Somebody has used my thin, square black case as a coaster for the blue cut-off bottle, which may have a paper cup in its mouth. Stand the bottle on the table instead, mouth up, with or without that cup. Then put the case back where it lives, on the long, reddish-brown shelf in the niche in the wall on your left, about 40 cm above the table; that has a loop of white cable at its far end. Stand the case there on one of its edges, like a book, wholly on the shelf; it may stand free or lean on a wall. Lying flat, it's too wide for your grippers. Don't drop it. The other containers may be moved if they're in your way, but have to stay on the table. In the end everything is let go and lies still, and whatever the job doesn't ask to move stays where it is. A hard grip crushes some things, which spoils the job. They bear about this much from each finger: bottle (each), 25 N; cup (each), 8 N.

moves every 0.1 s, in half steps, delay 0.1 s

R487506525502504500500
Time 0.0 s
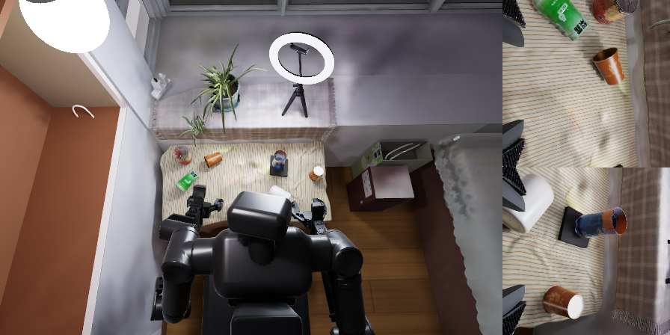C570 R566812327488559580599501514082e581741197 L455810327510580559599498486083e438761216

R473512549506508502500
R453516580510510505500e505570560
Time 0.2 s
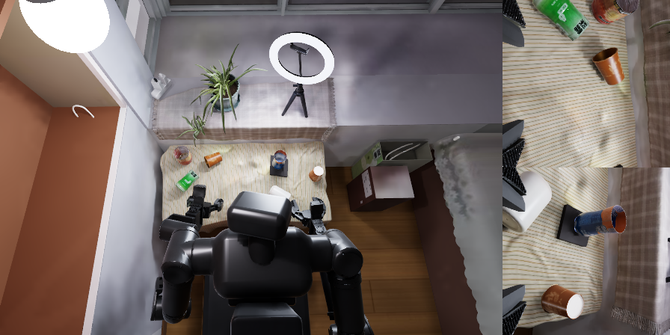C570 R565813330490558581599501512082e580744199 L455810327510580559599498486083e438761216

R445524595510510505500e507582581
R432524600508504502500
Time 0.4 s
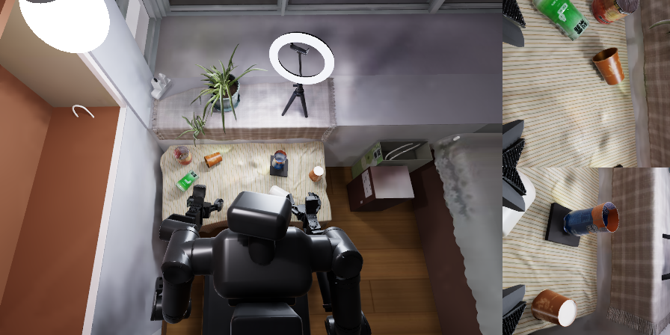C570 R561815338493555583600502507082e579751205 L455810327510580559599498486083e438761216

R432526598508502500500
R434524600506500500500e496566602
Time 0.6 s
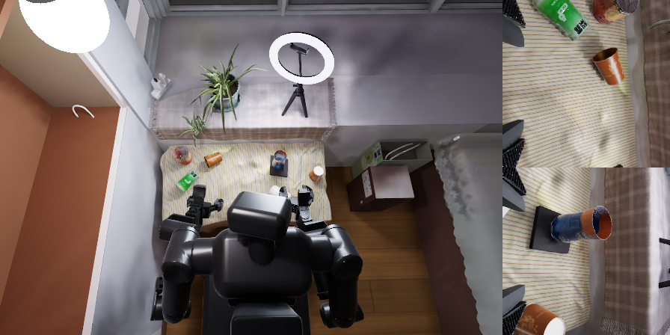C570 R555818348495553585600502505082e578759214 L455810327510580559599498486083e438761216

R438524601504498498500e508558611
R449518587504496496500
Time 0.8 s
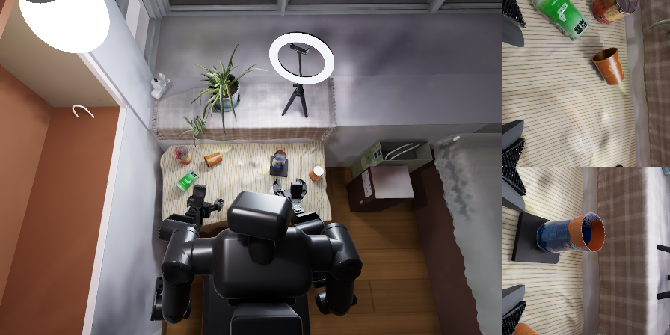C570 R549820358495551586600502505082e577765224 L455810327510580559599498486083e438761216

R456516570504496498500
R478510537e508514544
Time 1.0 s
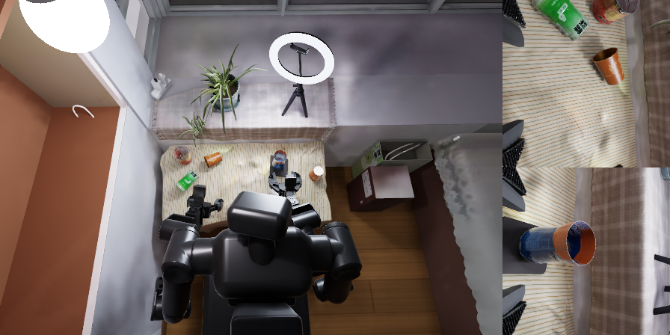C570 R544822366494550586600501506082e577769232 L455810327510580559599498486083e438761216

R493502514e517504521
hold
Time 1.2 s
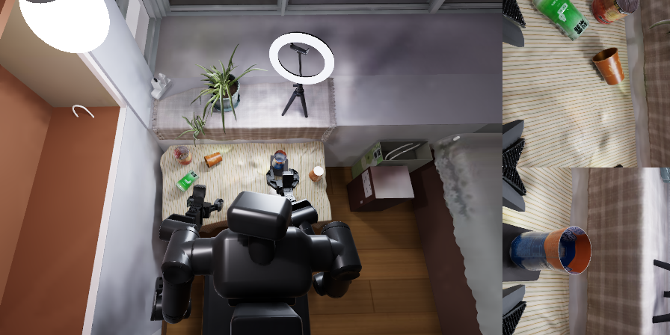C570 R542823369494550587600501506082e577770236 L455810327510580559599498486083e438761216

hold
hold
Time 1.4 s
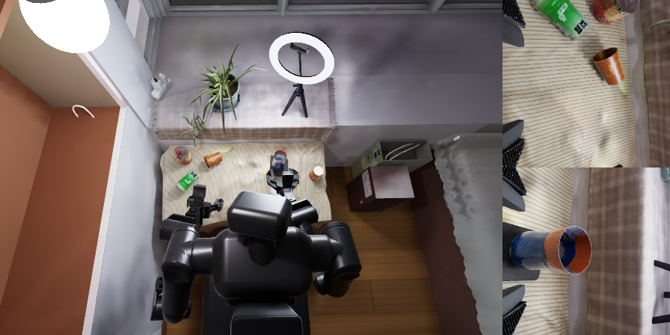C570 R542823369494550587600500507082e577770237 L455810327510580559599498486083e438761216

hold
R501510518
R502518534
R501526554e514512565
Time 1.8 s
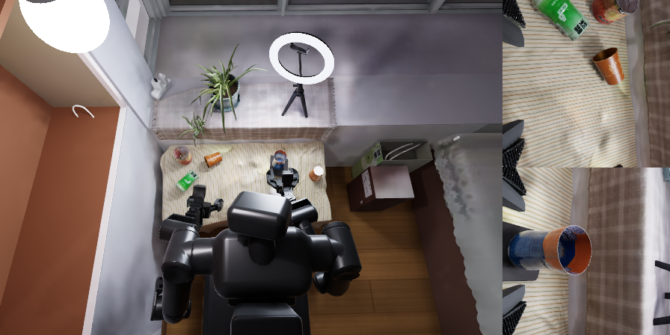C570 R542824371494550587600500507082e578771239 L455810327510580559599498486083e438761216

R500534568e517512581
R501530562
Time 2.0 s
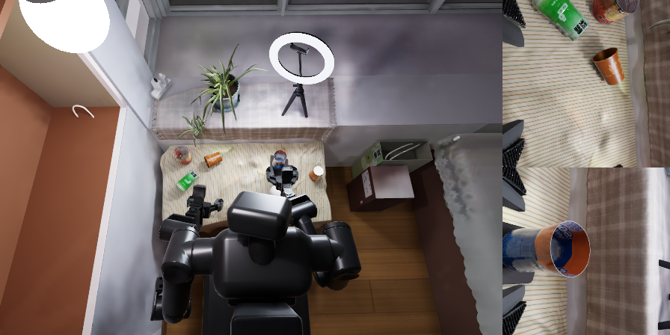C570 R542827377494550587600501506082e579772245 L455810327510580559599498486083e438761216

R497526548
R495516524e508502535
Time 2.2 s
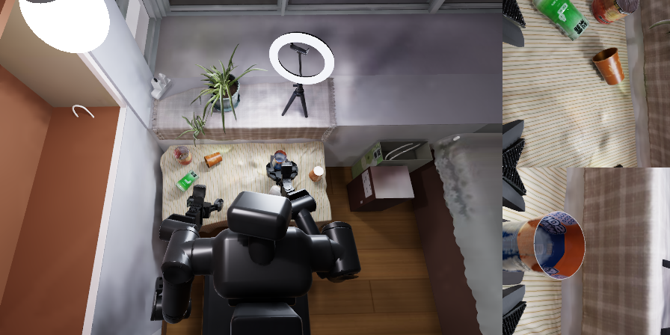C570 R543830383494549587600500507082e579773252 L455810327510580559599498486083e438761216

R496504508e513498517
hold
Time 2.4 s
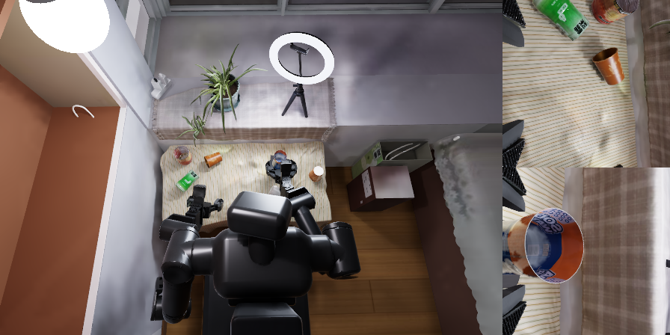C570 R542831385494549587600501506082e579773255 L455810327510580559599498486083e438761216

hold
hold
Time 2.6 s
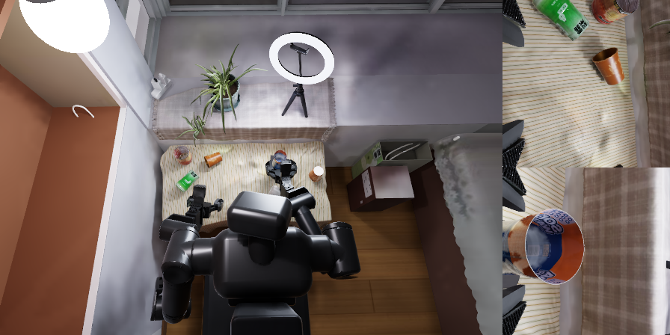C570 R542831385494549587600500507082e580773255 L455810327510580559599498486083e438761216

hold
R500500500500500500494
R500500500500500500494
R500500500500500500494
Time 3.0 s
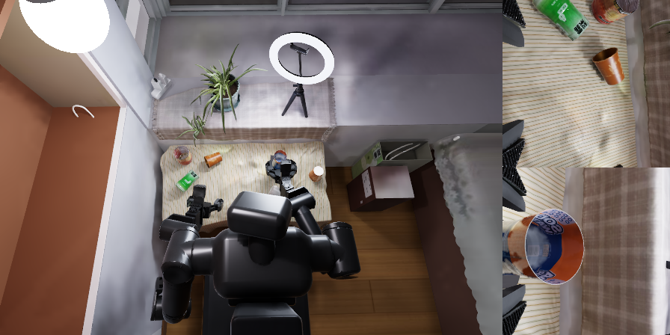C570 R542831385494549587600500507081e580773255 L455810327510580559599498486083e438761216

R500500500500500500488
R500500500500500500488
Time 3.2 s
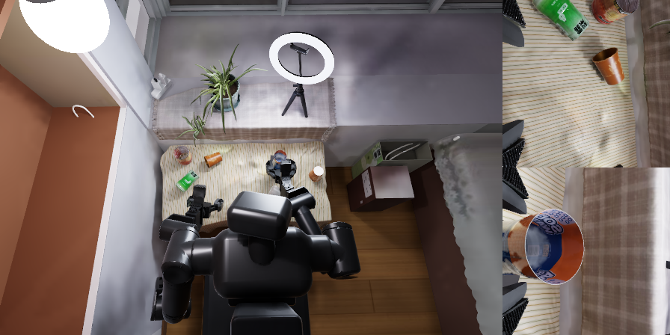C570 R542831385494549587600500507077e580773255 L455810327510580559599498486083e438761216

R500500500500500500488
R500500500500500500488
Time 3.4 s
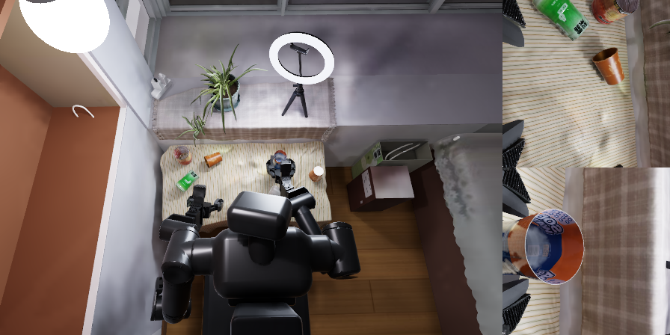C570 R542831385494549587600500507070e580773255 L455810327510580559599498486083e438761216

R500500500500500500491
R500500500500500500494
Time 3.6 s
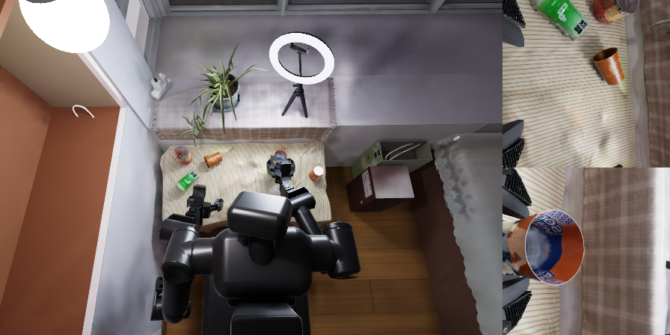C570 R542831385494549587600500507067e580773255 L455810327510580559599498486083e438761216

R500500500500500500494
R506490502500504500504
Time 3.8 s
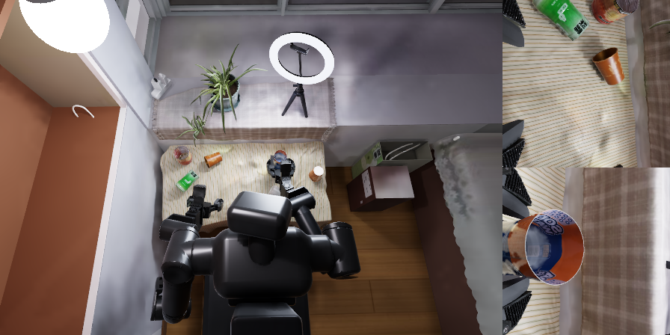C570 R542831385494549587600500507067e580773255 L455810327510580559599498486083e438761216

R512482505500508500500
R529476512500520502500
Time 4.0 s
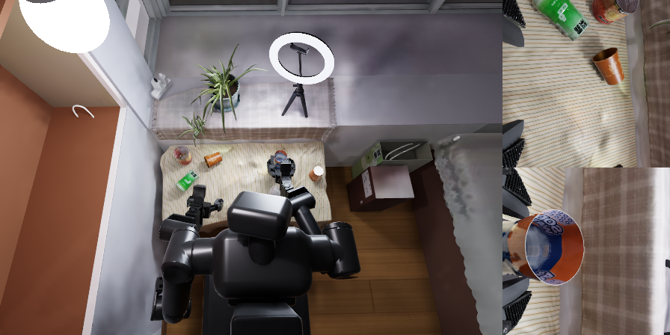C570 R543830385496550587600500505067e580773255 L455810327510580559599498486083e438761216

R545476515500532502500e501500518
R549482517500534502500e503500526
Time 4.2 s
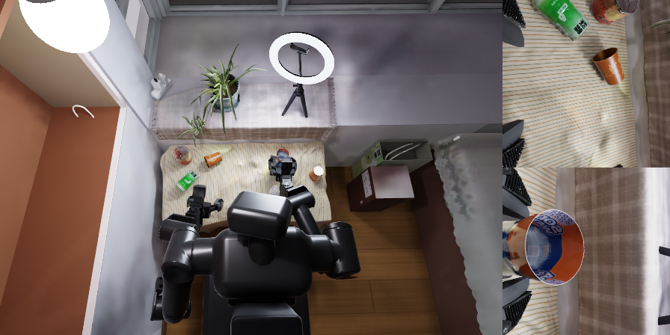C570 R547828386504550586600500495067e579773256 L455810327510580559599498486083e438761216

R547486523502532498500
R547496519500534500500
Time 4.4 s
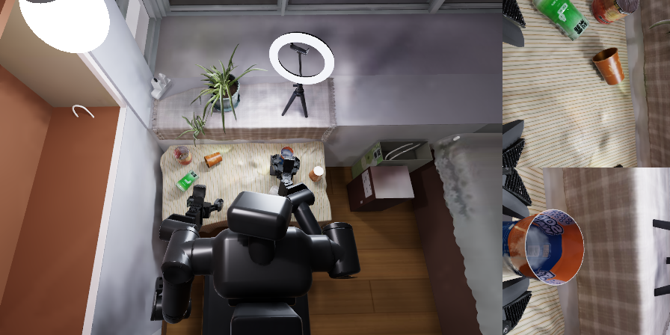C570 R552826388515550586599500483067e578773258 L455810327510580559599498486083e438761216

R551498519500534500500e484500533
R555498521500534500500e494498542
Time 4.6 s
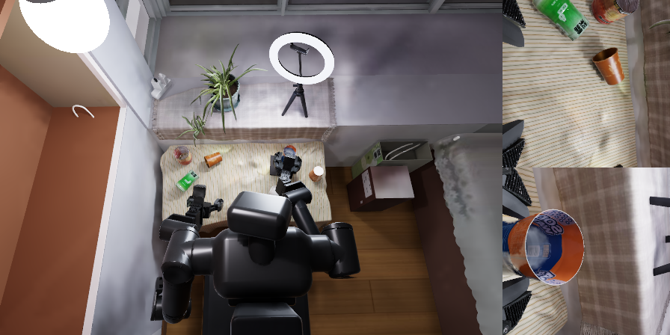C570 R557826390525550583596500471067e575774260 L455810327510580559599498486083e438761216

R549500523500534500500
R545504521500534502500
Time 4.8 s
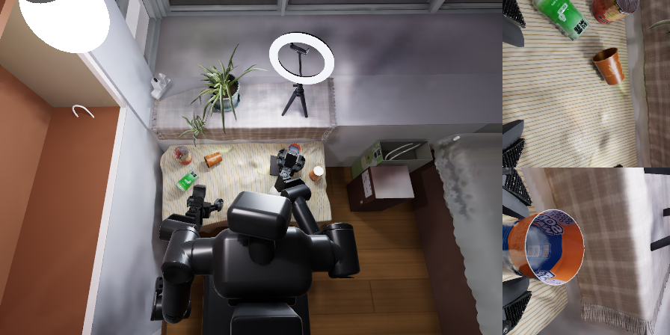C570 R563826392536550579591500459067e574774265 L455810327510580559599498486083e438761216

R551508519500534500500e481494551
R555518517500536500500e489490559
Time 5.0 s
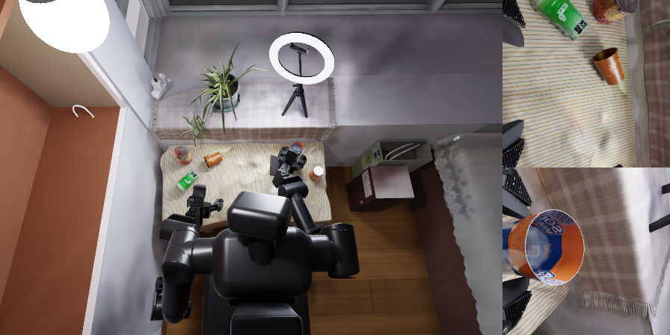C570 R568827394545550574585500448067e570773269 L455810327510580559599498486083e438761216

R551524521500534498500
R533530514500524500500
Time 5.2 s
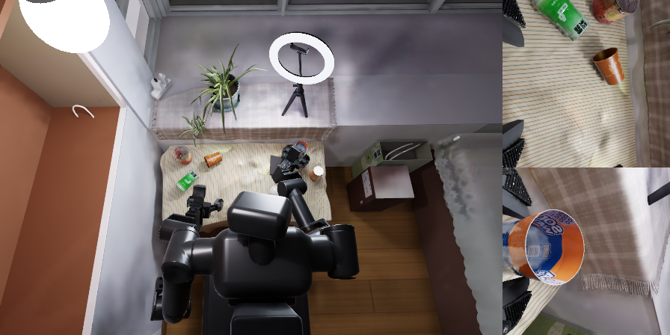C570 R573828396554550568578500437067e569772275 L455810327510580559599498486083e438761216

R524532509500516500500
R516528503500510500500e506490534
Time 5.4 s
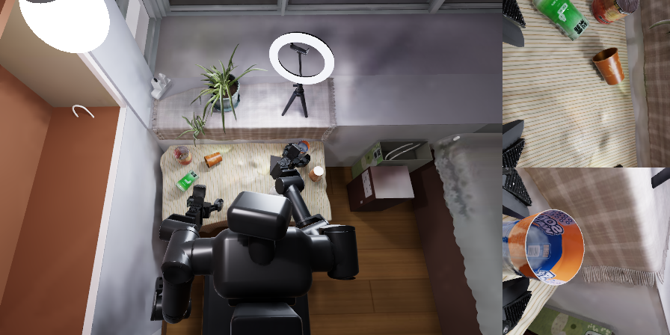C570 R576831397559550563573500431067e566771279 L455810327510580559599498486083e438761216

R506520502e513492527
R502508502
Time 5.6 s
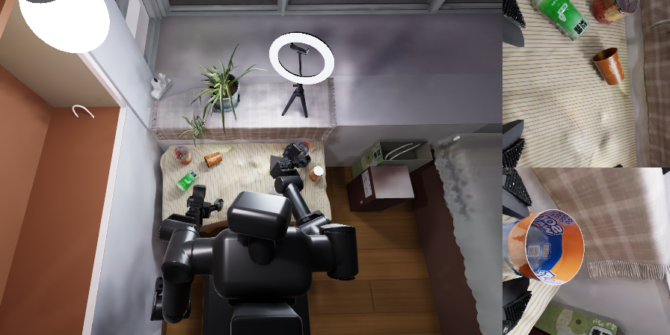C570 R578834397561550561570501429067e566770283 L455810327510580559599498486083e438761216

hold
hold
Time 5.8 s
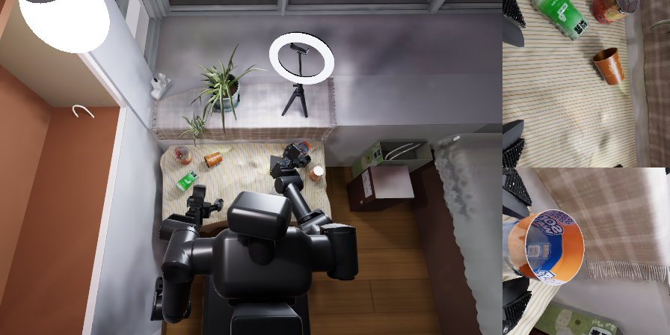C570 R578834397561549562571501429067e567770284 L455810327510580559599498486083e438761216

hold
hold
R500500500500502500516
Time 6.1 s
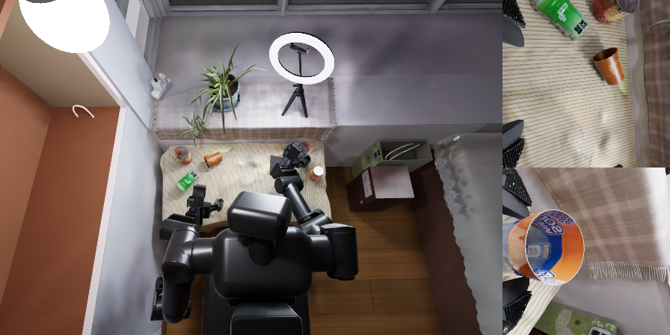C570 R578834397561549562571501429067e567770284 L455810327510580559599498486083e438761216

R500500498500500500516
R483488483500500500514
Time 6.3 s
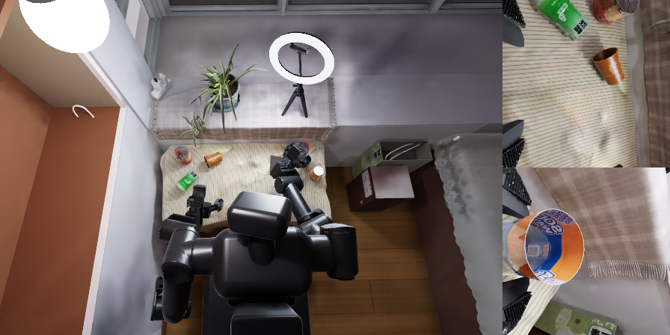C570 R578834397562549561570500429072e567770284 L455810327510580559599498486083e438761216

R468476468498500500508e529506482
R452466455e535506476
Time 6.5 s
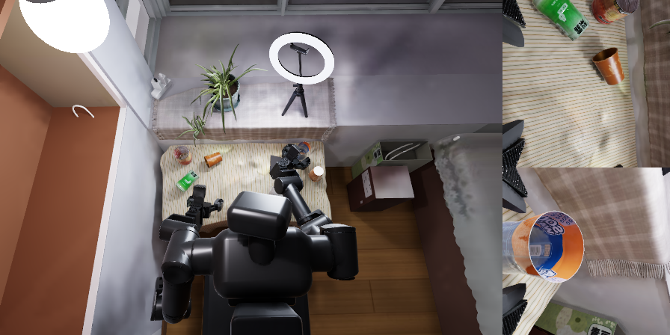C570 R576833395562550560570500428081e568770282 L455810327510580559599498486083e438761216

R444454455
R458474470
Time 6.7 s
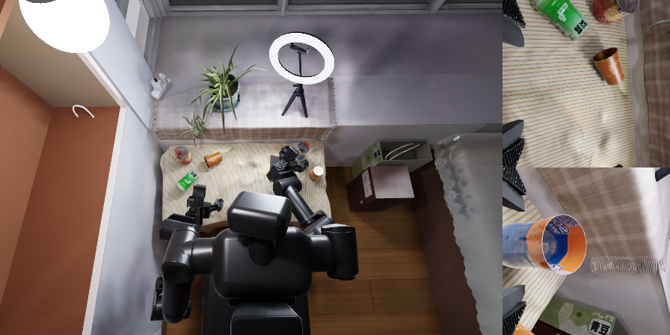C570 R572829390562550560570499428083e571771280 L455810327510580559599498486083e438761216

R487492489
hold
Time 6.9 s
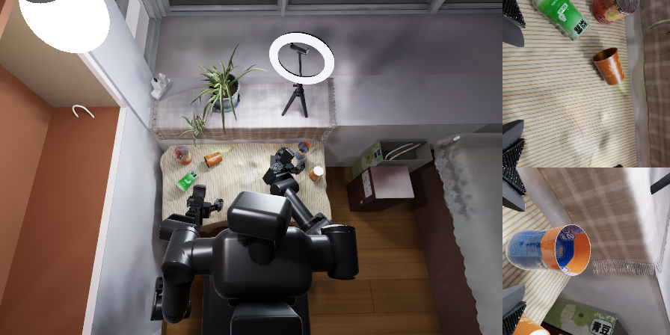C570 R568827388561550561570500429083e571771278 L455810327510580559599498486083e438761216

hold
hold
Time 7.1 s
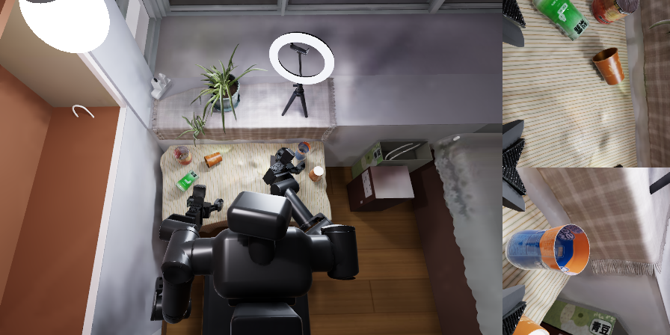C570 R568827388561550561570500429083e571771278 L455810327510580559599498486083e438761216

R496510498503500512500
R488516499509500525500
R482524499506504536500
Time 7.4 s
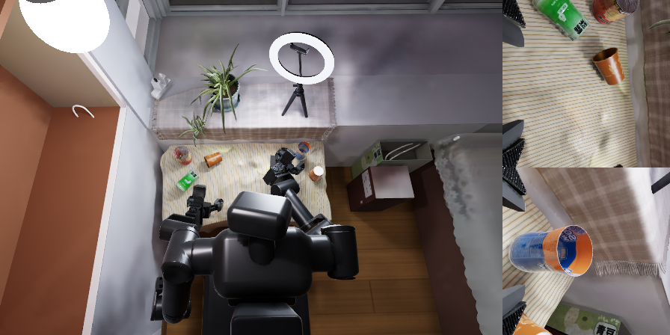C570 R567828388558552562571506430083e572772276 L455810327510580559599498486083e438761216

R476532499501506546500e518500495
R474528501491508548500e526496509
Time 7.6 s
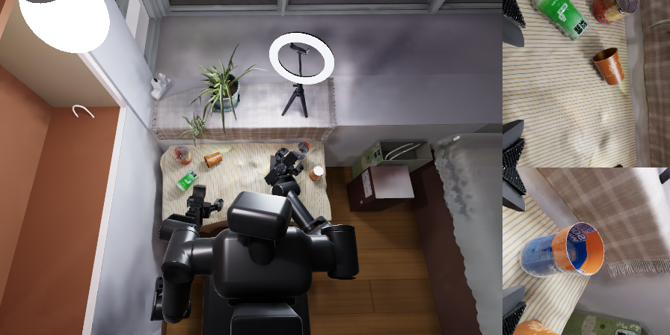C570 R564832387550560562568517428083e572772275 L455810327510580559599498486083e438761216

R478520505484506541500
R479508509474502533500
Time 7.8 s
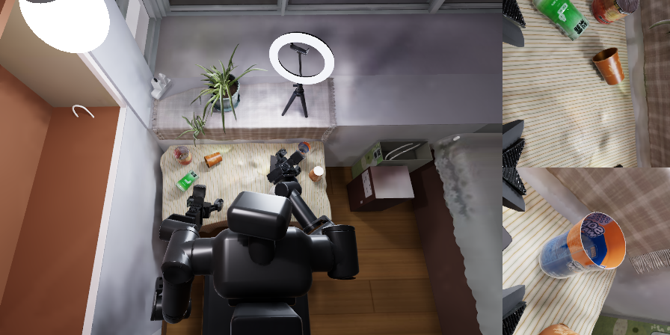C570 R561836387541571557562524426083e575772276 L455810327510580559599498486083e438761216

R488508505464500526500
R487506511459498520500e514472579
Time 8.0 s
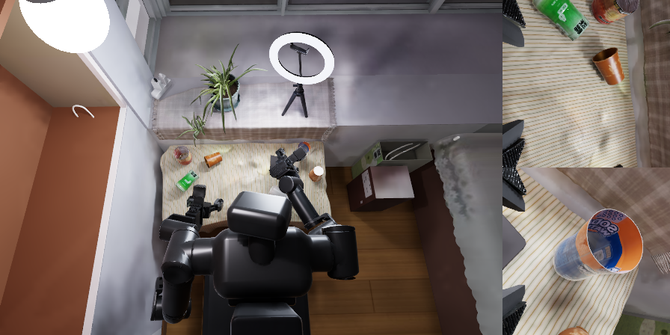C570 R559838386532582548560522423083e576771279 L455810327510580559599498486083e438761216

R487510511457498514500e507460595
R487510515464496504500
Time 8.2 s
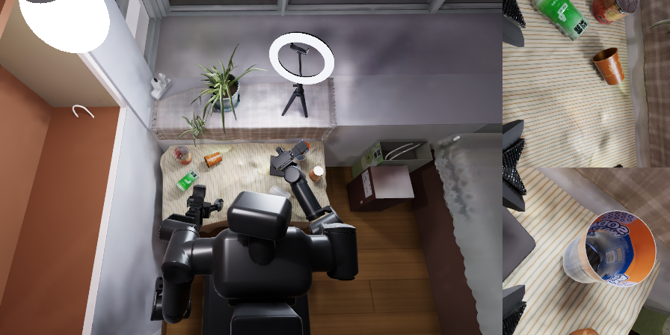C570 R557840386525591533559513420083e576768287 L455810327510580559599498486083e438761216

R481516513470494498500
R484510507484496499500
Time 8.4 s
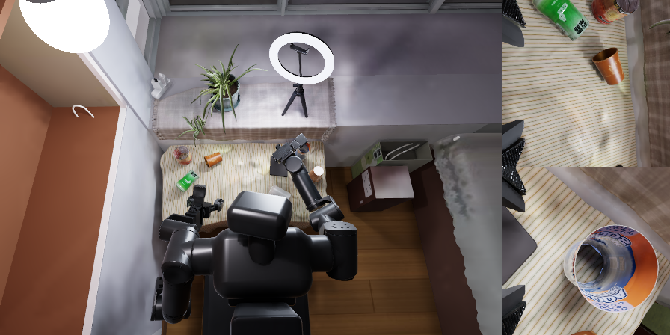C570 R555841387524595522560504420083e575764295 L455810327510580559599498486083e438761216

R496502504
hold
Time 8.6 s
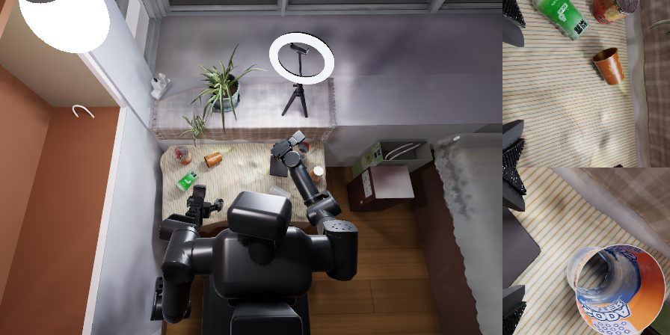C570 R554842388524595519561500421083e573762299 L455810327510580559599498486083e438761216

hold
hold
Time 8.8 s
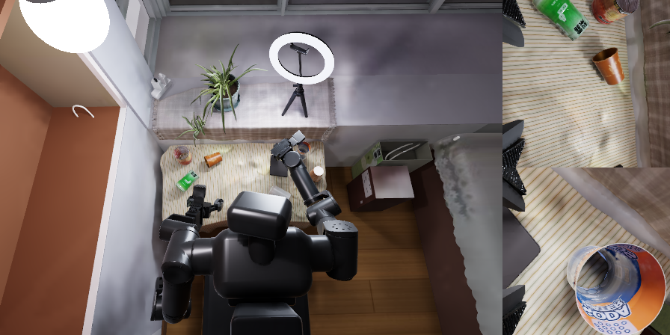C570 R554842387524595518561500421083e573762299 L455810327510580559599498486083e438761216

R500526502
R502550502
R500550496
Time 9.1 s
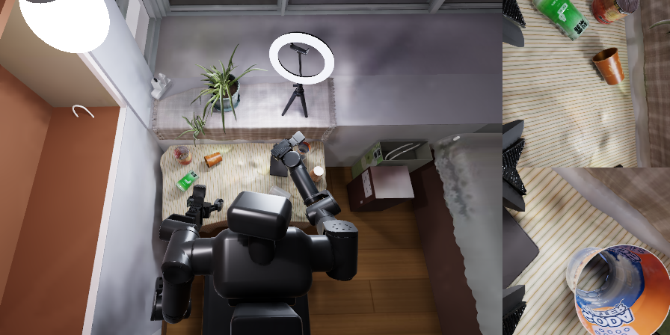C570 R554845388523595519561501421083e572762300 L455810327510580559599498486083e438761216

R498538496
R496522498e501490514
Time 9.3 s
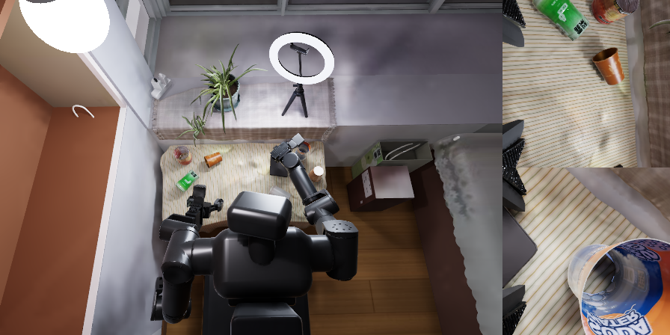C570 R554850387523595518561500421083e571761301 L455810327510580559599498486083e438761216

R496514498e507492512
R498504500
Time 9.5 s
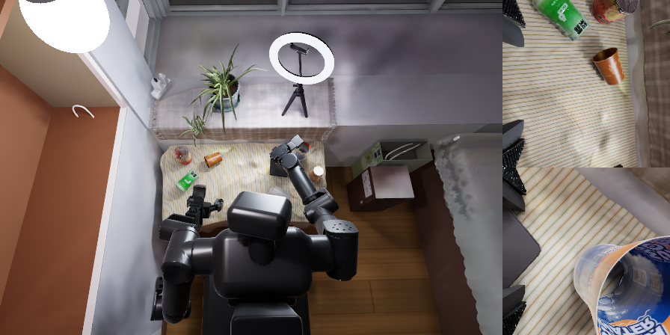C570 R553853387523596518561500420083e571760302 L455810327510580559599498486083e438761216

R490500493
R482498493500498500500
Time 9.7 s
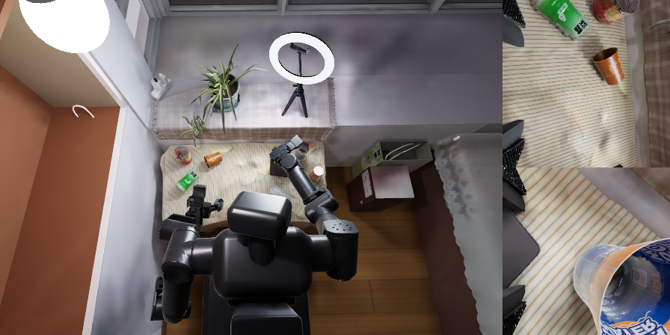C570 R553853387524595518561500421083e571760302 L455810327510580559599498486083e438761216

R476502491498494502500
R463502486498488504500e508498502
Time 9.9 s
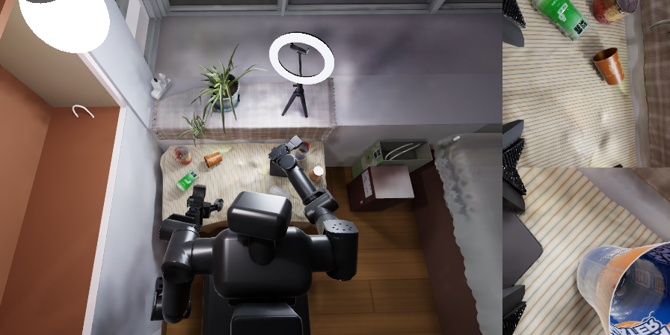C570 R552853386524595518562500421083e571760302 L455810327510580559599498486083e438761216

R451502483498484504500e510498503
R447500485498476500500
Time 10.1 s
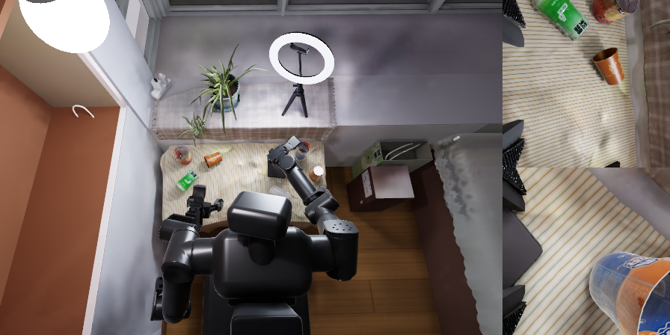C570 R548853384521596518565500424083e571760302 L455810327510580559599498486083e438761216

R439498485498474502500
R435498482498474504500
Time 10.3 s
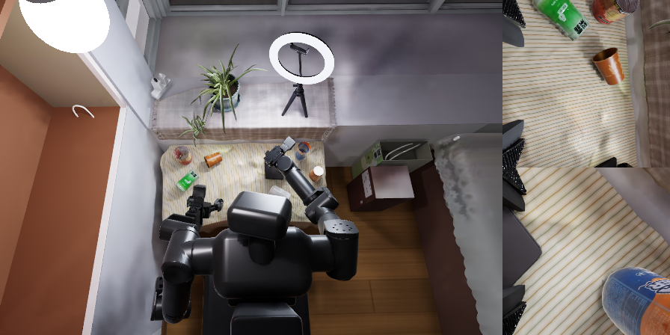C570 R543853383520596519571499430083e571760302 L455810327510580559599498486083e438761216

R431498480498472506500
R433498478498472504500
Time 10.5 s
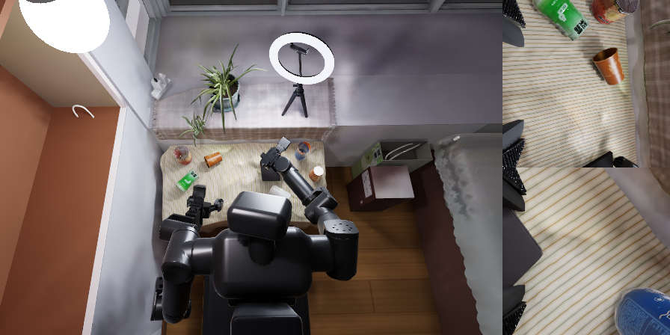C570 R537853381517597519577499437083e571760302 L455810327510580559599498486083e438761216

R433498476496470504500
R439498479496472504500e499490514
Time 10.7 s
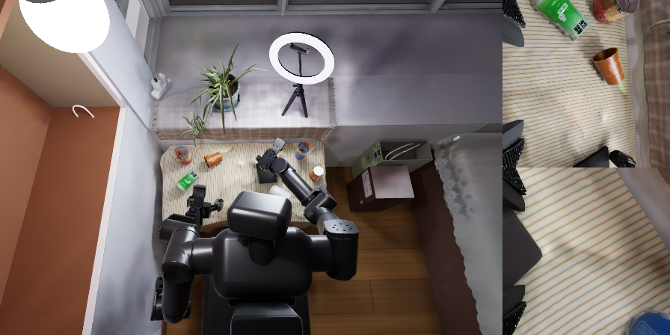C570 R531853378513597519583500445083e570760302 L455810327510580559599498486083e438761216

R451498481498478502500e501488514
R473498488500482498500
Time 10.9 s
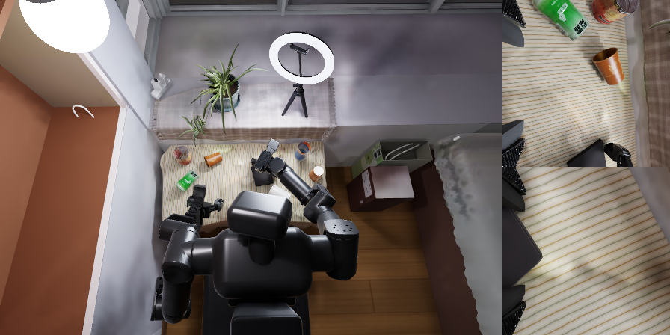C570 R524853376510598519588500453083e569759303 L455810327510580559599498486083e438761216

R477498489500486500500
R486494495500492502500
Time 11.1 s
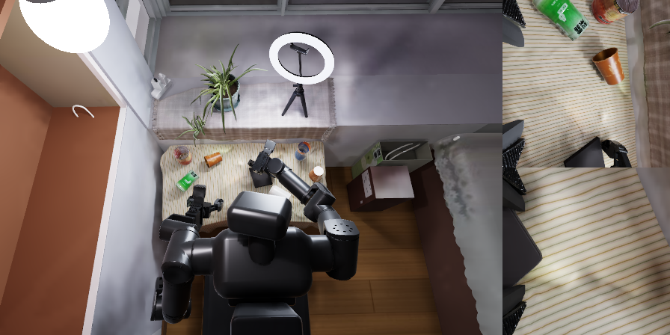C570 R522853374510598519591499458083e569759304 L455810327510580559599498486083e438761216

R494490500
R502472508
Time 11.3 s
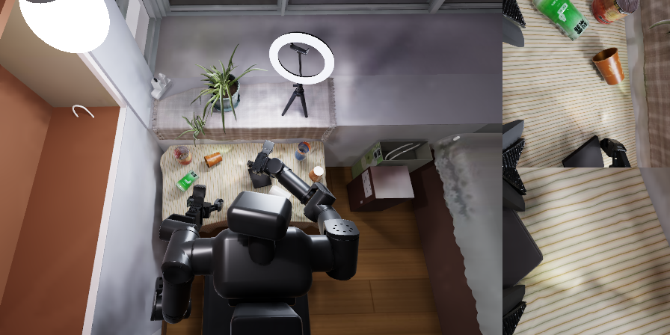C570 R521852374509598519592500460083e570759304 L455810327510580559599498486083e438761216

R503454512e525486515
R501464512e519488513
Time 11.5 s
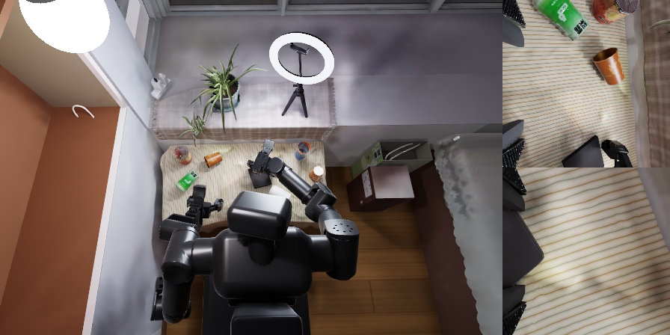C570 R521850374508598518592500460083e571758305 L455810327510580559599498486083e438761216

R501486510
hold
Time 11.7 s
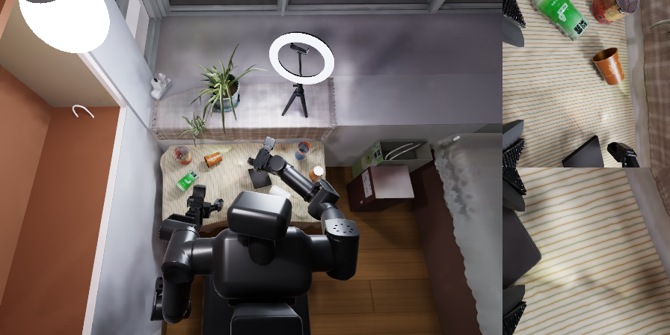C570 R521846375508598519592500460083e573757306 L455810327510580559599498486083e438761216

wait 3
R502474498504500498500 L524512509500514502500
R506450496506498496500 L547522521500528504500
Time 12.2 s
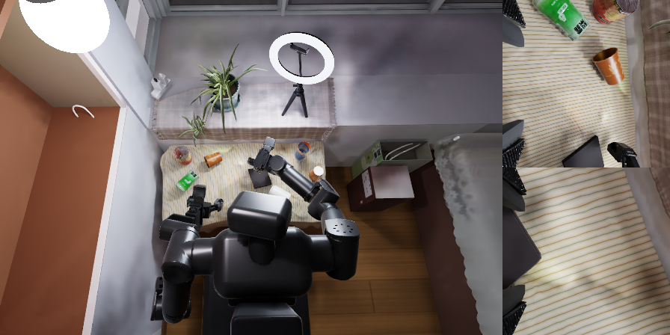C570 R522846375509598520592500460083e574757306 L456810327511580559599498485083e436761217

R523438487512496497500 L574534532498544506500
R537436478518494495500 L590540539498554508500
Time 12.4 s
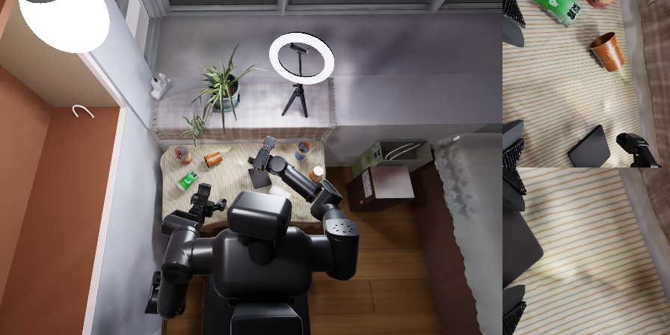C570 R523840375510597523592499461083e578758304 L462813330517581557596499473083e430762223

R562452459526492493500 L592540541497558510500e412506633
R577462446532490494500e618502427 L590538541497558510500e426496646
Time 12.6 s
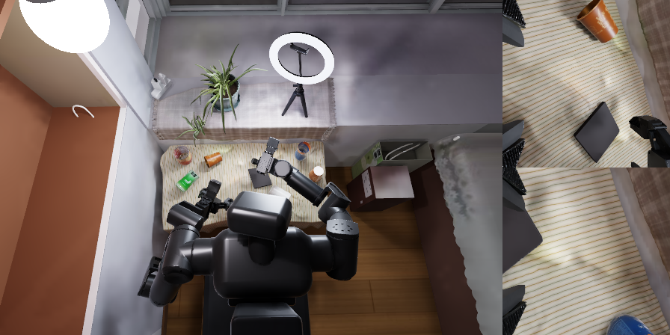C570 R529834373513594531593500463083e586759300 L471817333525582551589501454083e422763234

R592476431535488492500e625490411 L586536541495558510500
R590478429539488492500 L586536539495556510500
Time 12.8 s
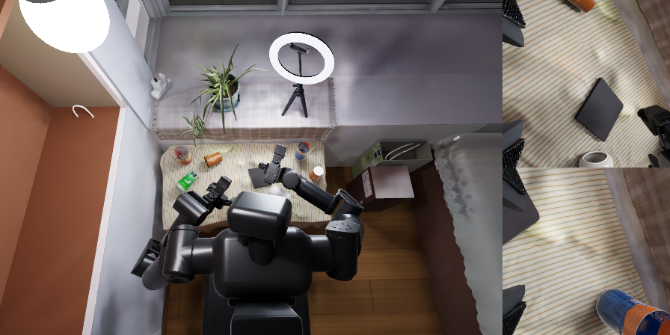C570 R539830368515589544594501466083e598759292 L481822337533584543578502437083e416763249

R592484423537490490500 L578532542495556512500
R595488421535492488500 L574530538491556514500
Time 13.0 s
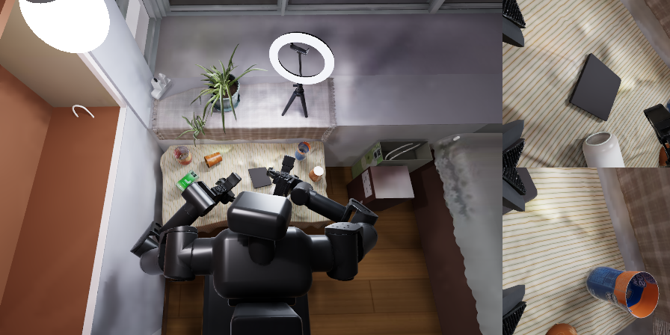C570 R550827363517580558595502470083e610756282 L490826340538586534563502423083e414761265

R594488423529494490500 L568526542495556516500
R597488421523494491500 L570524540497556514500
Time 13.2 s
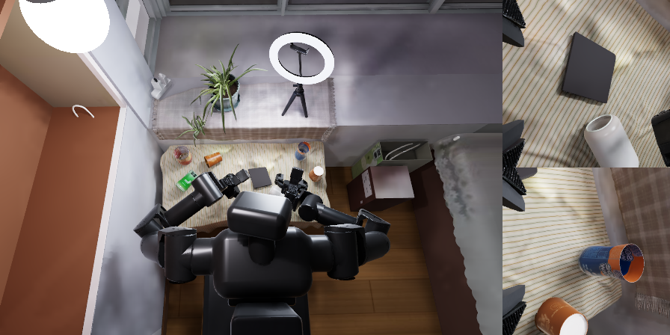C570 R560825356518570569596502472083e619752273 L497829343540589523546502411083e415758280

R586488433518496493500e556448429 L568526534497556512500
R575492440512498495500e541452442 L564528534499556512500
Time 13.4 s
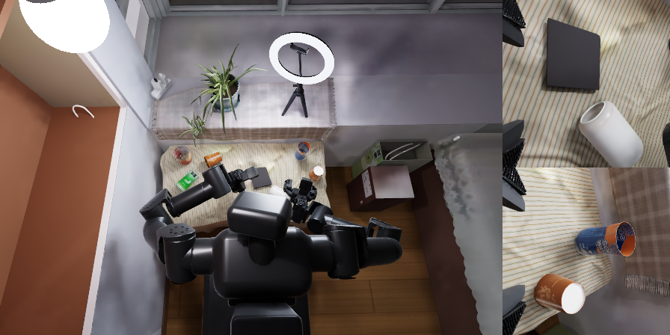C570 R570823349519563575597501475083e626746266 L505832346540591513527501404083e419754294

R560490457508498496500 L562530534499556510500
R550490469506498498500 L562530532501556510500
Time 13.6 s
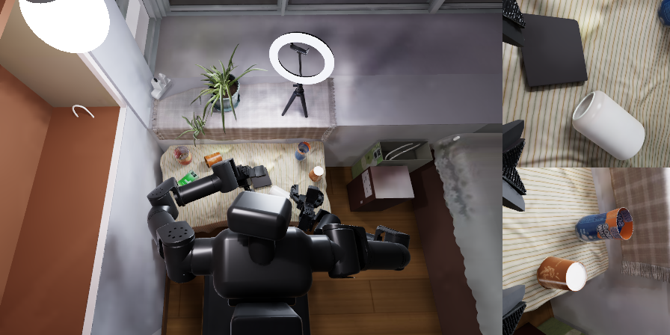C570 R577822344519560578597500476083e630742260 L512835349539592503507501400083e425750304

R523494483 L558530531501556510500
R507500490 L561528527502558508500
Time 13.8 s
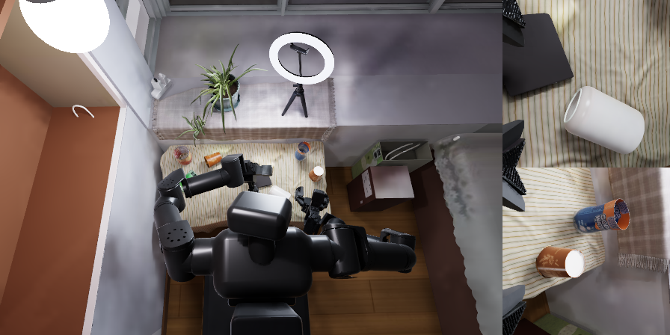C570 R581821342519558579597500476083e632738259 L519838352537593495486500401083e433746311

L549524527504546506500
L539520520502536506500
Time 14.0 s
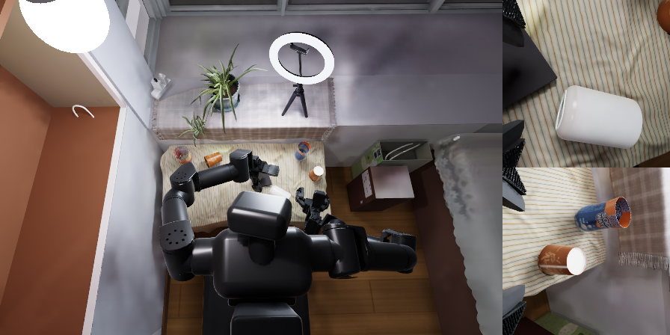C570 R581822341519558579597500476083e632738259 L525840354533594489467500406083e443744316

L517512511502520504500
L506504506
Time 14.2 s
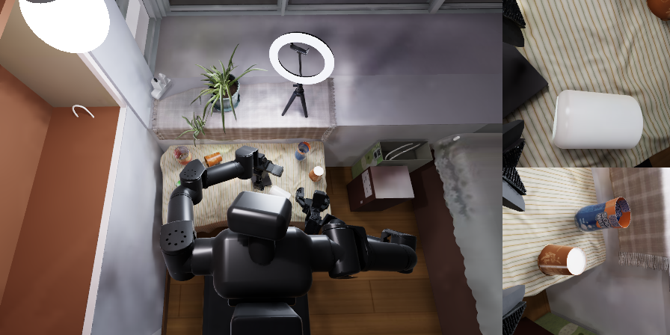C570 R581821341519558579597500476083e632738258 L529842355530594485457500410083e449743317

L496502502
hold
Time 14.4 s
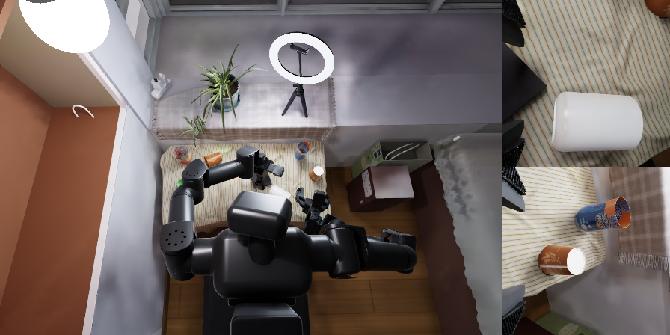C570 R581821341519558579597501476083e632738258 L529842356530594486456500410083e451743318

hold
L502526502
L506550502
L504552496
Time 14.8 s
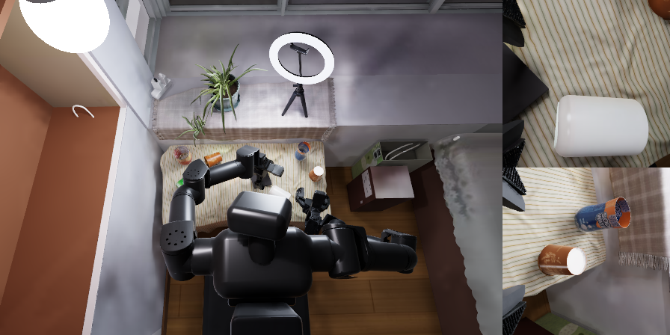C570 R581821341519558579597501476083e632738258 L529845357530594486456501410083e452744317

L498540496
L496526500
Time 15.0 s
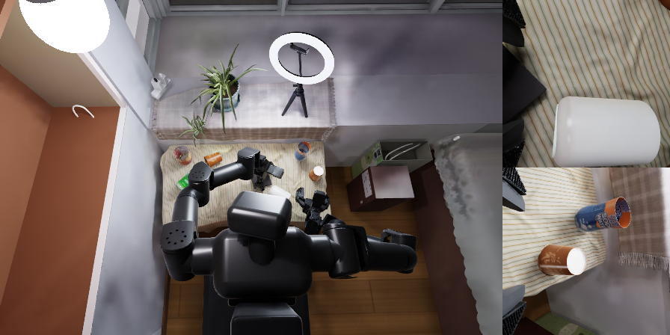C570 R581821341519558579597501476083e632738258 L529850357530594486456501410083e456745316

L498516498
L494506502
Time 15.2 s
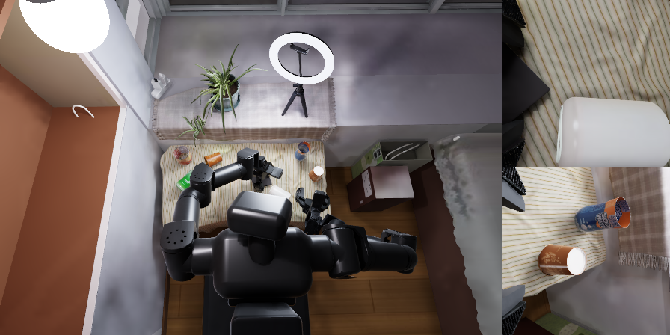C570 R581821341519558579597501476083e632738258 L528852357530595486456501410083e457746315

L488504505498498500500
L480502507500490502500
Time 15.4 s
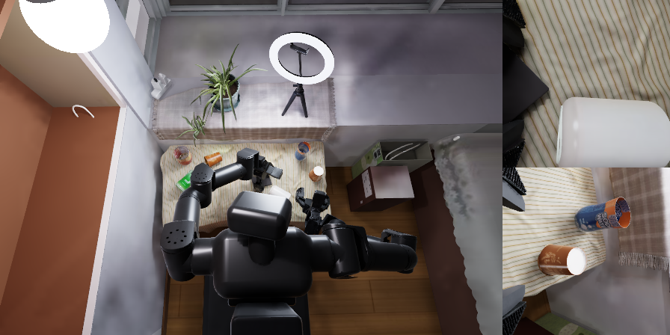C570 R581821341519558579597501476083e632738258 L528853357530594486456501410083e457746315

L475502511500484502500
L469502508500478502500
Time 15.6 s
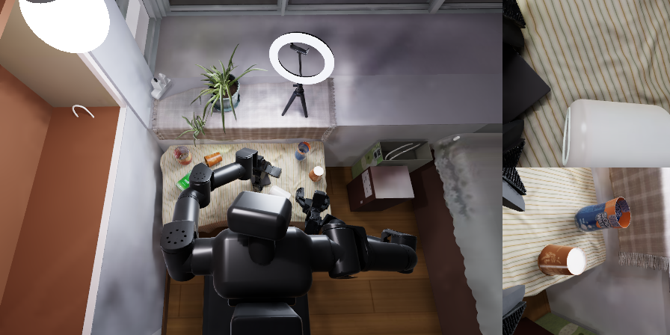C570 R581821341519558579597501476083e632738258 L526853358530595487459501409083e456746315

L461502510500472502500
L452502507500466502500
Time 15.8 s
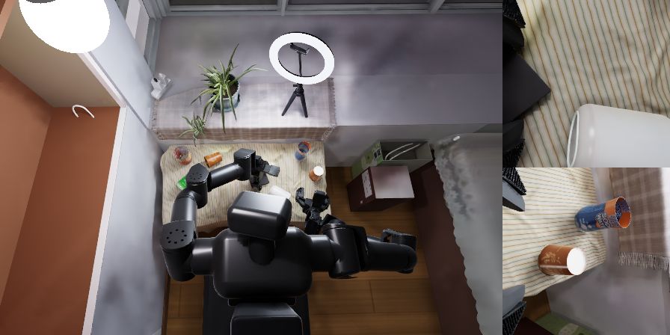C570 R581821341519558579597501476083e632738258 L523853359530595490467501406083e452747315

L446502505500462502500
L444502499498462502500
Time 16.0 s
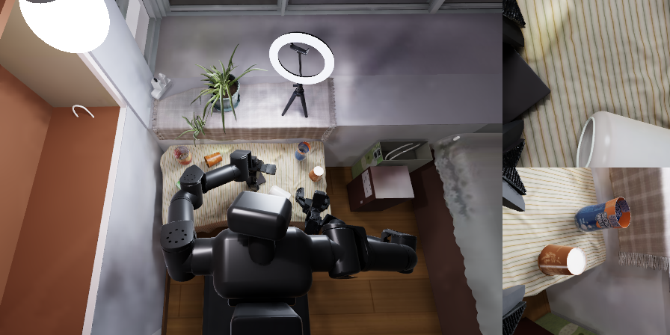C570 R581821341519558579597501476083e632738258 L518853361530595495480501402083e447748313

L442502497498462502500
L440500493498460502500
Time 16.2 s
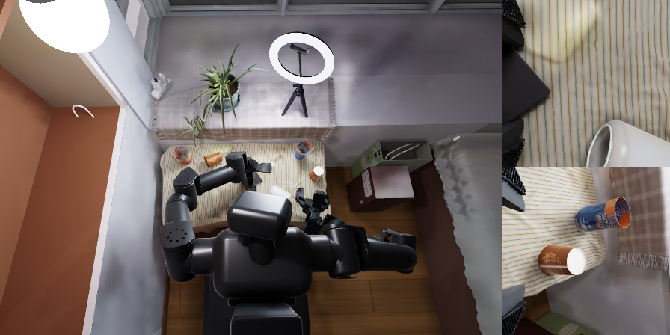C570 R581821341519558579597501476083e632738258 L512853361530595499493501400083e442749311

L439500489498460504500
L437502482498462502500
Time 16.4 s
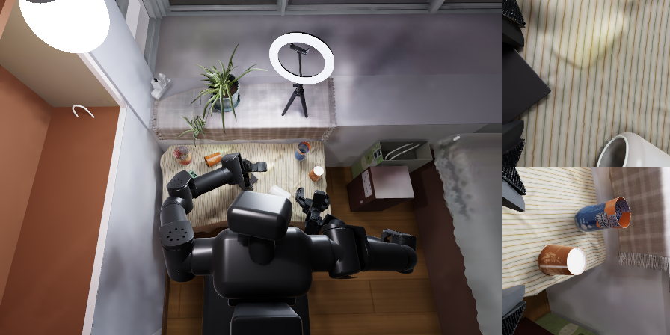C570 R581821341519558579597501476083e632738258 L506853361528596503508501400083e437750309

L437502478498462502500e457528451
L433502474498462502500e459528446
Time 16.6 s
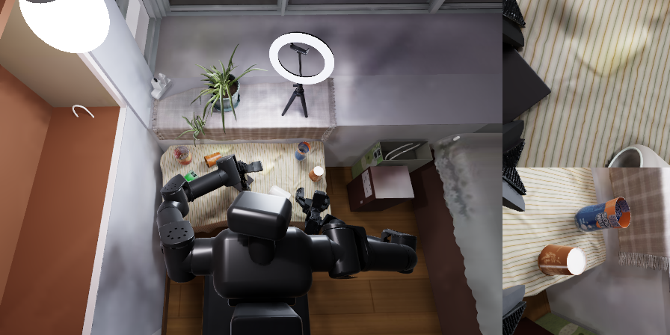C570 R581821341519558579597501476083e632738258 L500853359527596507521501402083e432752305

L438502470498462500500
L436502464496462500500
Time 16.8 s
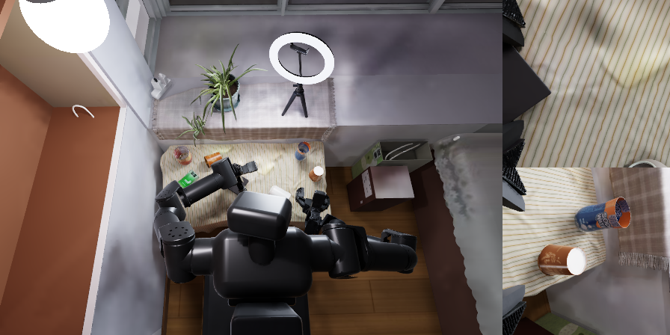C570 R581821341519558579597501476083e632738258 L493853357525596511534502406083e428755299

L436502462496462500500
L438504460498464500500
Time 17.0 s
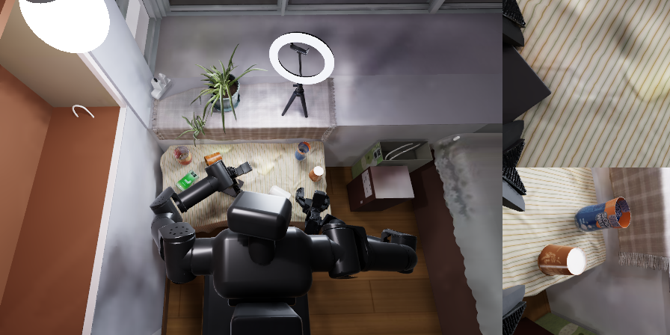C570 R581821341519558579597501476083e632738258 L486853354523596513547501412083e425757294

L438504458498466500500
L441504453496466500500
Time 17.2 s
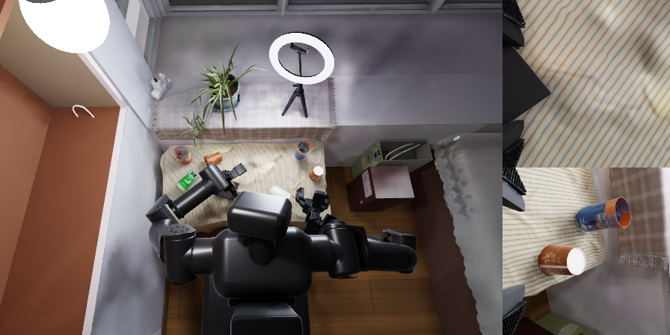C570 R581821341519558579597501476083e632738258 L480853351521596516557501418083e422759287

L441502453496466500500
L443502449498466500500
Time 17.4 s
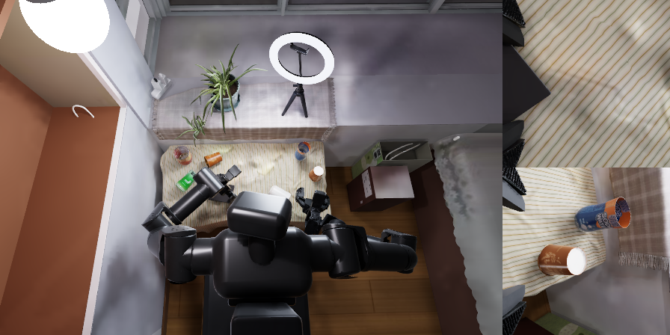C570 R581821341519558579597501476083e632738258 L474853347519597518567501426083e420761280

L443504449498466500500
L445504445498468498500
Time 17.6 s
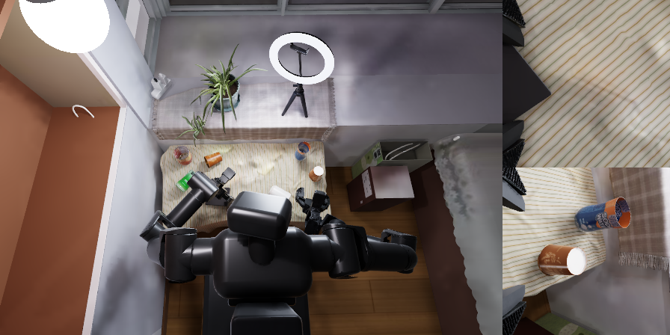C570 R581821341519558579597501476083e632738258 L468852343516597521575502434083e419763272

L447504445498468498500
L449504441498466498500
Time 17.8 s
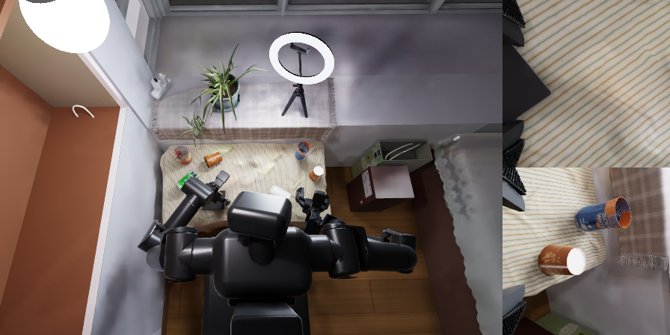C570 R581821341519558579597501476083e632738258 L463852338514596523582501443083e418765264

L453504441498466498500
L453504439498466498500e505498418
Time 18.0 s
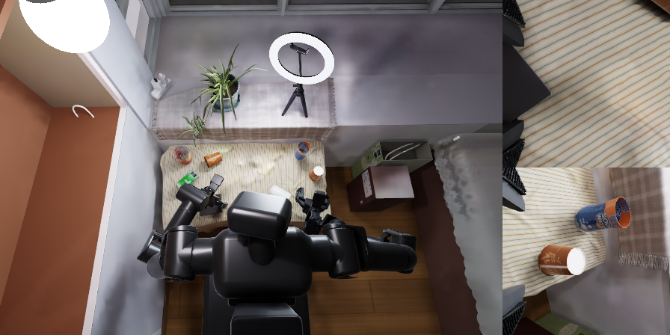C570 R581821341519558579597501476083e632738258 L457852333512596524588501453083e419765255

L454504435498466498500e507492418
L461504442498470498500
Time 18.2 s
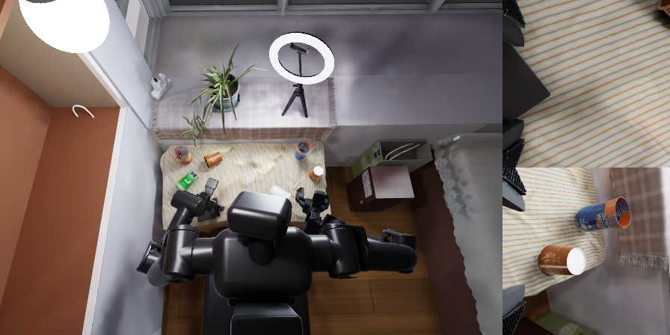C570 R581821341519558579597501476083e632738258 L453853328509596526593501464083e420765247

L469502450500472498500
L478502461500480498500
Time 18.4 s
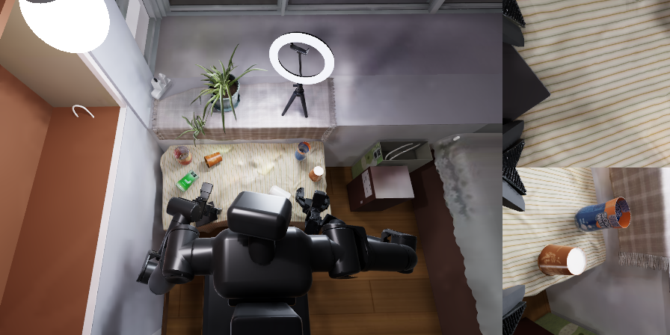C570 R581821341519558579597501476083e632738258 L449853323507596527597501474083e422765240

L484502467498484500500
L493498484498492500500
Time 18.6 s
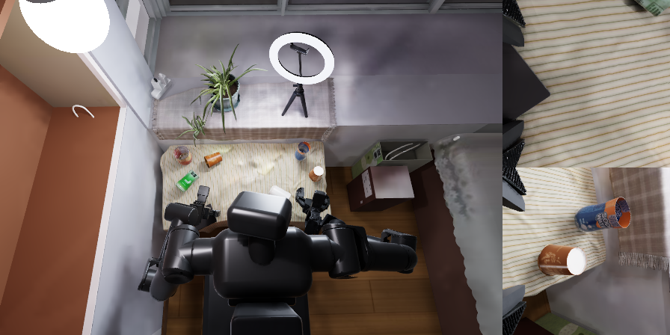C570 R581821341519558579597501476083e632738258 L447853319505596527598500480083e424764235

L500492494e486492499
L502472504e484494507
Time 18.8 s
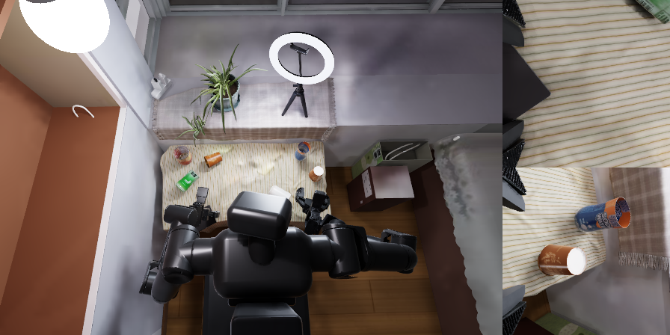C570 R581821341519558579597501476083e632738258 L446852318505596527598500483083e424764234

L499456510
L501468512
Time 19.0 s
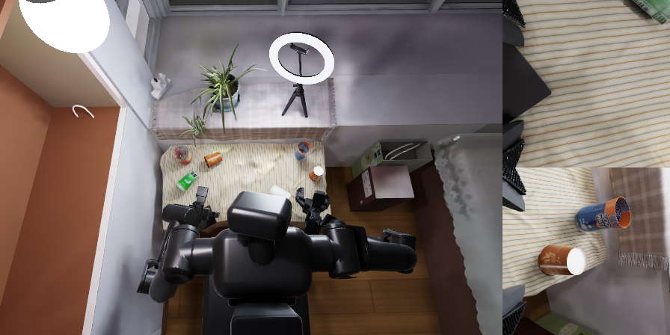C570 R581821341519558579597501476083e632738258 L446849318505596526598500482083e423764234

L502488508
hold
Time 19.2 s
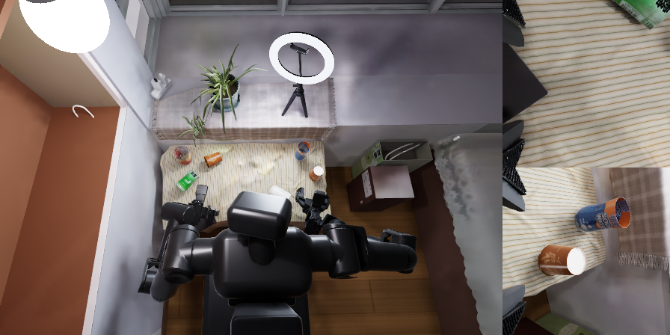C570 R581821341519558579597501476083e632738258 L446847319505596527598500482083e423764235

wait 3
L500488498508490496500
L496478496514482493500
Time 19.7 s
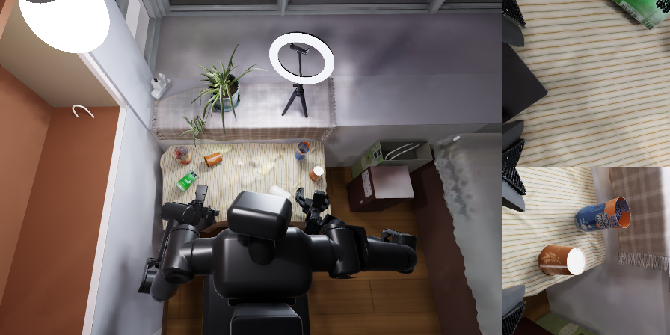C570 R581821341519558579597501476083e632738258 L446846319505596528599500484083e424764234

L485480473521472483500
L476484463527466476500
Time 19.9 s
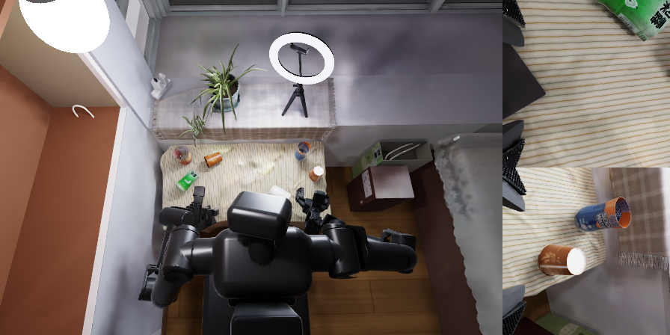C570 R581821341519558579597501476083e632738258 L446843320507593536600496491083e425761226

L463496442528464474500e509412370
L463502438526466471500
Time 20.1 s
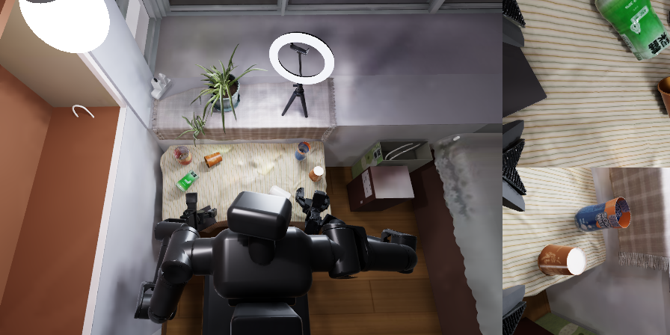C570 R581821341519558579597501476083e632738258 L444841318511587548599486503083e426754214

L470510432524468467500
L475512439524470465500
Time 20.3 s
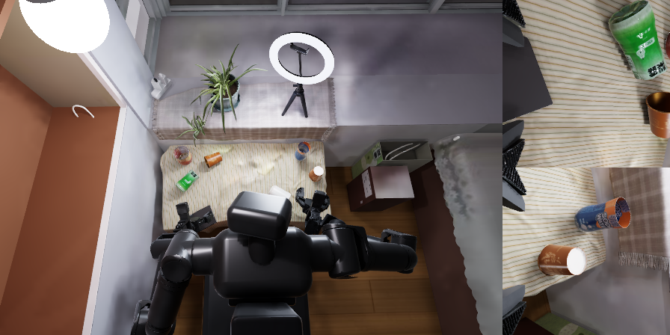C570 R581821341519558579597501476083e632738258 L442840313515580558596473512083e429747204

L479516441522472463500e528462460
L483516447520472461500e515476479
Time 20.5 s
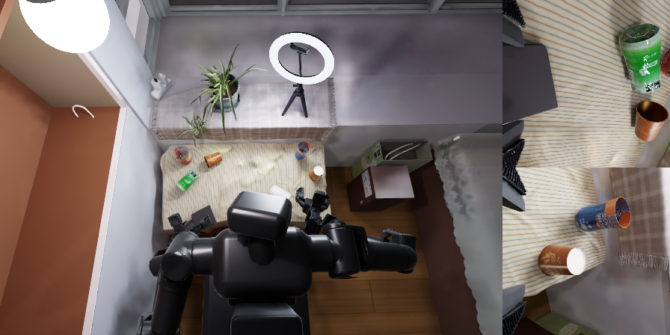C570 R581821341519558579597501476083e632738258 L440841308519571568589459518083e434742198

L491518451520474459500
L496518456520472459500
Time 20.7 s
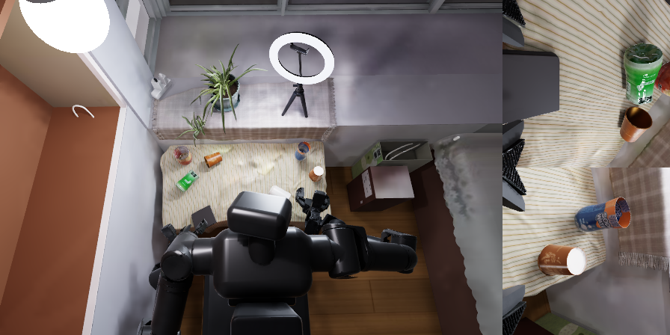C570 R581821341519558579597501476083e632738258 L438841303523562575580444522083e436740196

L496518462520470459500e516514505
L496514470522470459500e503518512
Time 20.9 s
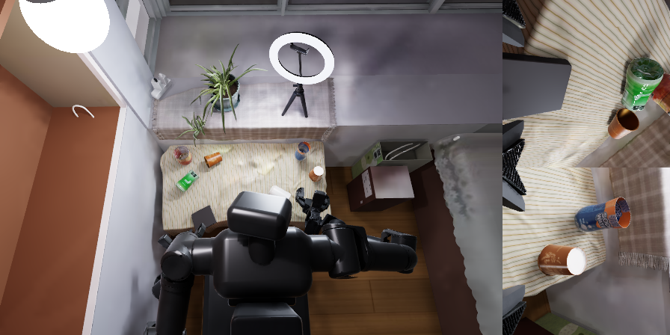C570 R581821341519558579597501476083e632738258 L438843299523552583568431524083e439742196

L500516468520474459500
L502514472520474459500
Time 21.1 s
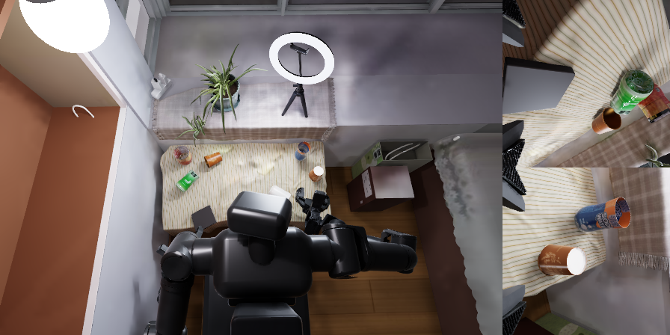C570 R581821341519558579597501476083e632738258 L438843296521541589554419524083e440744198

L499514474522472461500
L499514476524472459500e506544538
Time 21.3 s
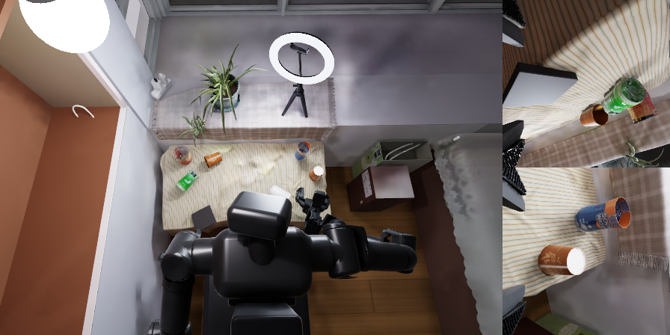C570 R581821341519558579597501476083e632738258 L438844294518530594539410521083e442747200

L501516476526474459500e495548550
L503516478526478461500
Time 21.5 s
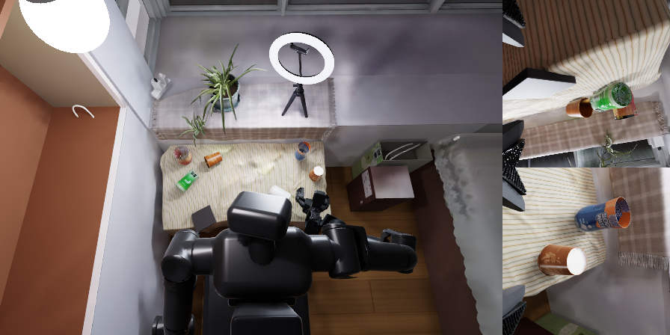C570 R581821341519558579597501476083e632738258 L437845291511518598522404515083e444752204

L505514484522482467500
L503512488519486475500
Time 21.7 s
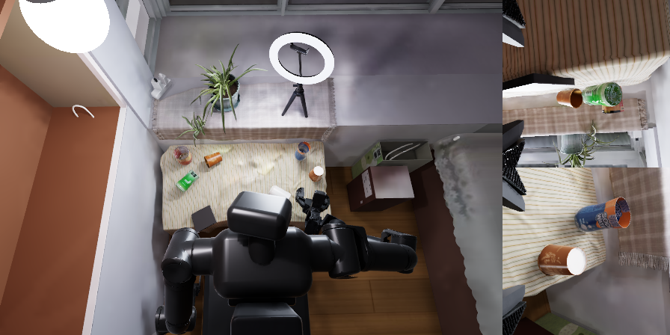C570 R581821341519558579597501476083e632738258 L437846288505507600508401507083e444757210

L502508496511492487500
L502506502
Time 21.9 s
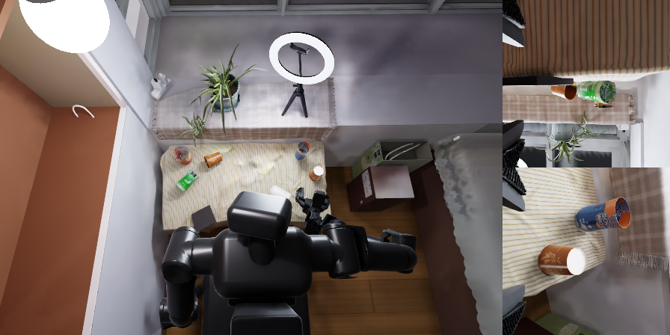C570 R581821341519558579597501476083e632738258 L437846287501501600501400501083e445761215

Le490500501
Le490498501
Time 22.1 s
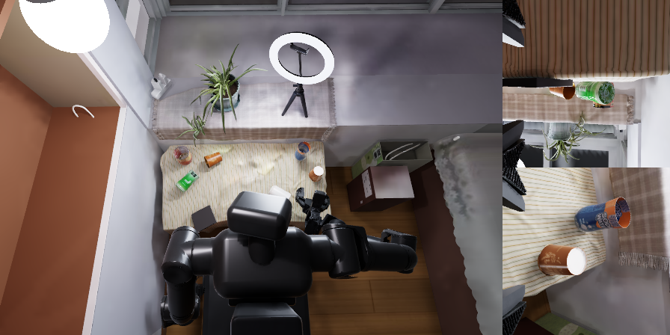C570 R581821341519558579597501476083e632738258 L437847288500500600500400500083e445762216

L504502496
hold
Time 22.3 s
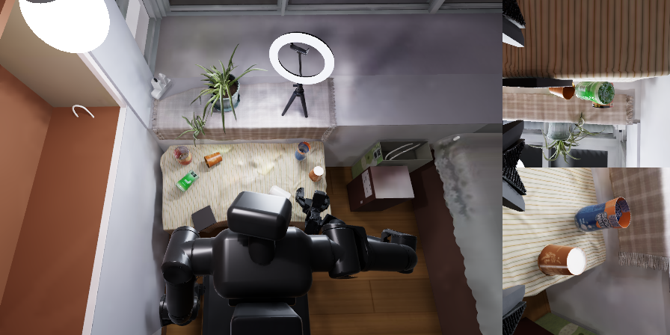C570 R581821341519558579597501476083e632738258 L438847288500500600499400500083e444762216

hold
hold
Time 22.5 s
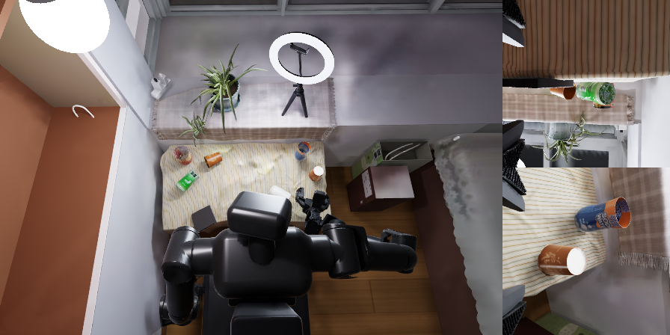C570 R581821341519558579597501476083e632738258 L438847287501500600500400500083e444762216

hold
hold
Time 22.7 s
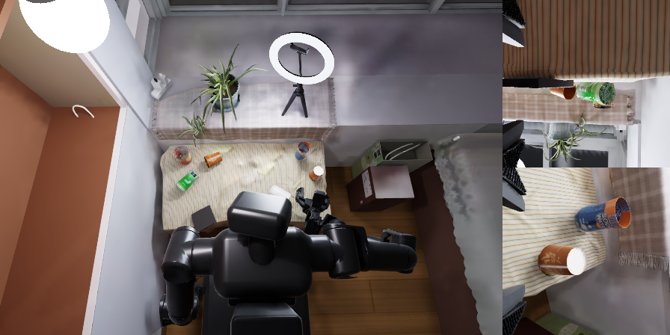C570 R581821341519558579597501476083e632738258 L438847287500500600499400500083e444762216

hold
hold
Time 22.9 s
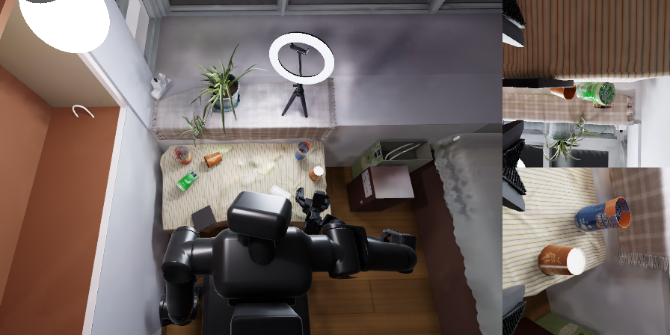C570 R581821341519558579597501476083e632738258 L438847287500500600499400500083e444762216

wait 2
L502500528500500500460
L505500554500500500460
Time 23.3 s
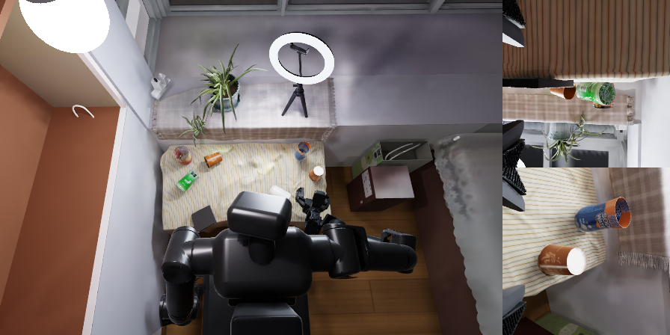C570 R581821341519558579597501476083e632738258 L438847288501501600500400501081e444762216

L505494562502500500460
L503496552502500500460
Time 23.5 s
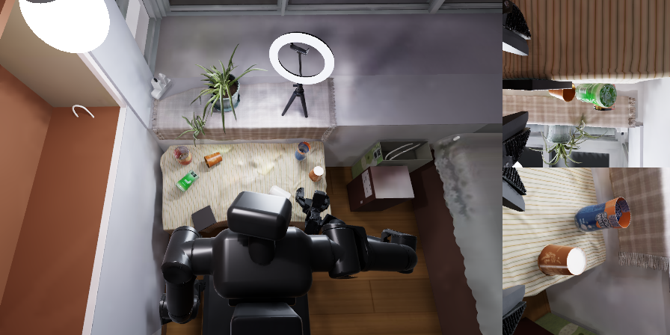C570 R581821341519558579597501476083e632738258 L438847294501501600500400501058e444762217

L502498530500500500460e483502509
L501498518500500500461e482500505
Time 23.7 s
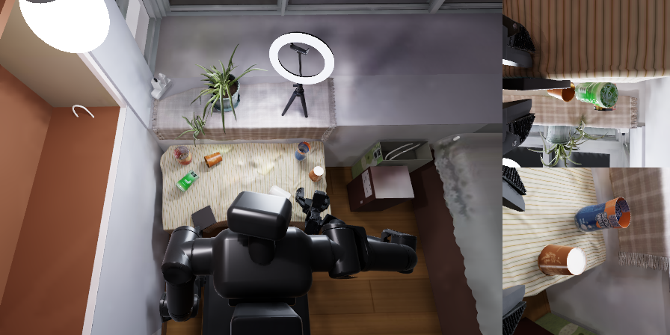C570 R581821341519558579597501476083e632738258 L438847298500500600500400500033e444763218

L508500504500502500473
L506500502500500498488
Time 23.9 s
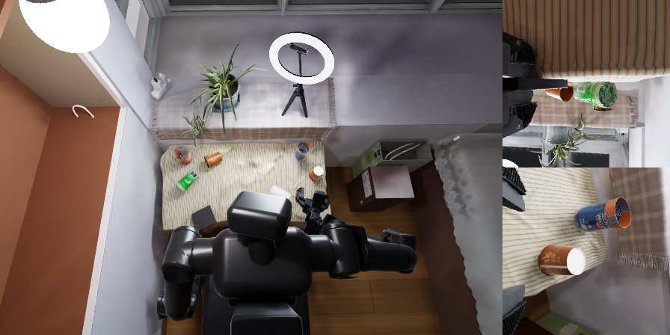C570 R581821341519558579597501476083e632738258 L438847300501500600500400500013e442763218

L502500500500500498487
L502500500500500500487
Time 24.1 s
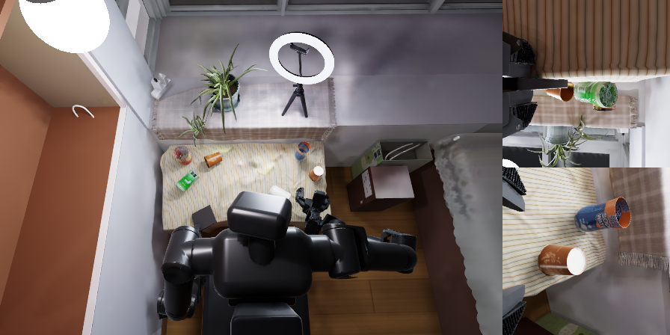C570 R581821341519558579597501476083e632738258 L438847300501500600500400500014e442763218

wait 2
L502484502500498504490
L500468504498496506490
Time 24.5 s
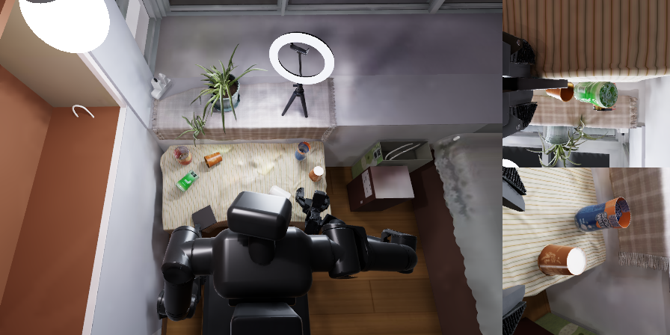C570 R581821341519558579597501476083e632738258 L438847300500501600501400501014e442762217

L491438510495492514490
L483418517493490522490
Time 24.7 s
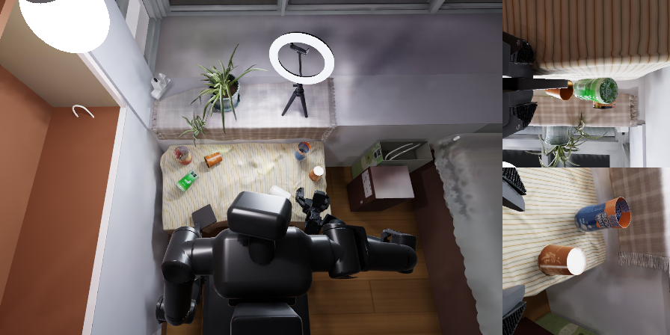C570 R581821341519558579597501476083e632738258 L438843301499503600504400503014e443759212

L476396533490492530490e472428428
L467388546488496535490e455426441
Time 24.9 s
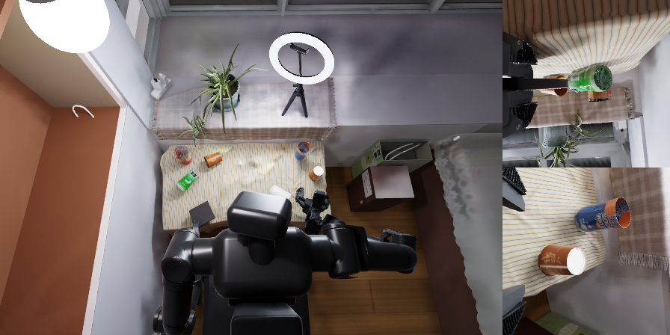C570 R581821341519558579597501476083e632738258 L436835304494507600513401507014e442752205

L469384556486500537490
L467388560486500537490
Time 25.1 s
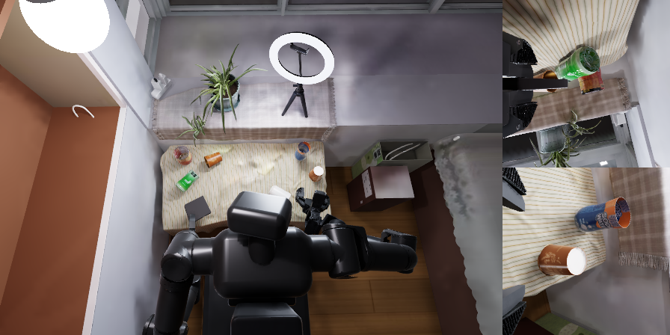C570 R581821341519558579597501476083e632738258 L433824309492512599526404514014e438745199

L458384562492496536490
L460382562496492534490e468470490
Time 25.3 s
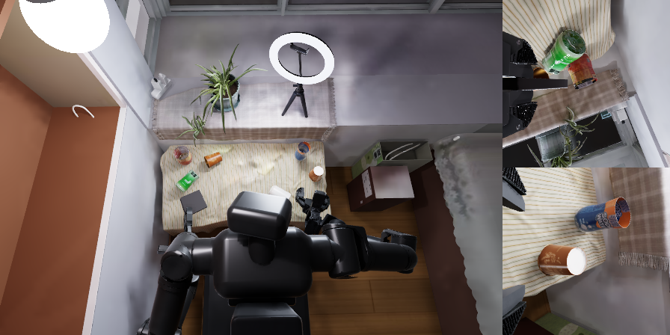C570 R581821341519558579597501476083e632738258 L429814315489517598538410519014e435740196

L463380560500484534490e484488497
L465378558506480532490
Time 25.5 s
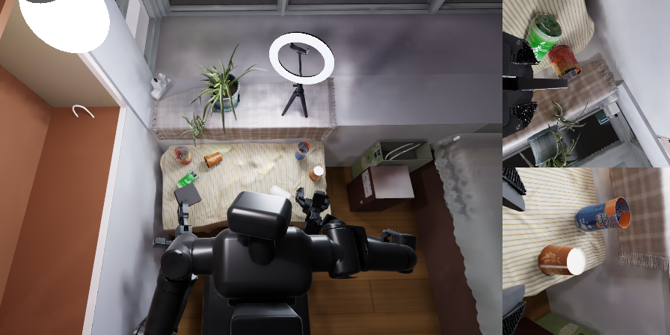C570 R581821341519558579597501476083e632738258 L424803321483517597548416524014e432738195

L467378556508474531490
L465376556510470531490
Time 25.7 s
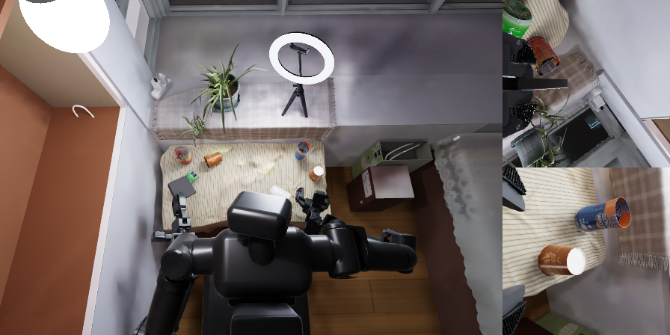C570 R581821341519558579597501476083e632738258 L421791327473514595556422527014e434739196

L465372554512466533490e528554534
L465374550512462533490e523566547
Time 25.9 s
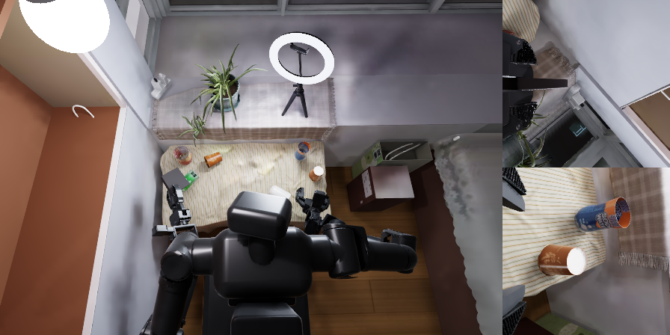C570 R581821341519558579597501476083e632738258 L417780332461509592561428533014e437743198

L471376550514462531490
L471380548512462531490
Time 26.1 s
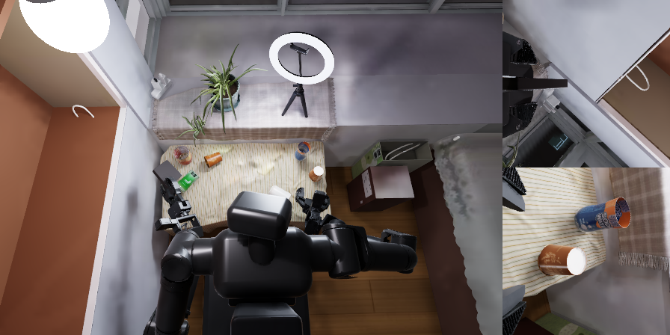C570 R581821341519558579597501476083e632738258 L413768337448501585564435540014e441750203

L465384544508460531490e523572581
L460382542506460530490e501566596
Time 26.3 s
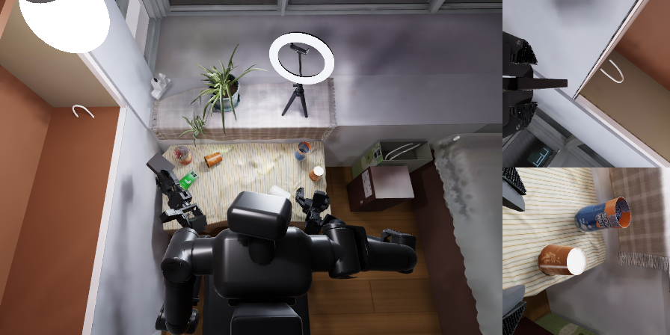C570 R581821341519558579597501476083e632738258 L410758341436493577565441549014e445757210

L459378548500462528490
L449378547497458526490
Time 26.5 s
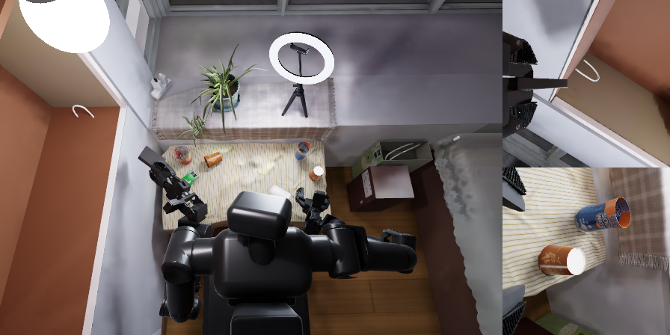C570 R581821341519558579597501476083e632738258 L406748346427486567563449558014e446764220

L437380545493458520490e466546638
L429386544487458515490e441530653
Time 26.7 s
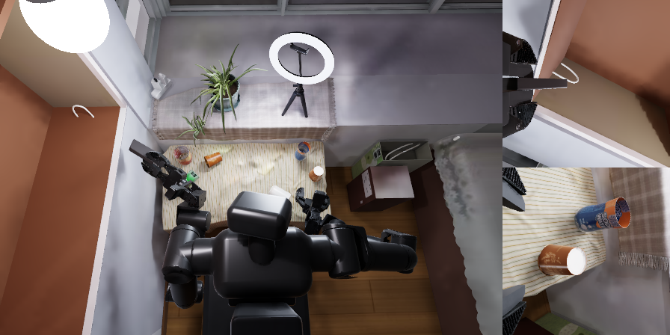C570 R581821341519558579597501476083e632738258 L400738350419483556557456570014e445769232

L419386546482464507490
L407398543478468497490
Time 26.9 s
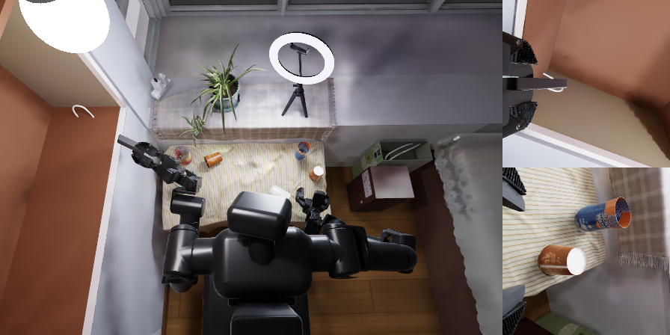C570 R581821341519558579597501476083e632738258 L393729355412484545548465581014e440772247

L394416536477474485490e472480673
L386430534475480475490e476456681
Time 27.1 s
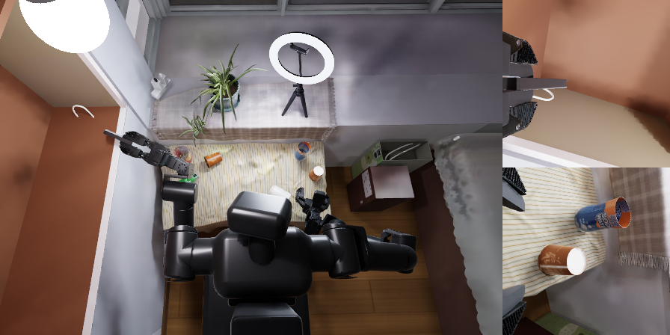C570 R581821341519558579597501476083e632738258 L384721360408492537538473588014e438772264

L382444529474484468490
L382458525476486463490
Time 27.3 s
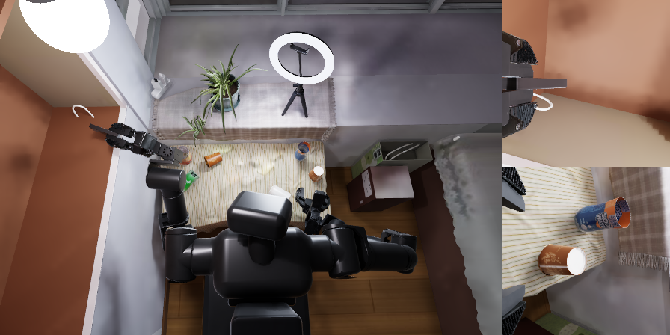C570 R581821341519558579597501476083e632738258 L372717364405505532530481593014e436767282

L388478524476488463490
L394494524476490463490
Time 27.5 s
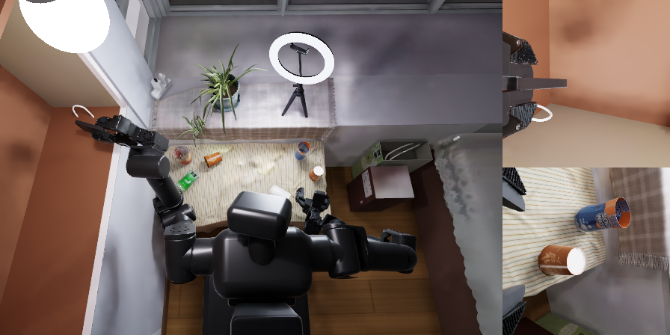C570 R581821341519558579597501476083e632738258 L361715367406521526524487596014e435758298

L425510518482492471490
L449516509487494481490e495444546
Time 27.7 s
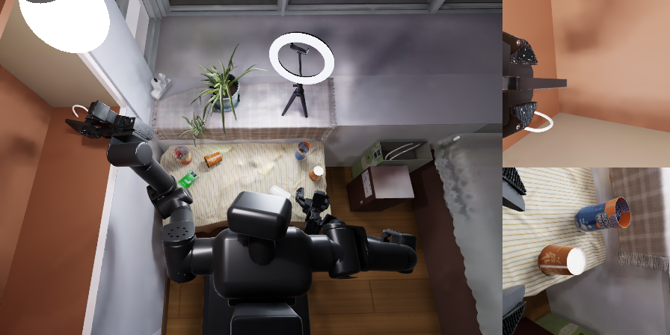C570 R581821341519558579597501476083e632738258 L352716370408534521520494598014e433748309

L472524504491496489490e505474522
L486524501494496494490
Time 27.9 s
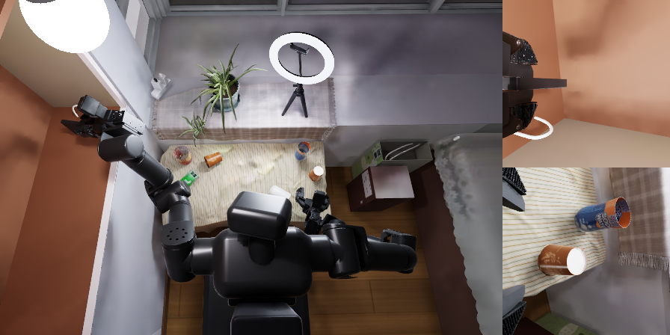C570 R581821341519558579597501476083e632738258 L347718370410540517518497598014e433744313

L496522502
L498518500498498498490
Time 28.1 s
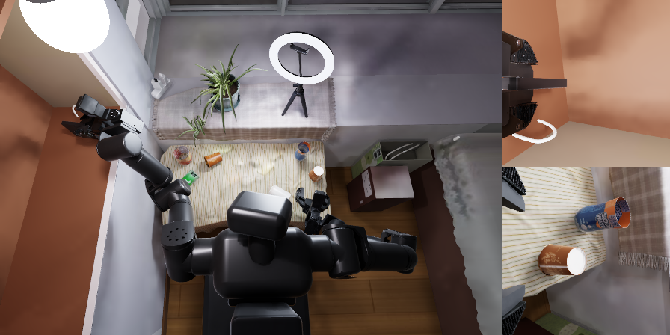C570 R581821341519558579597501476083e632738258 L346720371411542516517499599014e433743314

L498510498
L498502498
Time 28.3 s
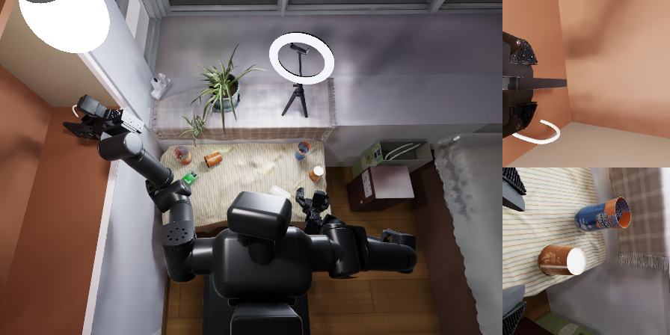C570 R581821341519558579597501476083e632738258 L346722371411543515517500599014e433743313

hold
hold
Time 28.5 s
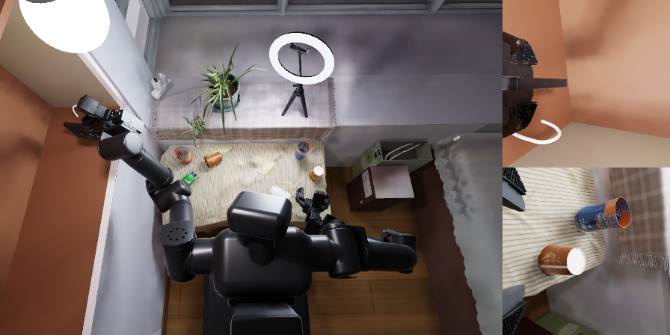C570 R581821341519558579597501476083e632738258 L346722371411543515517500599014e433744313

L498504498
L498508498
L500510500
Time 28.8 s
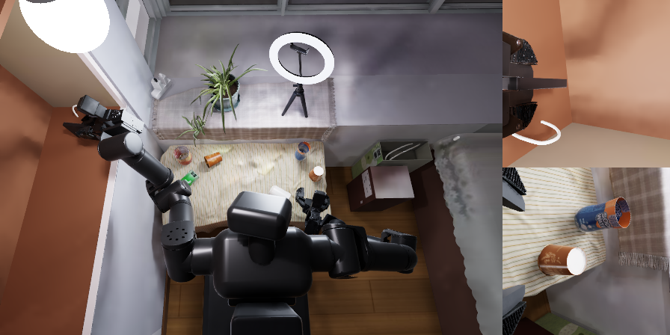C570 R581821341519558579597501476083e632738258 L346722371411543515516499599014e433744313

L500506500
L500506500
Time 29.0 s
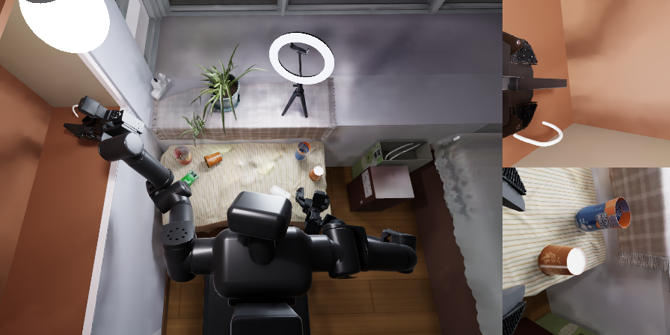C570 R581821341519558579597501476083e632738258 L346723371411543515516500599014e433744313

L500508500
L500506500
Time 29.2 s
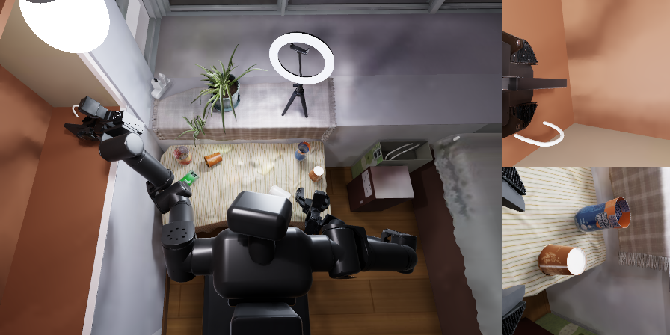C570 R581821341519558579597501476083e632738258 L346724371411543515516500599014e433745312

L500506500
L500508500
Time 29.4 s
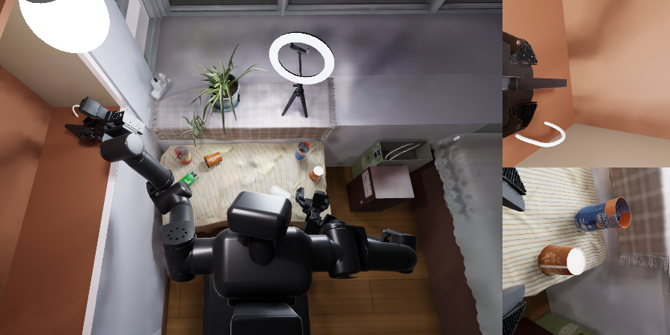C570 R581821341519558579597501476083e632738258 L346725371411543515516500599014e433745312

L500508500
L500510500
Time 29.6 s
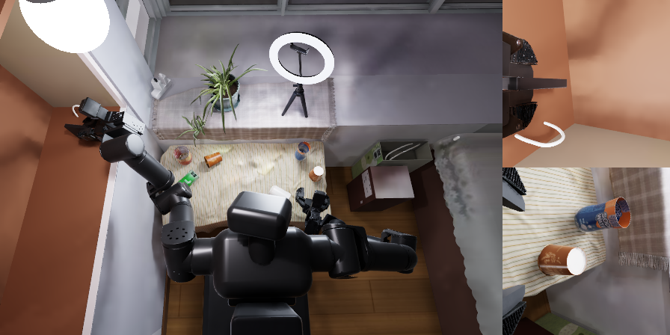C570 R581821341519558579597501476083e632738258 L346725371411543515516499599014e433746312

L502514500e510506499
L500500500500500500490
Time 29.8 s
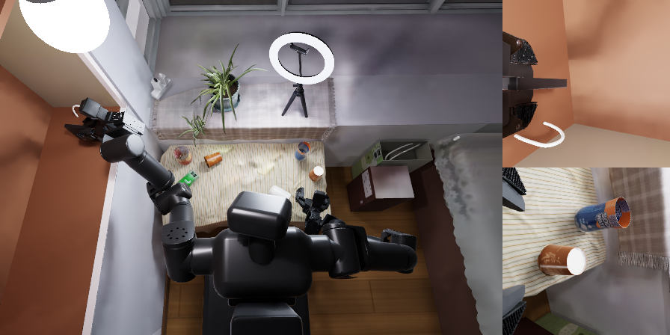C570 R581821341519558579597501476083e632738258 L346725371411542515516499599014e434746312

L500500500
hold
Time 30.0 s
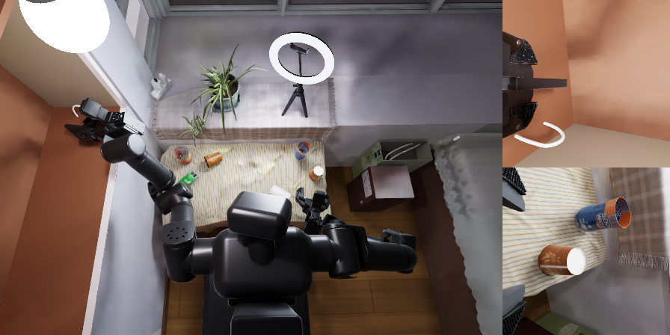C570 R581821341519558579597501476083e632738258 L346725371411542515516499599014e434746312

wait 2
L500502500500500500532
L500502500500500500532
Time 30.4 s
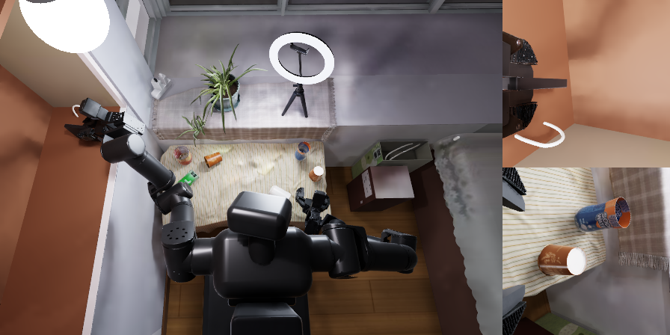C570 R581821341519558579597501476083e632738258 L346725371411542515516499599015e434746312

L500502500500500500528
L500502500500500500513
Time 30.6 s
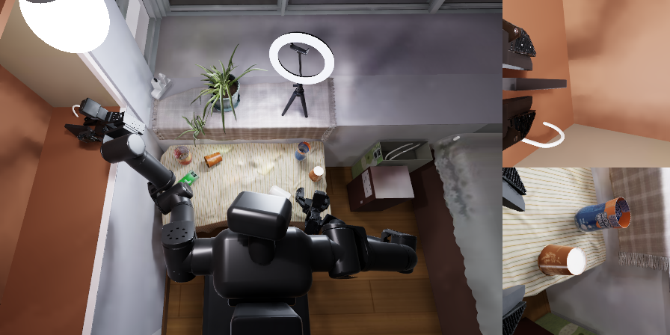C570 R581821341519558579597501476083e632738258 L346725371411542515516498599037e434746312

hold
hold
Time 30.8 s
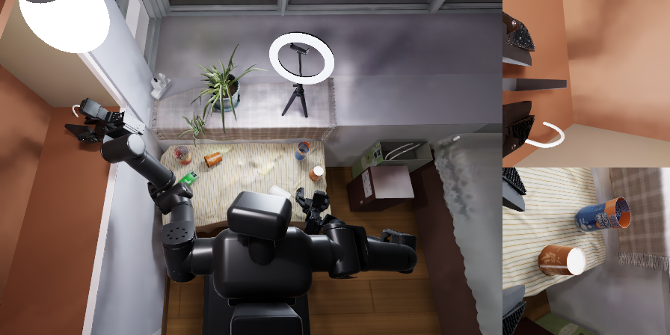C570 R581821341519558579597501476083e632738258 L346725371411542515516498599044e434746312

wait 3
L522496497502500506500
L544492492501500514500
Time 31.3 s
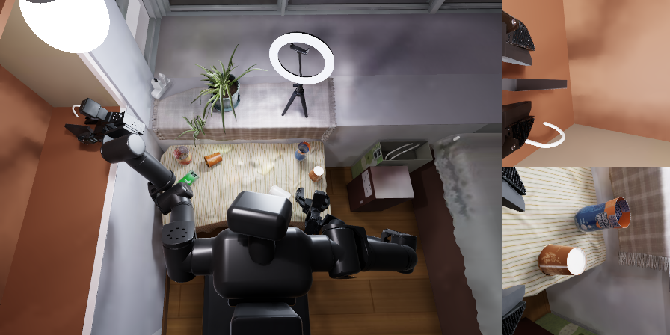C570 R581821341519558579597501476083e632738258 L346725370410542515516498599045e435747311

L575490490501502520500
L589488487503502524500
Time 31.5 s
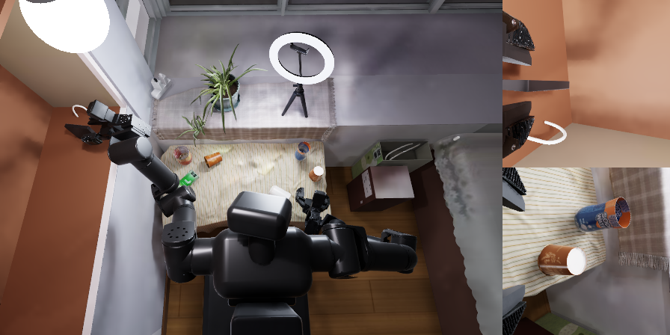C570 R581821341519558579597501476083e632738258 L352724369408536515515498599045e438750309

L581490493503502522500
L566494494501502518500
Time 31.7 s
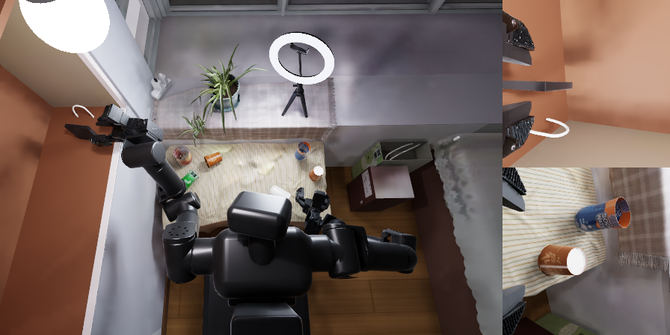C570 R581821341519558579597501476083e632738258 L360722368405528516516498599045e441755304

L538498498501500510500
L514500501
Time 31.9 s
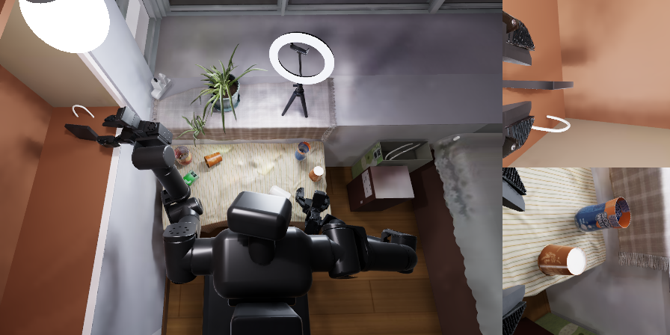C570 R581821341519558579597501476083e632738258 L365722367404523516516498599045e443758301

hold
hold
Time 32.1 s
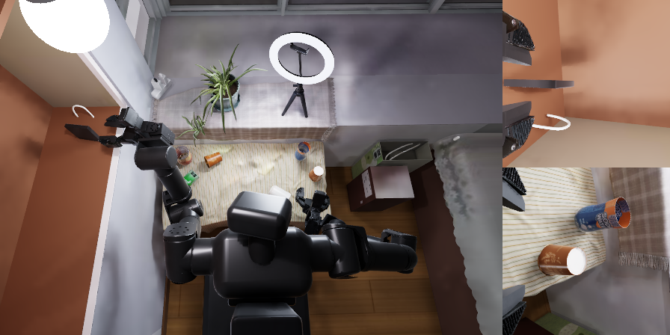C570 R581821341519558579597501476083e632738258 L366722367404522516516498599045e443759300

hold
hold
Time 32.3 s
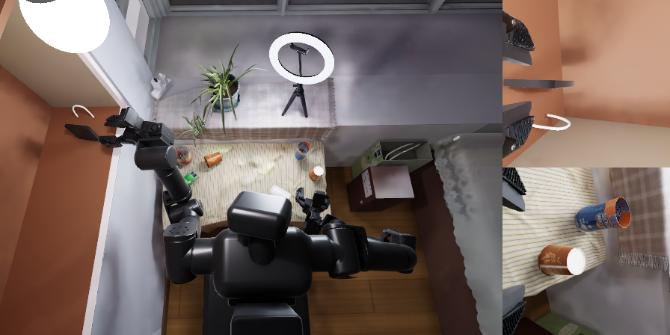C570 R581821341519558579597501476083e632738258 L366722367404522516516498599045e443759300

hold
hold
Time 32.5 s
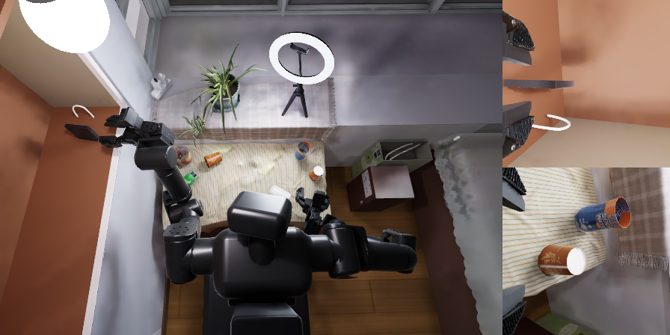C570 R581821341519558579597501476083e632738258 L366722367404522516516498599045e443759300

hold
hold
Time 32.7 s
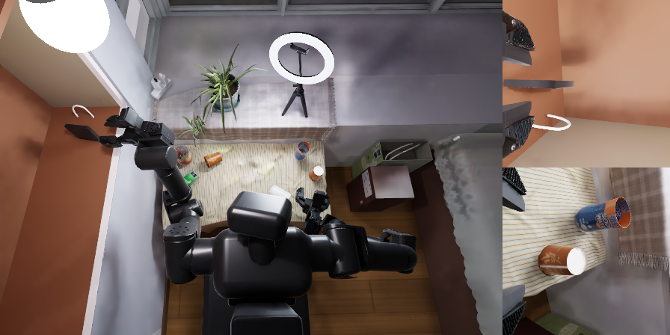C570 R581821341519558579597501476083e632738258 L366722367404522516516498599045e443759300

hold
hold
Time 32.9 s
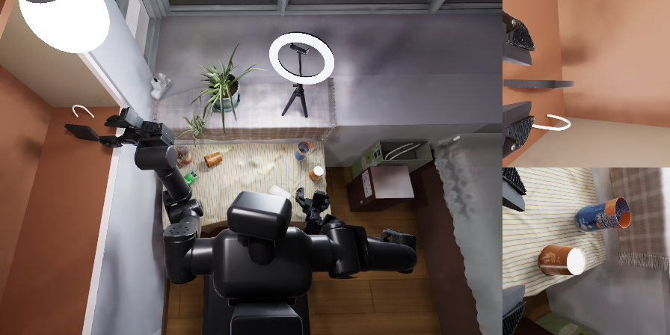C570 R581821341519558579597501476083e632738258 L366722367404522516516498599045e443759300

hold
hold
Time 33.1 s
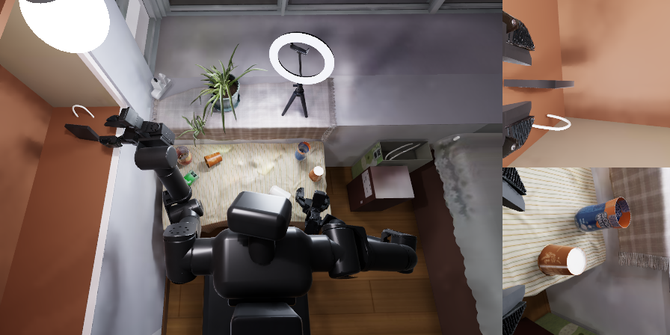C570 R581821341519558579597501476083e632738258 L366722367404522516516498599045e443759300

hold
hold
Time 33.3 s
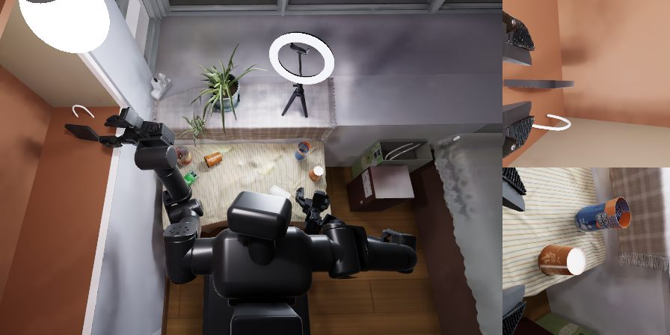C570 R581821341519558579597501476083e632738258 L366722367404522516516498599045e443759300

done
